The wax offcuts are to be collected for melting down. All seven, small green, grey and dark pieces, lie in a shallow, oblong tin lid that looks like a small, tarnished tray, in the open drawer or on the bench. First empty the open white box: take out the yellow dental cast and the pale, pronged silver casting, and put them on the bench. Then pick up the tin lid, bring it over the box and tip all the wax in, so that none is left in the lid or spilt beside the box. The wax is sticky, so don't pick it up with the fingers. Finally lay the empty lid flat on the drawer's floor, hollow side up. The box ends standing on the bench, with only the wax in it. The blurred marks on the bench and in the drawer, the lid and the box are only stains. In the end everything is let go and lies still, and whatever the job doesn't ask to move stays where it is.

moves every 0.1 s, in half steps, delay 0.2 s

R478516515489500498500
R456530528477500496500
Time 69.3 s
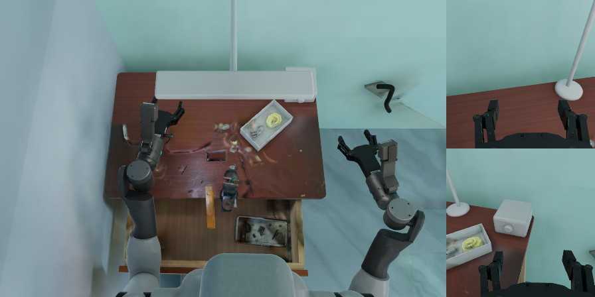C570 R593757354478527594597498523073e588779229 L456753382519524595598499481073e441782253

R448524530478498494500
R448522530481498493500
R446530533476498493500
R450528531478498494500
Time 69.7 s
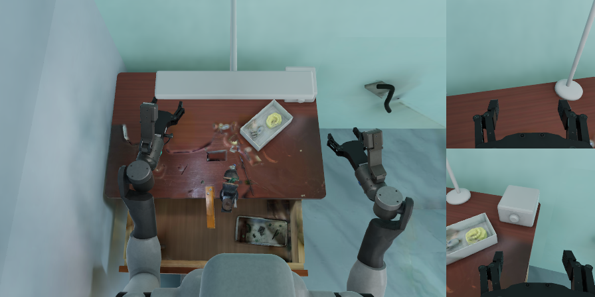C570 R584763359480543588597498523073e591778236 L456753382519524595598499481073e441782253

R451528529478498494500
R468518519485500498500
R466534522476502493500e614420543
R461542523473500491500e587424560
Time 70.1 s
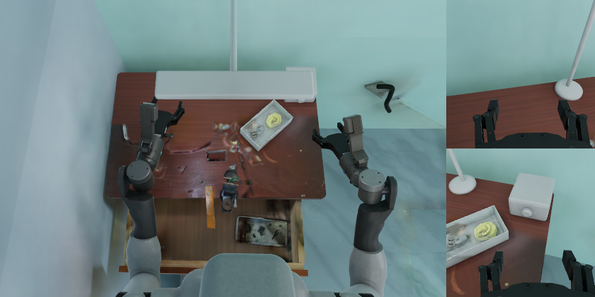C570 R576766364480552583597499524073e599773246 L456753382519524595598499481073e441782253

R453546528469500489495e562426585
R450544533469500489495e533434598
R456532532476500490500
R456528532477500491500
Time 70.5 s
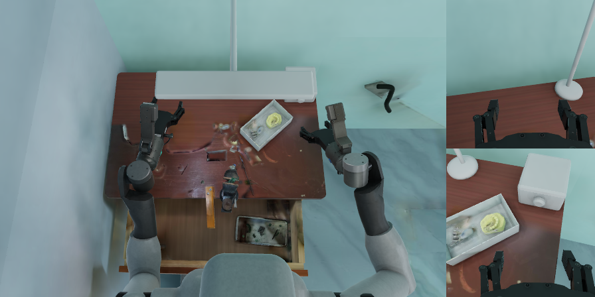C570 R566774369483568571597500524069e611762258 L456753382519524595598499481073e441782253

R446532533475498495500e482456587
R454528531478498494500e481458577
R458528531479500492500
R454530531476500493500
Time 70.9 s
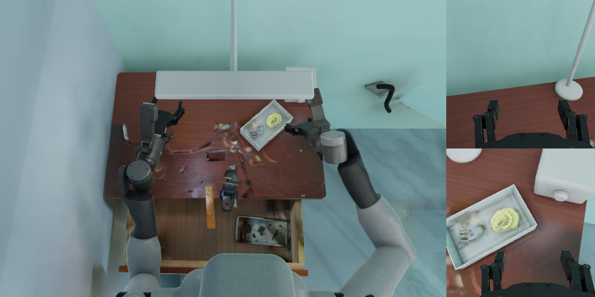C570 R557781374485580558597500524068e608754274 L456753382519524595598499481073e441782253

R455526529478500494500e462456568
R478512522489500496500
R484512516490500497500
R480516514488500497500
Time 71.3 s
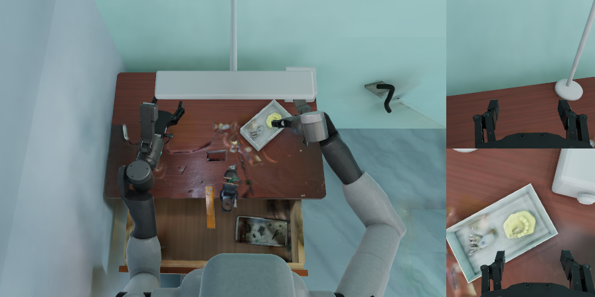C570 R549786379488587547597500525068e601747287 L456753382519524595598499481073e441782253

R478512515490500497500e484458535
R485508514493500496500e494456529
R491508511493500496500
R490508508494500499500
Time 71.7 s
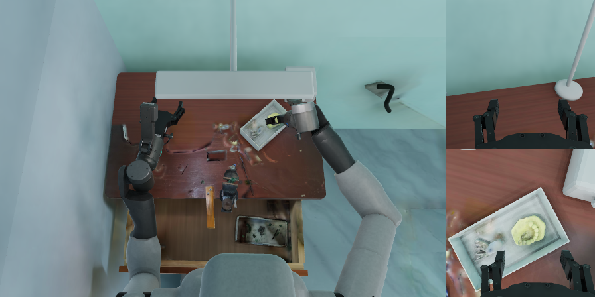C570 R545788382490591541597500525068e597742292 L456753382519524595598499481073e441782253

R491506507494500499500
R491506507e496464519
R489506507497500498500e498456520
R499504509496500495500
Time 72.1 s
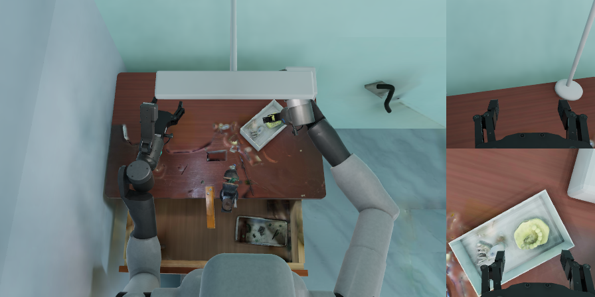C570 R542790383489592537597501525068e595738295 L456753382519524595598499481073e441782253

R500502504
hold
hold
hold
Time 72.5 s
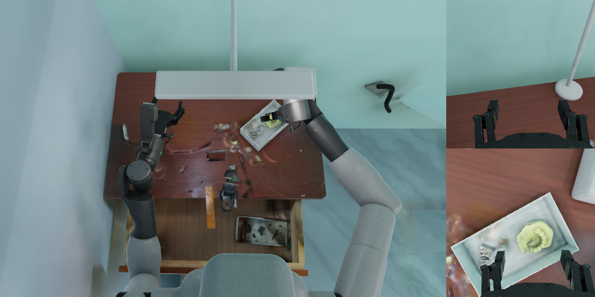C570 R542791384491593535597500525068e594734297 L456753382519524595598499481073e441782253

R501522510500506500500
R502538517500510500500
R501540510497510501500
R500534504e497488505
R500532504e501482505
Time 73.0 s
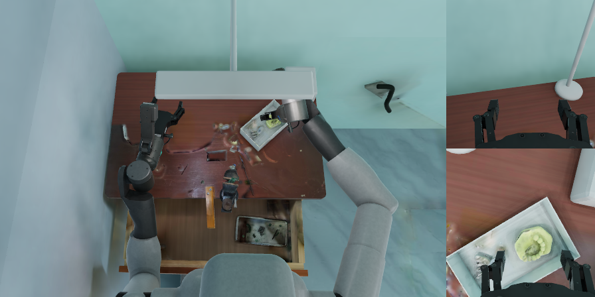C570 R542795386493593536598500520068e592735298 L456753382519524595598499481073e441782253

R506526506
R506520506
R499516502
R497516501
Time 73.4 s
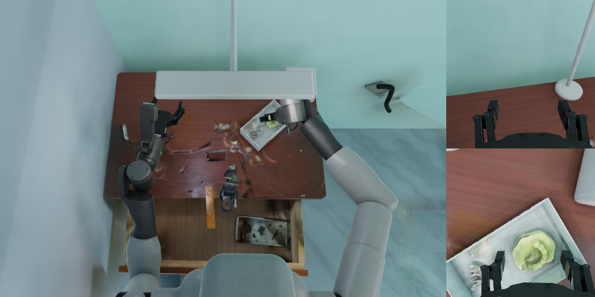C570 R542800387493593535598500519068e592733299 L456753382519524595598499481073e441782253

R498518499e501486505
R499518502e501482505
R507514504
R505508503
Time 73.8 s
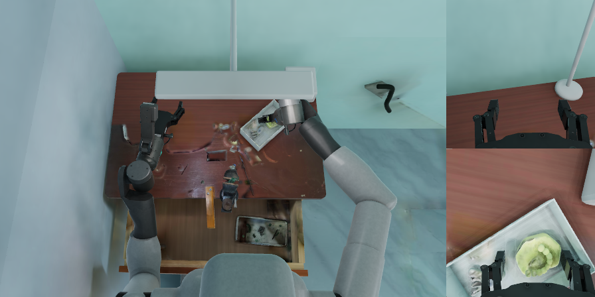C570 R541804387492593535598501519068e591733299 L456753382519524595598499481073e441782253

R497504501500498500492
R497502501500500500492
R500502500500500500484
R498502499500500500484
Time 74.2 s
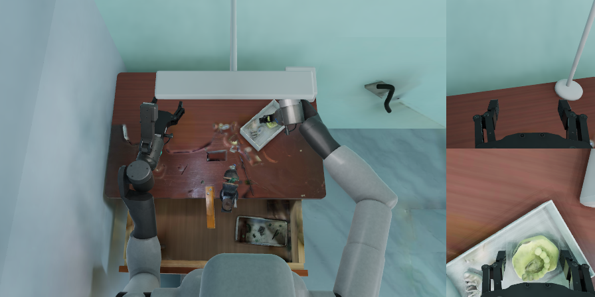C570 R542805388493593535598500519062e591732300 L456753382519524595598499481073e441782253

R498500499500500500484
R500500500500500500484
R500502500500500500492
R500502500500500500492
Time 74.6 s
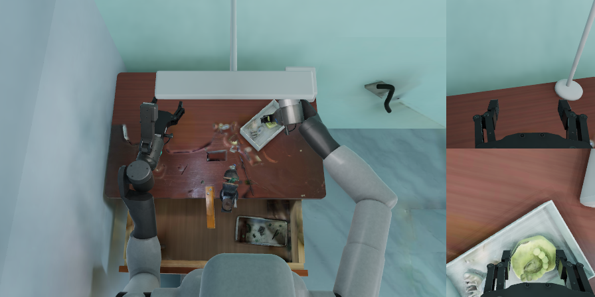C570 R542805388493593535598500519054e591732300 L456753382519524595598499481073e441782253

R498502499500500500492
R498502499
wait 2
R500478493
R501454487
R511428481
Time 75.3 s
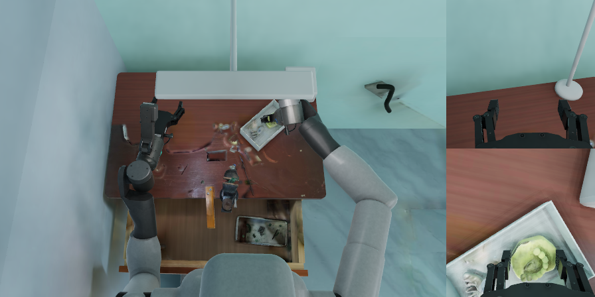C570 R542804387494594535598500519054e592731299 L456753382519524595598499481073e441782253

R523414476
R544444472
R555476470
R561498464e562482462
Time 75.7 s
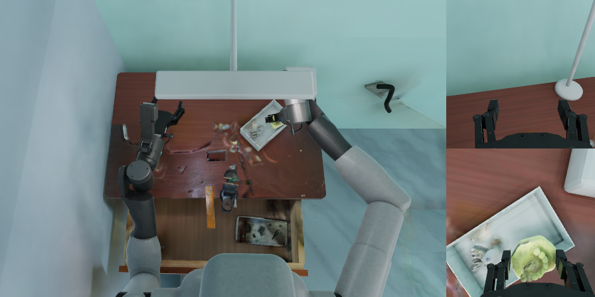C570 R547791382493593535598500519054e600728296 L456753382519524595598499481073e441782253

R552518466e551486465
R546530473
R537536476
R518522485
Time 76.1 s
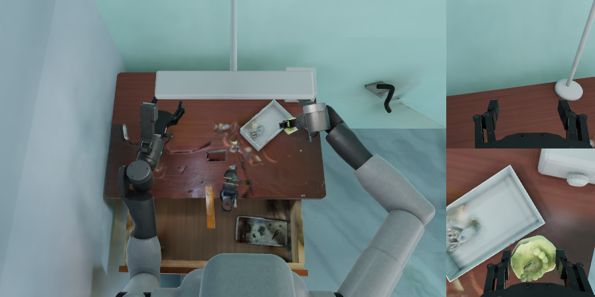C570 R558793376493593536598500519054e609726290 L456753382519524595598499481073e441782253

R506522494
R497526498
R498530496e499496502
R501526498e501490503
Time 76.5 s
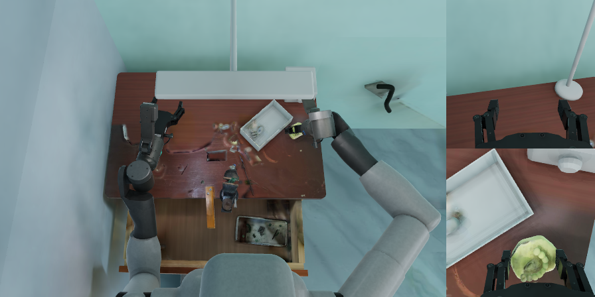C570 R560798375493593536598500519054e612727288 L456753382519524595598499481073e441782253

R503516502
R503512502
R499508502
R500512500
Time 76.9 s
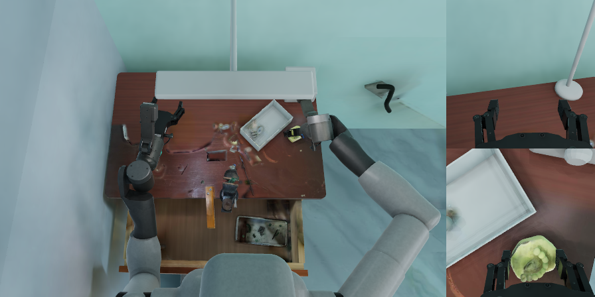C570 R560802374493593536598500519054e612727288 L456753382519524595598499481073e441782253

R500514500
R501516498
R501510498
R500506500500498500519e501488503
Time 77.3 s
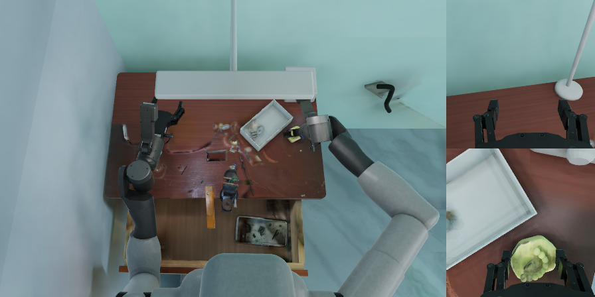C570 R560805374493593536598500519054e611727288 L456753382519524595598499481073e441782253

R500502500500498500519e501484503
R503500499501500498514
hold
hold
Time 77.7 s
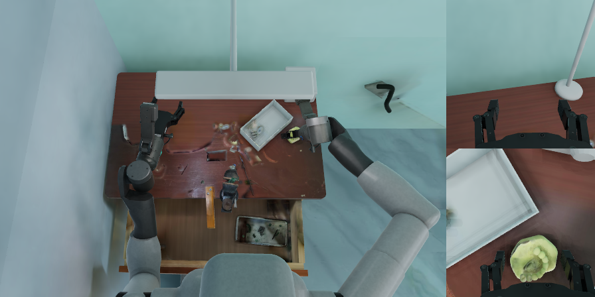C570 R560806374493593536598500520071e611726288 L456753382519524595598499481073e441782253

hold
hold
R499452502
R495406504500498500500
R483416513503480499495
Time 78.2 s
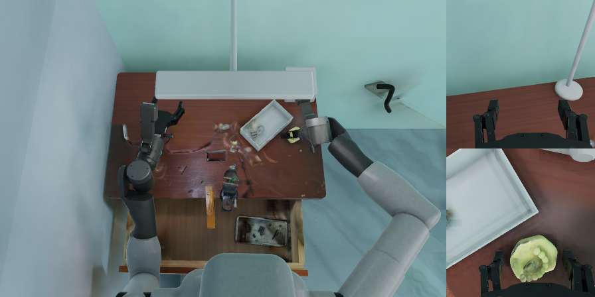C570 R561804373494594534598499520072e612725289 L456753382519524595598499481073e441782253

R477456512501466498495
R474484505499462497491
R473486510499464497494
R471488506499462497491e481460521
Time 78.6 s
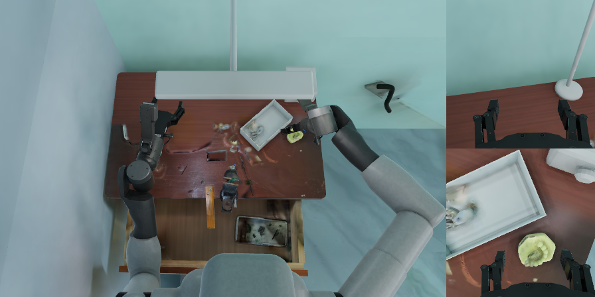C570 R556792375488594533592498539066e611719290 L456753382519524595598499481073e441782253

R473490507499462497494e478446522
R480492507499462495490
R477494503499464495493
R476494502499464495490
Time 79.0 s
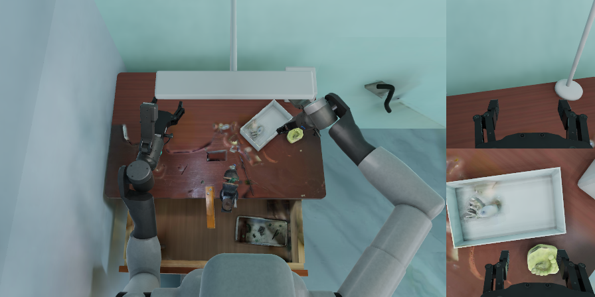C570 R550790376480594528577497564056e607712294 L456753382519524595598499481073e441782253

R476494502499462495493e465454521
R477496503499462495490e463458520
R480498502500462493493
R478502501500462493490
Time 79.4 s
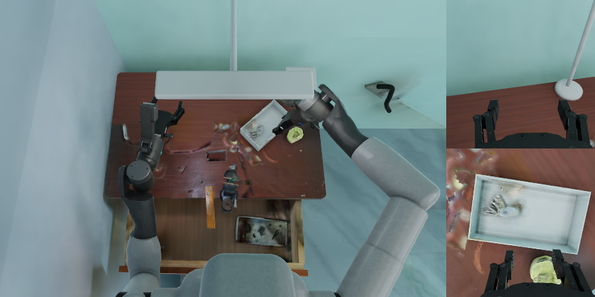C570 R544789376476595521556496583045e600705298 L456753382519524595598499481073e441782253

R476502502499462495493
R476502502499464495494
R476504505500464496500
R475506506500464496500
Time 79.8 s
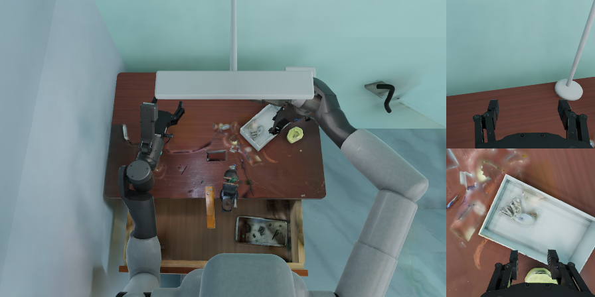C570 R538790375474596513530496595035e592702302 L456753382519524595598499481073e441782253

R480510507499470495500
R485512503498478496500
R489510503499484497500
R491508504499486497500
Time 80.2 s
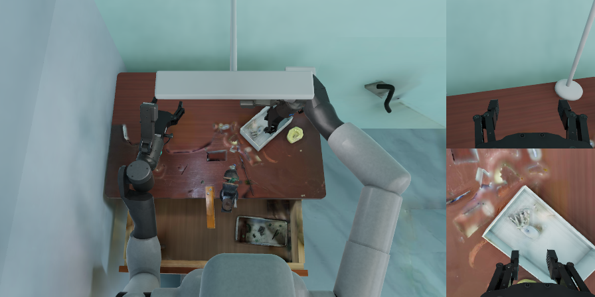C570 R533791376474596506508495600034e584702304 L456753382519524595598499481073e441782253

R489508503499486497500
R491510504499486497500
R491510504498486499500
R494508503498492499500
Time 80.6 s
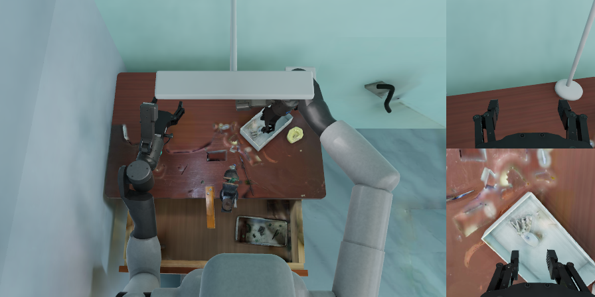C570 R531792377475597504497495600034e580704306 L456753382519524595598499481073e441782253

R499506502
hold
hold
hold
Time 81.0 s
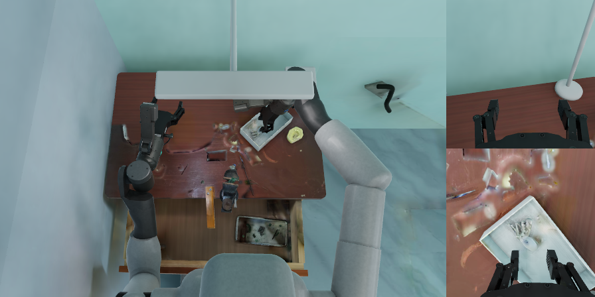C570 R530793377475597502493496600034e577706307 L456753382519524595598499481073e441782253

R495524497
R491542495
R492540493
R498530496
R497526501
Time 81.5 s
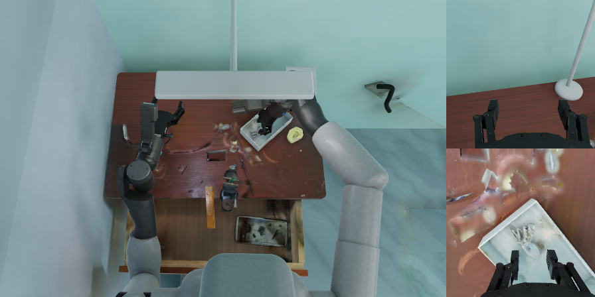C570 R529799376476597502493496600034e576708307 L456753382519524595598499481073e441782253

R497526501
R497522501
R499516502
R500514500
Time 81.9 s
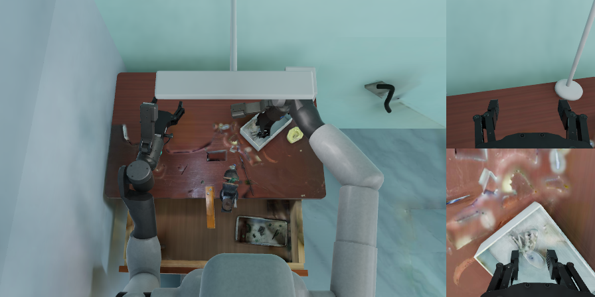C570 R528803376476597502493496600034e575711307 L456753382519524595598499481073e441782253

R500514500
R498514499
R497514501
R499510502
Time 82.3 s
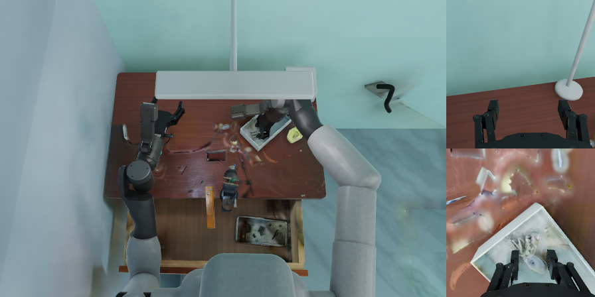C570 R528806376476597502493496600034e574713307 L456753382519524595598499481073e441782253

R501504503500498500492
R502500501500498500492
R500502500501500498484
R500502500501500498484
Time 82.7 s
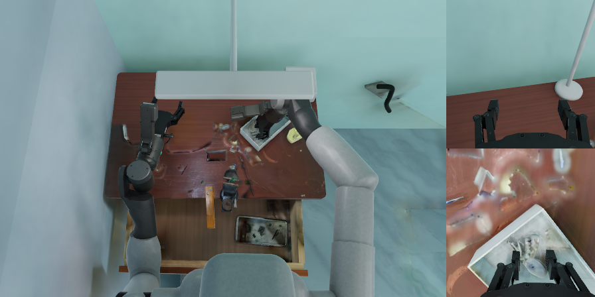C570 R528807377475597502492496600028e573714307 L456753382519524595598499481073e441782253

R498500499500500500485
R500498500500500500488
R500498500500500500492
R500498500500500500492
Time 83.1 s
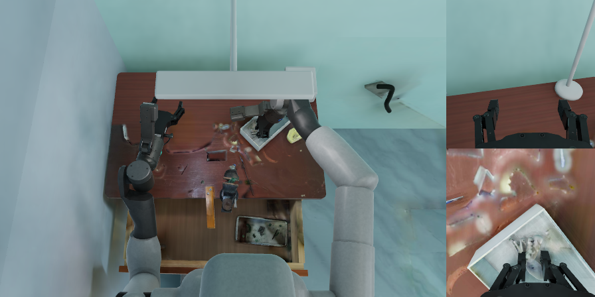C570 R528807376476597502493496600019e573714307 L456753382519524595598499481073e441782253

R500498500500500500492
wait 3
R503476499
R504452500
R517426491
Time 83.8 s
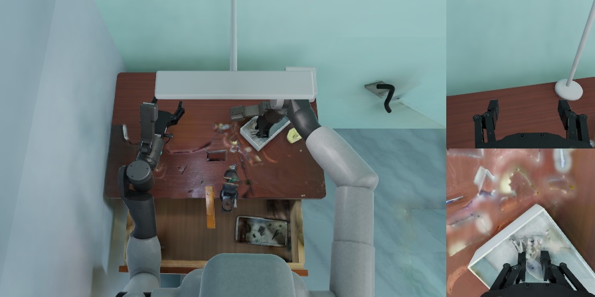C570 R528806376476597502493496600019e575711307 L456753382519524595598499481073e441782253

R528414477
R539444460
R541480450
R544502440
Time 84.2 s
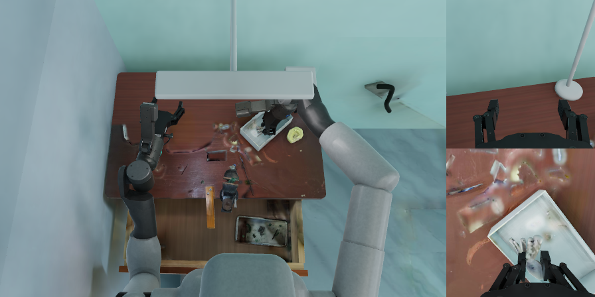C570 R534792372476597503493495600019e584703304 L456753382519524595598499481073e441782253

R529500462
R528510463e547502479
R536522458e553508473
R536526454
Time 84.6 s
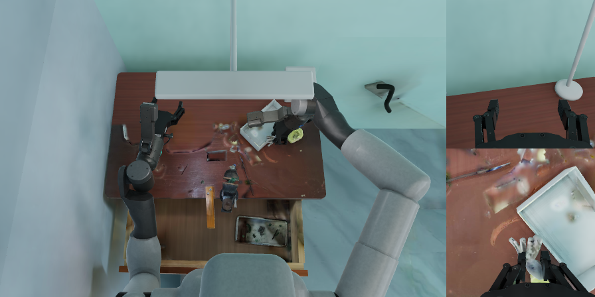C570 R541793363477597503492496600019e596699299 L456753382519524595598499481073e441782253

R518518469
R506524490
R500530500
R501536498
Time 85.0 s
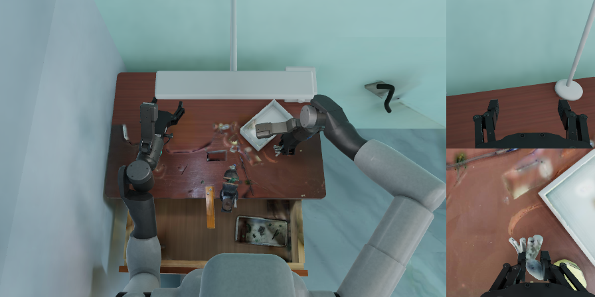C570 R546797357476597502493496600019e602700296 L456753382519524595598499481073e441782253

R501530498
R502524501
R502520501
R500516500
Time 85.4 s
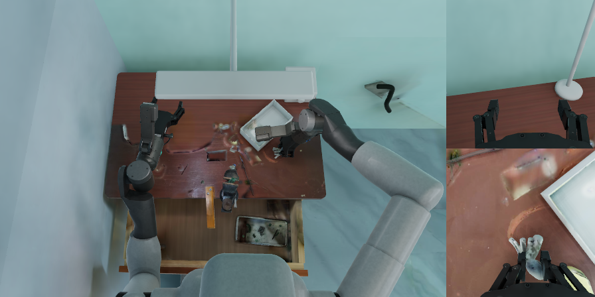C570 R546803357476597502493496600019e602702297 L456753382519524595598499481073e441782253

R500514500
R499516502
R501518503
R500514500
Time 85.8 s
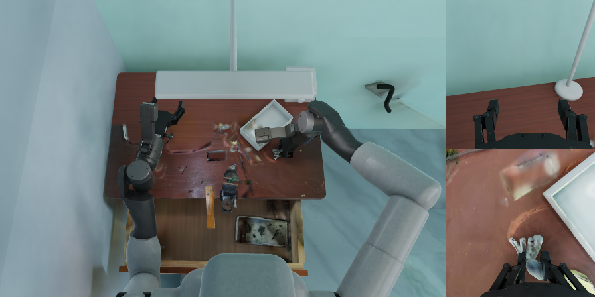C570 R546805357476597502493496600019e601704297 L456753382519524595598499481073e441782253

R500508500502500501520
R500504500501500503520
R501504498499500502515
hold
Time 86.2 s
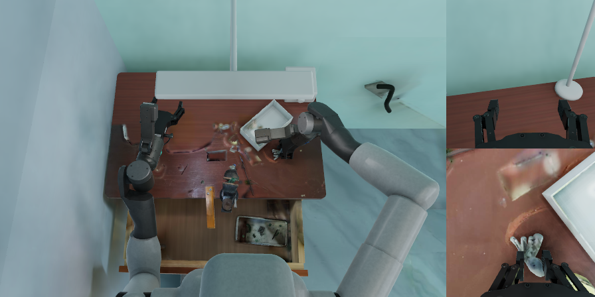C570 R546807357475597503493495600034e601705297 L456753382519524595598499481073e441782253

hold
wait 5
R498462496
R497426494
R488432472501502503496
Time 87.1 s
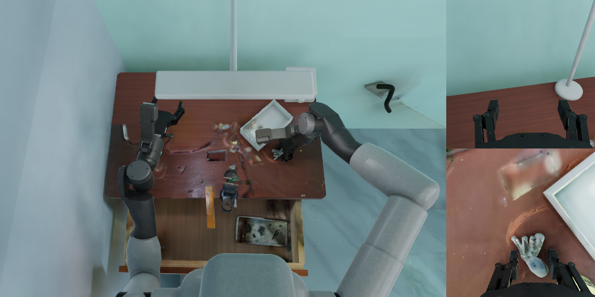C570 R547805356476597501493497600037e603704296 L456753382519524595598499481073e441782253

R484464444500502504500
R481482429497502505500
R480486431496502507493e542508469
R479490430497502505494e539514469
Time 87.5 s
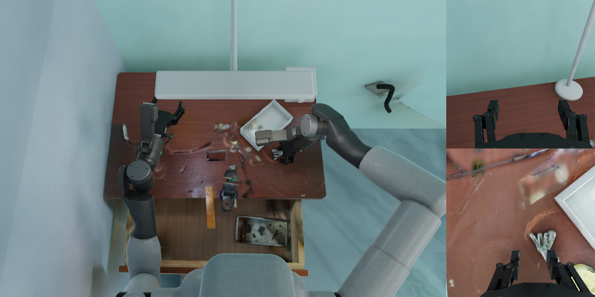C570 R544796347473596501495498600034e608699292 L456753382519524595598499481073e441782253

R479496425495502504500
R484498451
R487502455500500504495
R485504443501502505495
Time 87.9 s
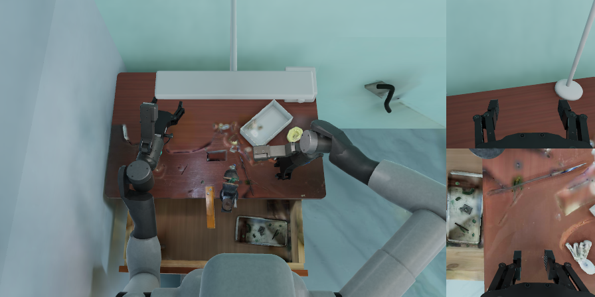C570 R541795335470596498497501600029e615701286 L456753382519524595598499481073e441782253

R480506423
R487504451
R486506452501502503495e518522481
R485508443501504503495e525528473
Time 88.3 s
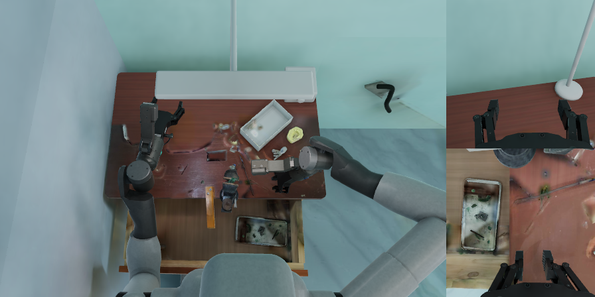C570 R538796324468595499497500600024e619703282 L456753382519524595598499481073e441782253

R479510421497502505500
R486504452
R488510453501500503494
R484518444502502504494
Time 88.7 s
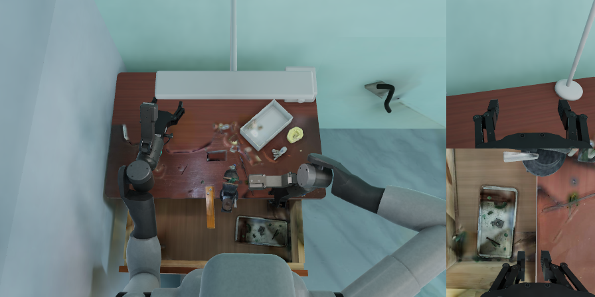C570 R535797313466594499500501600020e623707278 L456753382519524595598499481073e441782253

R480524423497502505500
R489514452
R490526462499500502500
R488544461502502504500
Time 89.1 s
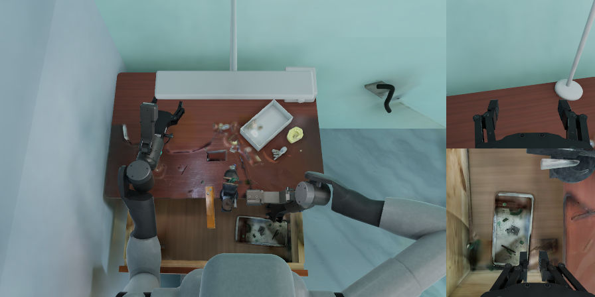C570 R532801303464593500502500600015e625711275 L456753382519524595598499481073e441782253

R485552447497502505500
R492534463
R494530475499502502500e501528494
R493530480e501528494
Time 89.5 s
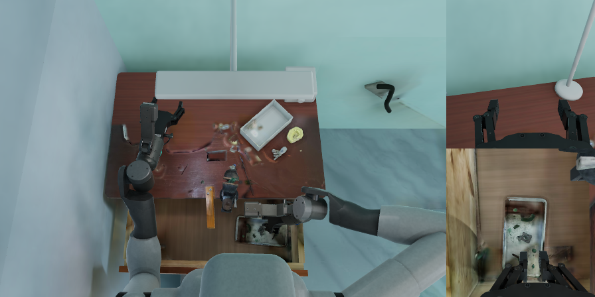C570 R530809296461592501503500600015e625716274 L456753382519524595598499481073e441782253

R493530477498500503500
R495524485
R499522490
R499518490500502500500
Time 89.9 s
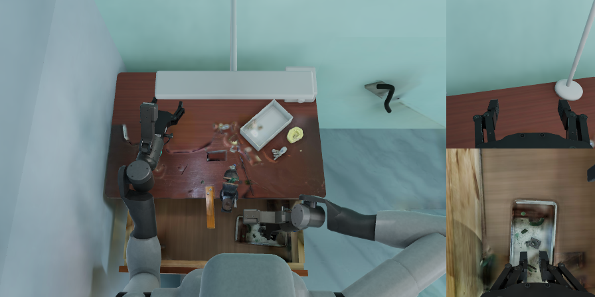C570 R528814293460591501504500600015e625720274 L456753382519524595598499481073e441782253

R498514492
R498514492
R498514492
R500514493502502501500
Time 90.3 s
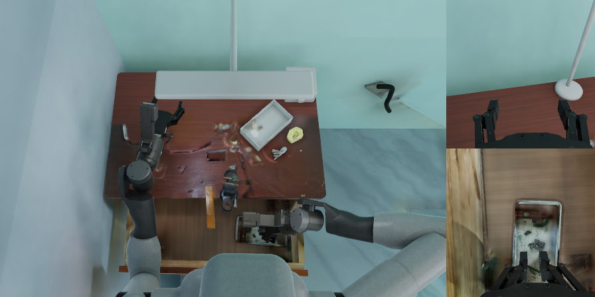C570 R528817291459591502505500600015e624721274 L456753382519524595598499481073e441782253

R500510496
R502504497
hold
hold
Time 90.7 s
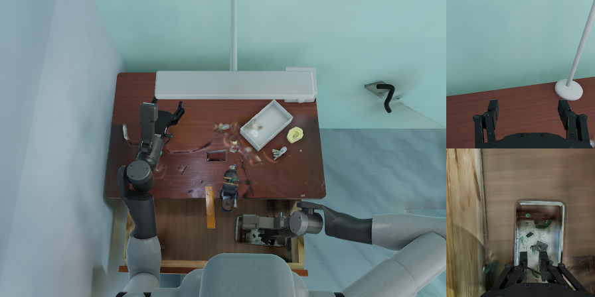C570 R528819290459591503505500600015e624723274 L456753382519524595598499481073e441782253

hold
R491528492500500504500
R481556484500502507500
R488554481498504503500
R488550481498504503500
R485550486499504506500
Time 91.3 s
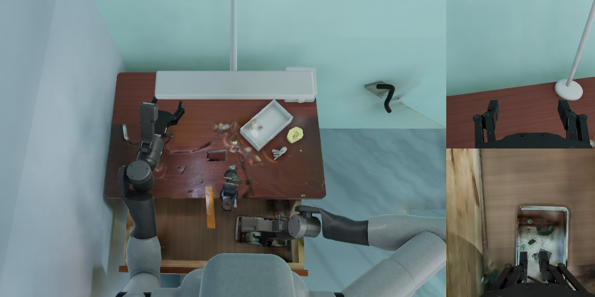C570 R525826288456590504507499600015e623727275 L456753382519524595598499481073e441782253

R488552481497504505500
R494532490
R496526491
R493526496501502503500e495524493
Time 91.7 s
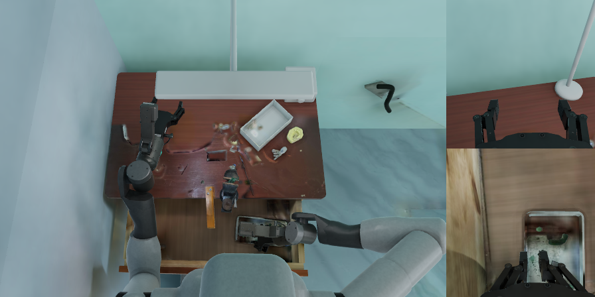C570 R522835286453588504509501600015e620733276 L456753382519524595598499481073e441782253

R493526491e496524491
R494520494
R495516497501502503500
R496514500
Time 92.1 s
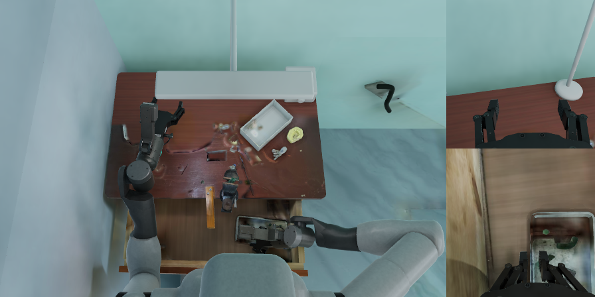C570 R521839284452587504510501599015e619736275 L456753382519524595598499481073e441782253

R499516497
R498516496
R496514495502500501500
R497510498
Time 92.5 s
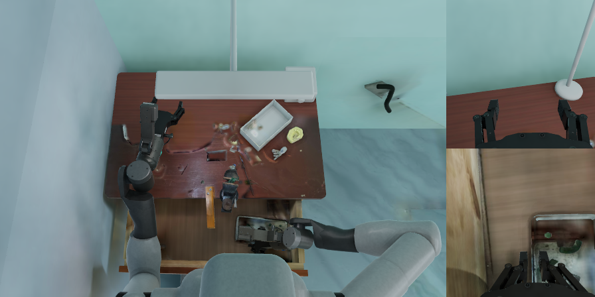C570 R520842284450587505511500599015e619738275 L456753382519524595598499481073e441782253

R501504498
hold
hold
hold
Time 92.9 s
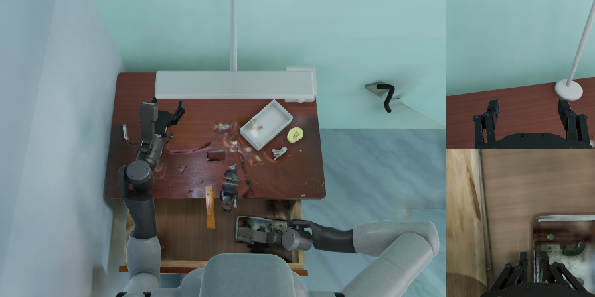C570 R520843284450586506511500599015e618739275 L456753382519524595598499481073e441782253

hold
R499506502
R496512502
R496514502
R497514501
R498514503
R499514502
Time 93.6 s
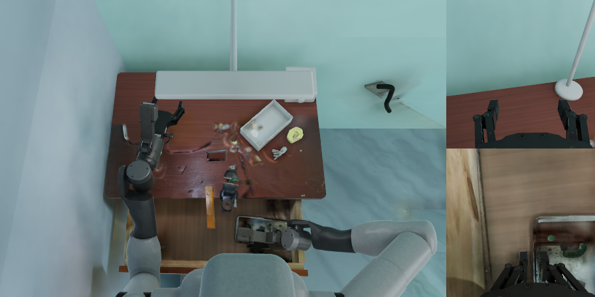C570 R519845284450586506511500599015e617740276 L456753382519524595598499481073e441782253

R499514502
R498516499
R500516500
R501514498
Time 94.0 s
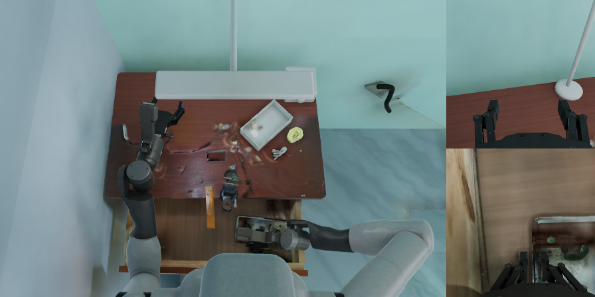C570 R519847285450586506511500599015e616742276 L456753382519524595598499481073e441782253

R500512500
R500500500
R500500500500500500500
hold
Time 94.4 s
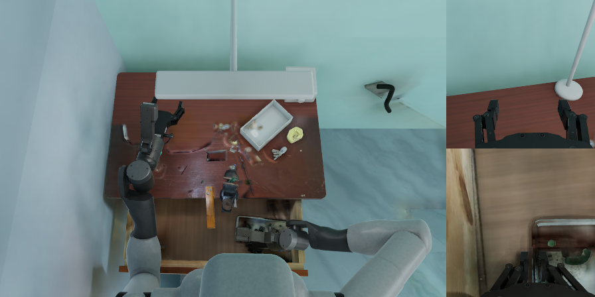C570 R518848285449586506511499599013e615742276 L456753382519524595598499481073e441782253

hold
R502504501500500500494
R502506501500500500494
R501504498500500500489
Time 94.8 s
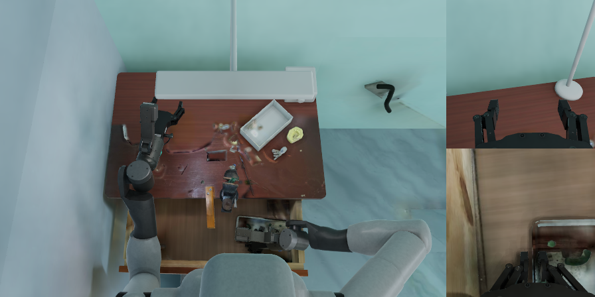C570 R518848285449586506511499599011e615742276 L456753382519524595598499481073e441782253

R499502497498500499493
hold
hold
hold
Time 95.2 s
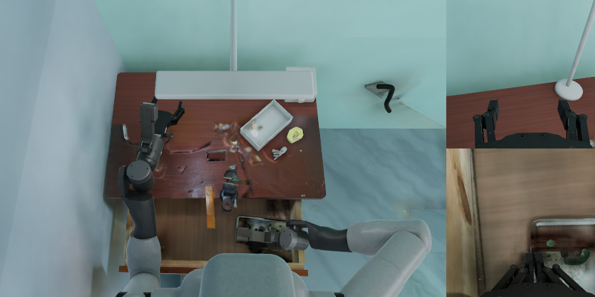C570 R518848285449586506511499599003e615742276 L456753382519524595598499481073e441782253

R501492498
R501482498
R499462502
R496446502
R495460504
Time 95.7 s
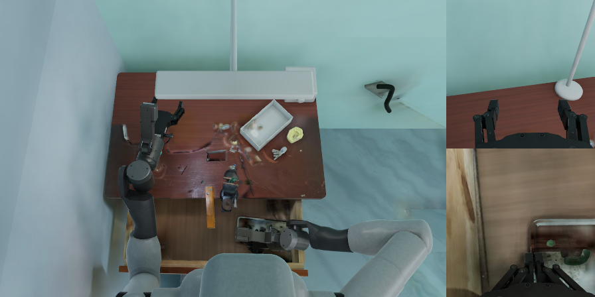C570 R519846284450586505511500599003e616741276 L456753382519524595598499481073e441782253

R495484504
R498496503
R498496503
R498496503
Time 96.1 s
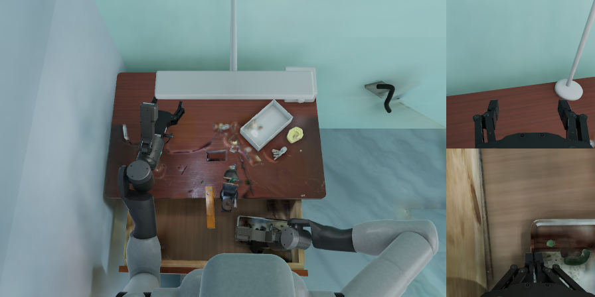C570 R518841284449586505511500599003e618739276 L456753382519524595598499481073e441782253

R498496503
R498496503
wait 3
R487464495499488497498
R473428487496478495498
R477404496496478500498
R496402502497482501498
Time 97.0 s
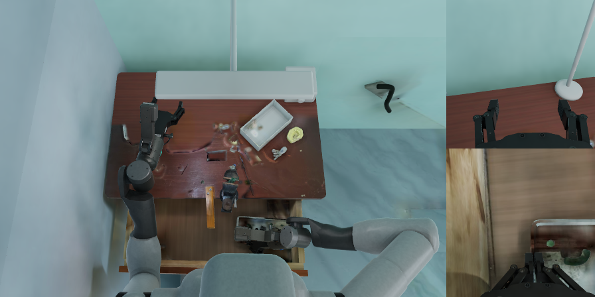C570 R516834283451587500503502600003e619735277 L456753382519524595598499481073e441782253

R525410512498492503498e539448469
R539414516498496508498e551450444
R548420526498500508498
R544420532498500508498
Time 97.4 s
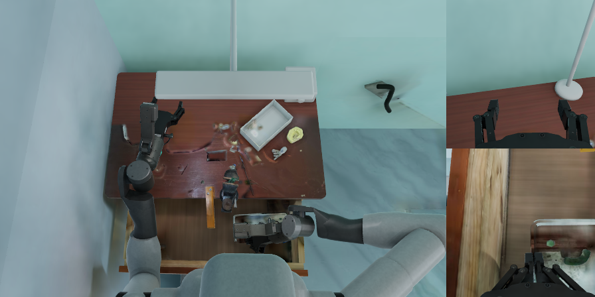C570 R520816284449586493495506600003e623726274 L456753382519524595598499481073e441782253

R529432557500514504498
R514444580504528500498
R504460581504530500498
R499470576504526500498
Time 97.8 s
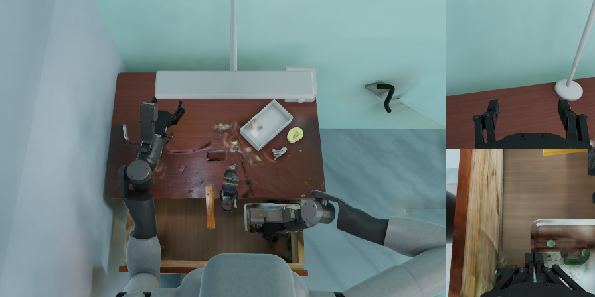C570 R526802293446584497504507600003e629718266 L456753382519524595598499481073e441782253

R499480564503520499498
R497480565503520499498e493514512
R498478571503524499498e493518512
R497480561502522501498
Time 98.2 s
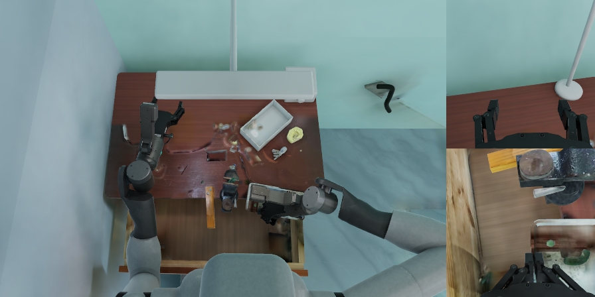C570 R525797307447584507520505598003e629718268 L456753382519524595598499481073e441782253

R497480561502522501498
R496480567503524499498
R497482561503520499498
R495482560500520500498
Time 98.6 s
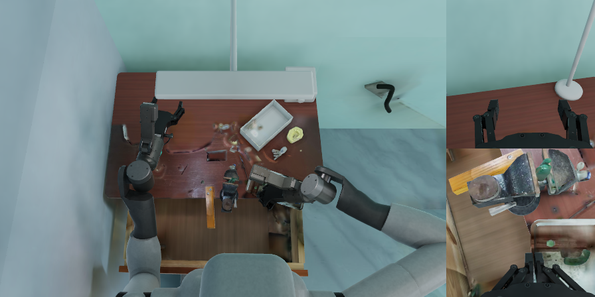C570 R525792320449584518537503593003e627720271 L456753382519524595598499481073e441782253

R497480568500524500498
R496480562503522499498
R496486562503522499498
R496488567502524501498
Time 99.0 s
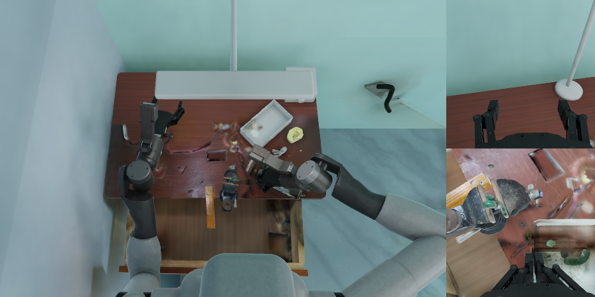C570 R524788332452584526551502586003e623721276 L456753382519524595598499481073e441782253

R498488563502522501498
R496492562500522500498
R495496569500524500498
R496496562502522501498
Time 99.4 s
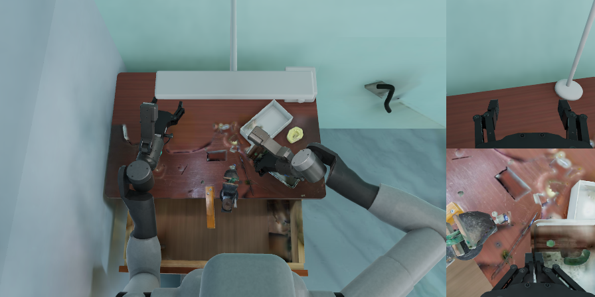C570 R523785345457583534564502577003e619723281 L456753382519524595598499481073e441782253

R495500564502522501498
R492504569501526503498e466502534
R493504563501524503498e468500530
R496508562502522501498
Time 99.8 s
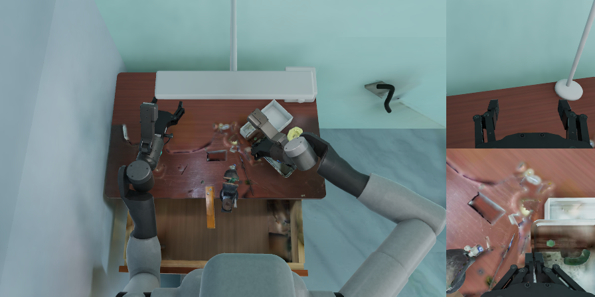C570 R521784358462582542576502565003e613725287 L456753382519524595598499481073e441782253

R494510570502524501498
R494512561500522500498
R494512561501522503498
R493514568501526503498
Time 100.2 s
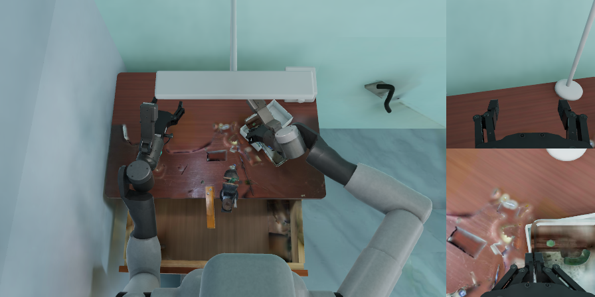C570 R520785371469582549585502552003e606726293 L456753382519524595598499481073e441782253

R494514561500524500498
R491512562502522501498
R493514568501524503498
R495514560499522502498e445524519
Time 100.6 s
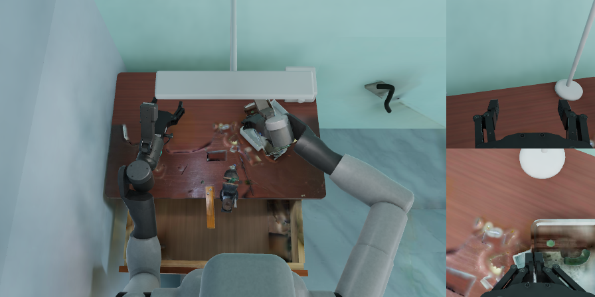C570 R518787384476580555593502537003e596728298 L456753382519524595598499481073e441782253

R496514562499524502498e439524517
R493514563501524503498
R494512557502522501498
R501510533500514500498
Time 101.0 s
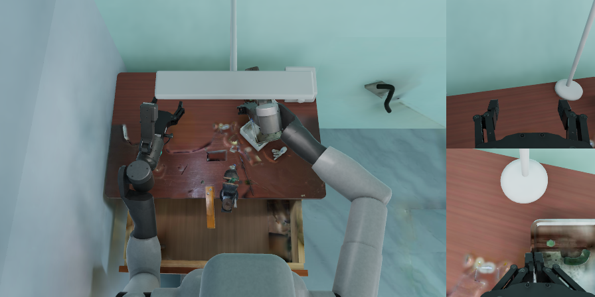C570 R517789397484580558597504522003e585731302 L456753382519524595598499481073e441782253

R502506529500512500498
R500504532502512501498
R496504530502510501498
R499504525500510500498
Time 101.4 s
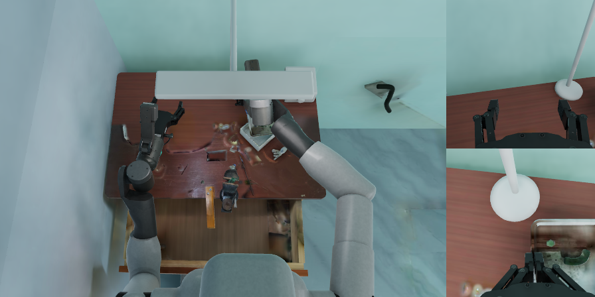C570 R516790404489579560599504513003e577731304 L456753382519524595598499481073e441782253

R501502522500508500498
R499502518500506500498
R502502517500506500498
R500502516500506500498
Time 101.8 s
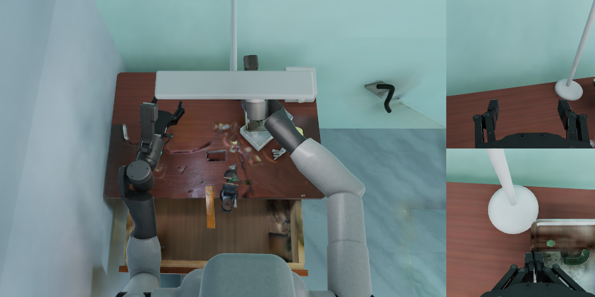C570 R516791408492579560600505507003e570730305 L456753382519524595598499481073e441782253

R501502514
R502502513502504501498
R503502506
hold
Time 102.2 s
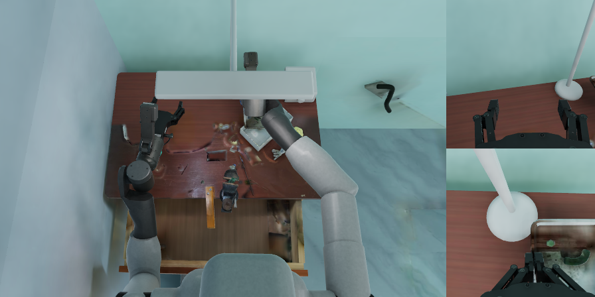C570 R515791411493579561600505504003e567730306 L456753382519524595598499481073e441782253

hold
hold
R506500506502508501498
R512496512505516503498
R515494511507520504498
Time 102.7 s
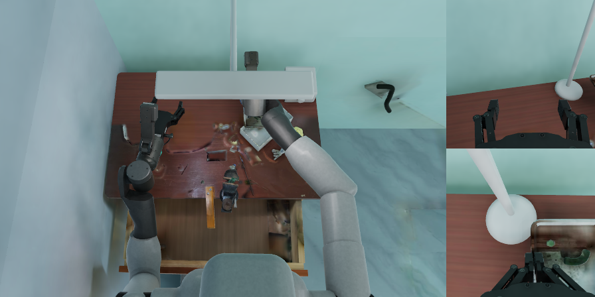C570 R516790412495578562600505502003e566730306 L456753382519524595598499481073e441782253

R514492508509520505498
R509490505508518507498
R511490504508516507498
R512488503509512505498
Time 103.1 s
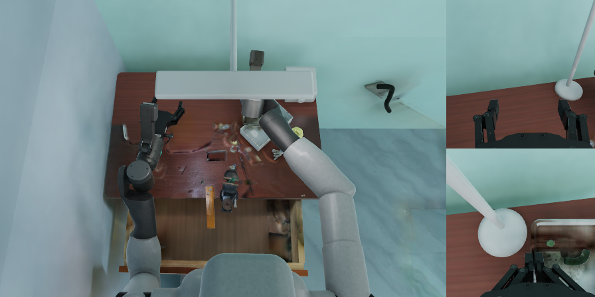C570 R519788414501574567599509488003e566731305 L456753382519524595598499481073e441782253

R511490502510508503498
R507490500510508503498
R506492497509508505498
R505490496509506505498
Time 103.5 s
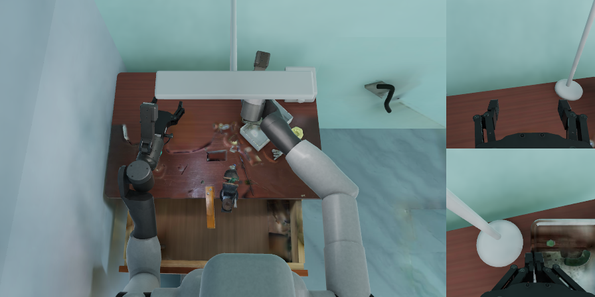C570 R522785415505569572597513481003e569733305 L456753382519524595598499481073e441782253

R507490495510506503498
R506490494510502503498
R504492493510500503498
R504492493510500503498
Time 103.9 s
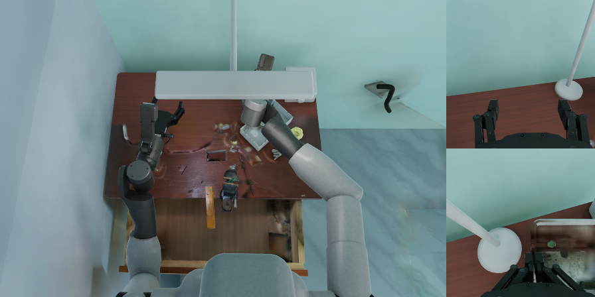C570 R523783414506564576596518478003e573735303 L456753382519524595598499481073e441782253

R500494493508500502498
R502494492508502502498
R502492492510502503498
R506492490512500507498
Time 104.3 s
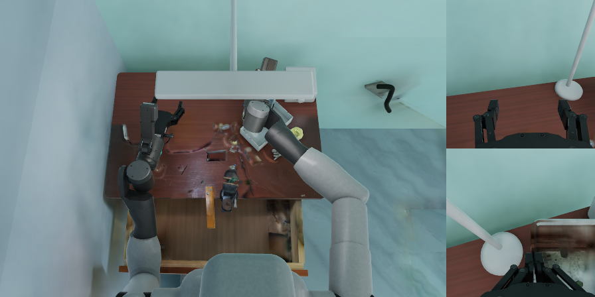C570 R524780414505559581595522478003e577737302 L456753382519524595598499481073e441782253

R507492488513500510498
R510492487515500518498
R506488485517498526498
R515488483517498531498
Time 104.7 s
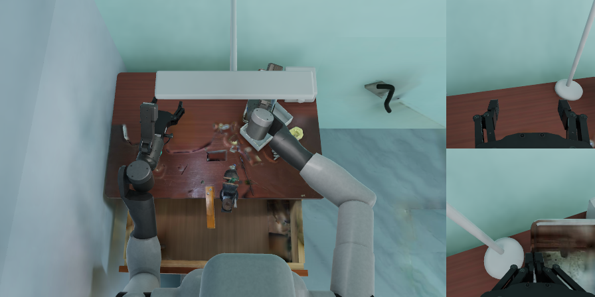C570 R525778412501550586593532480003e584740299 L456753382519524595598499481073e441782253

R515486483514498531498
R516484484515498530498
R516482484517498531498
R518486481518498529498
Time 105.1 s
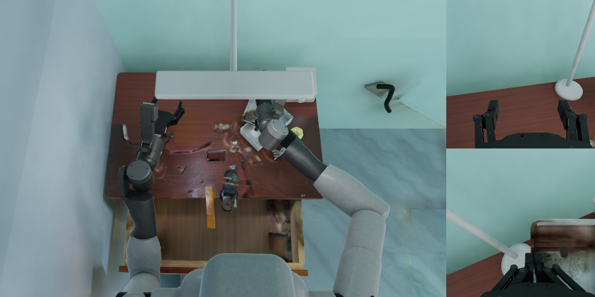C570 R528774409490538592584553487003e593746292 L456753382519524595598499481073e441782253

R518486481518498529498
R518490481516496528498e525538454
R520492482516496528498e519538456
R522494483516498523498
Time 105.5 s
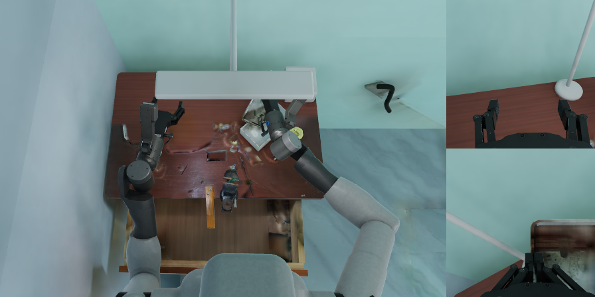C570 R531770406481523596571570497003e599751285 L456753382519524595598499481073e441782253

R519496483514498520498
R517496482513498517498
R519498483513498517498
R518500481515498518498
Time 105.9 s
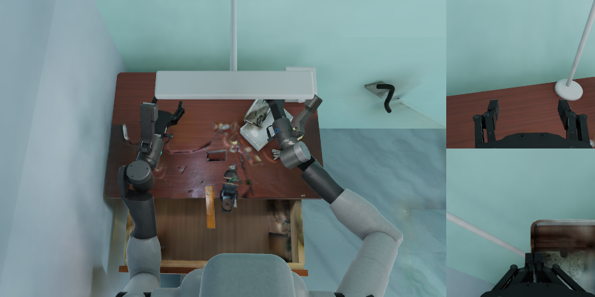C570 R535768403477508597559580507003e602757277 L456753382519524595598499481073e441782253

R521500480517498519498
R525506482515498518498
R524508486511500516498
R519506488508500514498
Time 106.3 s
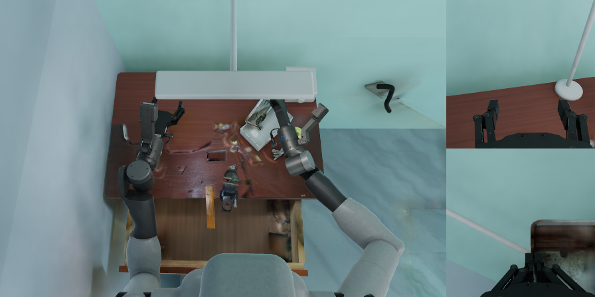C570 R538767399474493596548586519003e603760272 L456753382519524595598499481073e441782253

R510504494505500507498
R509504493506500506498
R510502492508498510498
R512508491507498511498
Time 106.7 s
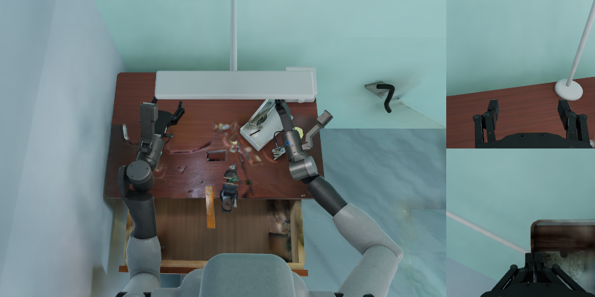C570 R541767397475486596541588524003e603763269 L456753382519524595598499481073e441782253

R514508492506500510498
R510506494505500507498
R504504498
R503504499
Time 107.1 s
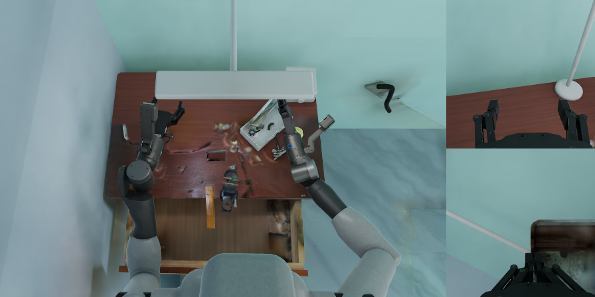C570 R543767395475479595535589529003e602764267 L456753382519524595598499481073e441782253

hold
hold
R489468503491500488498
R477434503482500475498
R473422479491484472498
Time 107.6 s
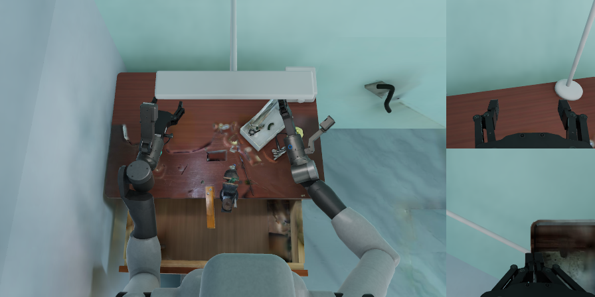C570 R543768396475485596538589524003e605762267 L456753382519524595598499481073e441782253

R476450454496472475498
R491484444495472474498
R487484439497470473498
R490490438499470474498e546460465
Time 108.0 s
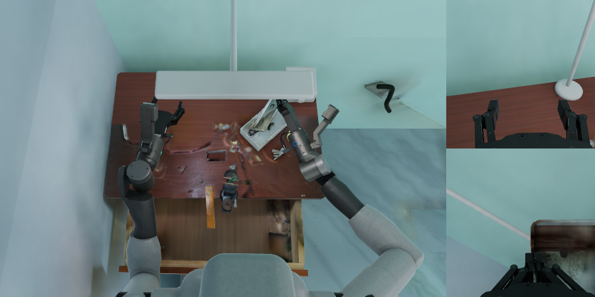C570 R539758389459497591551582526003e615753265 L456753382519524595598499481073e441782253

R491494437498470476498e539464465
R493500436498470476498
R492502438501470475498
R492506438501470475498
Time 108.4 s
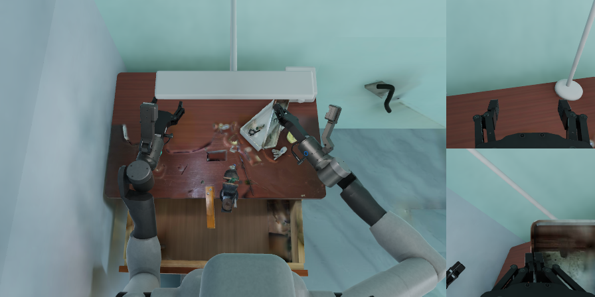C570 R537757376440508580559572537003e624744259 L456753382519524595598499481073e441782253

R492510438498470476498
R494514439501470475498
R493516440501470475498
R492522438501470475498
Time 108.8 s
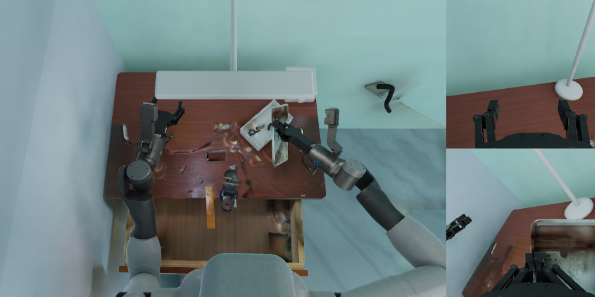C570 R535760363427520565561561550003e629736255 L456753382519524595598499481073e441782253

R492522438502470476498
R491526439502470476498
R493528440501470475498
R493530440502470476498
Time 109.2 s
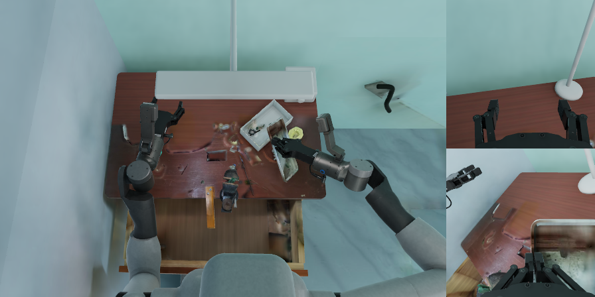C570 R534766350419534548559550564003e632731252 L456753382519524595598499481073e441782253

R493530440502470476498e501500498
R490534441502470476498e499504502
R488532442503470479498
R487536439504470477498
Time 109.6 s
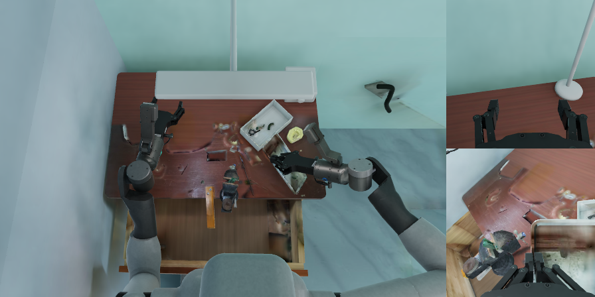C570 R533773337418549531551538577003e632730252 L456753382519524595598499481073e441782253

R489536440504470477498
R486536441502470476498
R487538444505470475498
R484536444507470476498
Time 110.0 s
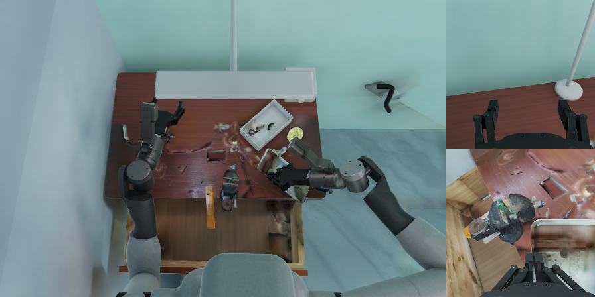C570 R531781325423562515540528587003e632730254 L456753382519524595598499481073e441782253

R485538443505470475498
R484536444505470475498
R484536444506470474498
R482534443507472476498
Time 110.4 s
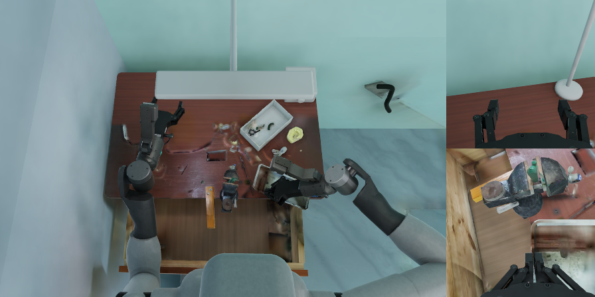C570 R529789314434575503525518595003e630731259 L456753382519524595598499481073e441782253

R482534441508472479498
R489534436505476487498
R492530430505480496498
R500526437503486499498e509506473
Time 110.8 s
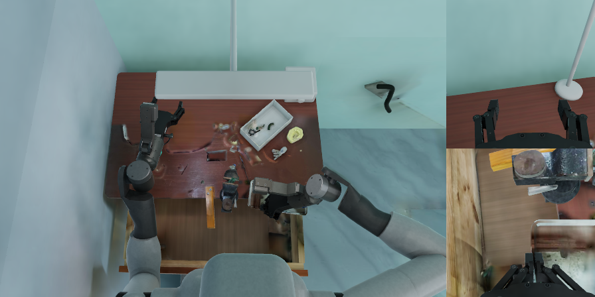C570 R527797303447584496508510599003e628732262 L456753382519524595598499481073e441782253

R494532439503486499498e505512475
R489538440504486500498
R489536443502486501498
R483546458501494498498
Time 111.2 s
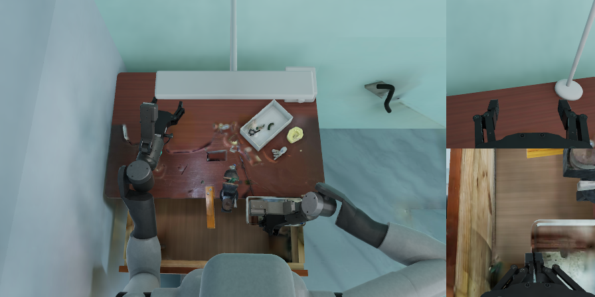C570 R526803292448585494498506600003e629734259 L456753382519524595598499481073e441782253

R472556472504502498498
R470552473
R471556478501502498498
R468564488
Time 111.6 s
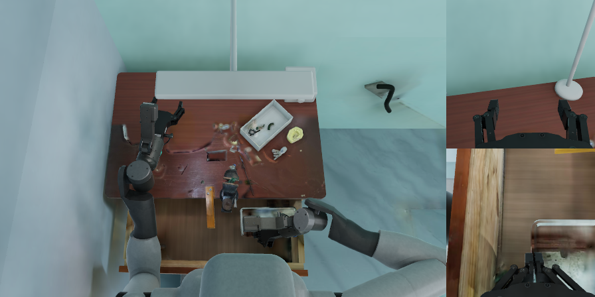C570 R521812285448585495496504600003e626739259 L456753382519524595598499481073e441782253

R470558485499502497498
R482562492501504498498
R486570496504506500498
R491566495503506499498e481538484
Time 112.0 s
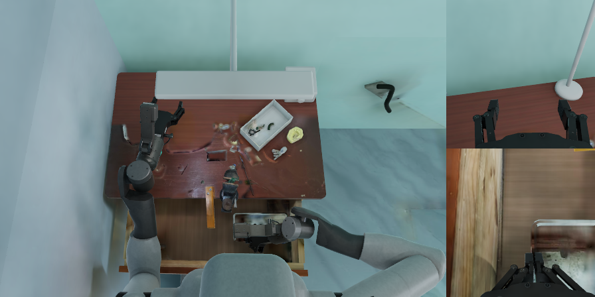C570 R515824284449586498499501600003e622747260 L456753382519524595598499481073e441782253

R496562495503506499498e483534481
R500560504503506499498
R504556505503506499498
R503542502
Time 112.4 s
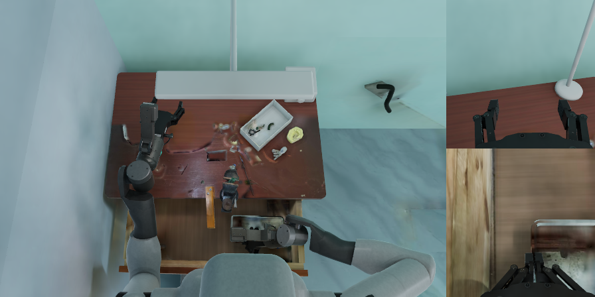C570 R514837285449586503503498600003e619753258 L456753382519524595598499481073e441782253

R502534497
R501530498
R501526498
R501522498
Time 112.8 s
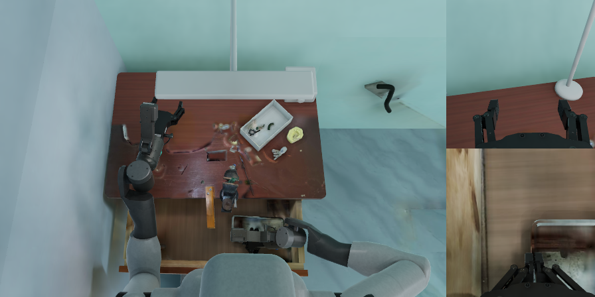C570 R514844285449586505504497600003e617755257 L456753382519524595598499481073e441782253

R501516498
R501514498
R501512498
R499512497
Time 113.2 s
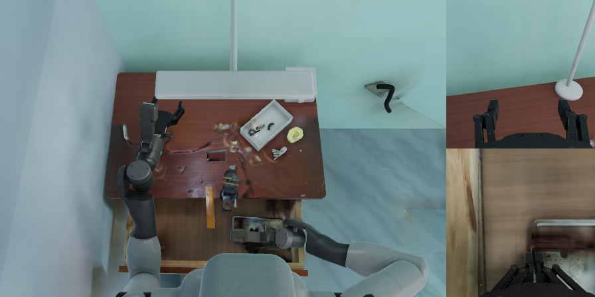C570 R515847285449586505504497600003e616757257 L456753382519524595598499481073e441782253

R499512497
R499506497500502500514
R501502498500502500512
R502500497500500500509
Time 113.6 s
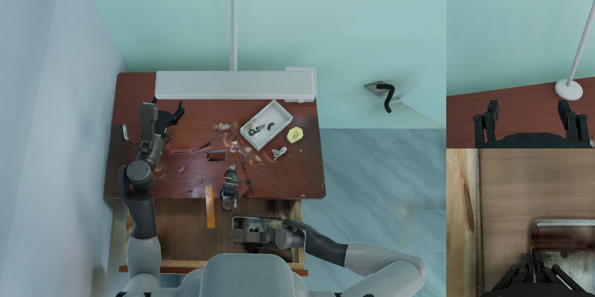C570 R514848285449586505505497600004e616757257 L456753382519524595598499481073e441782253

hold
hold
hold
hold
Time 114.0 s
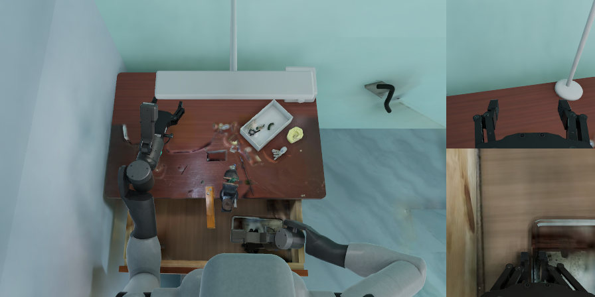C570 R514848285449586505505497600013e617756257 L456753382519524595598499481073e441782253

R501482498
R503462499
R522432513499500497513
R547414527500500493513
R558406539500500493521
R558404539500500493515
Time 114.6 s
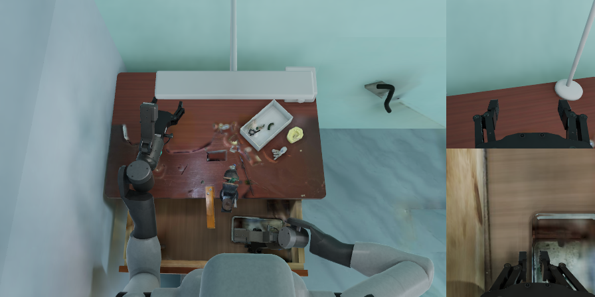C570 R520837286452588504505499600023e621751257 L456753382519524595598499481073e441782253

R562406541501500491521
R560404540500500493514
R535442527500500496509
R509478517
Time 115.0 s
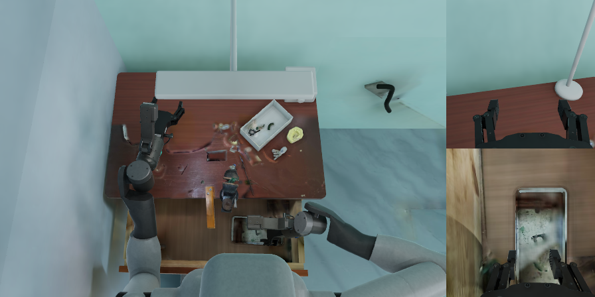C570 R533819292458591501505501600047e627740256 L456753382519524595598499481073e441782253

R497496501
R497498501
hold
hold
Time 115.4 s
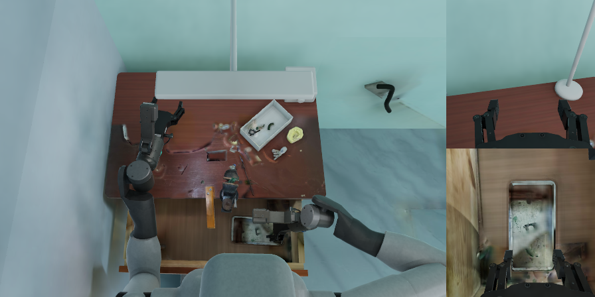C570 R535817294458591502505500600049e629736256 L456753382519524595598499481073e441782253

hold
hold
hold
hold
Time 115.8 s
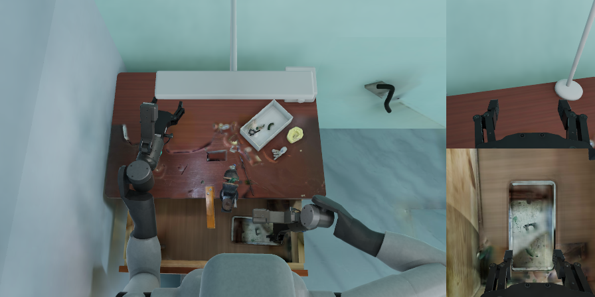C570 R535817294458591502505500600049e629736256 L456753382519524595598499481073e441782253

hold
hold
hold
hold
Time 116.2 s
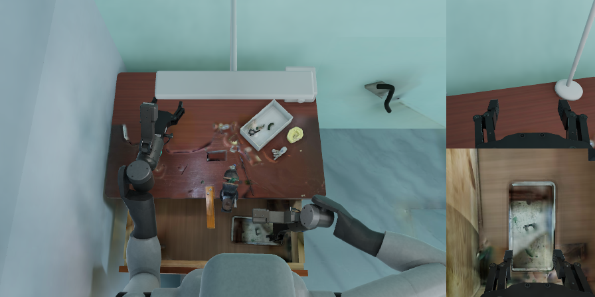C570 R534817294458591502505500600049e629736256 L456753382519524595598499481073e441782253

hold
hold
hold
hold
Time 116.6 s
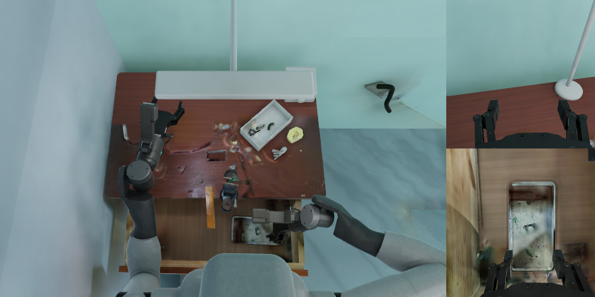C570 R534817294458591502505500600049e629736256 L456753382519524595598499481073e441782253

done
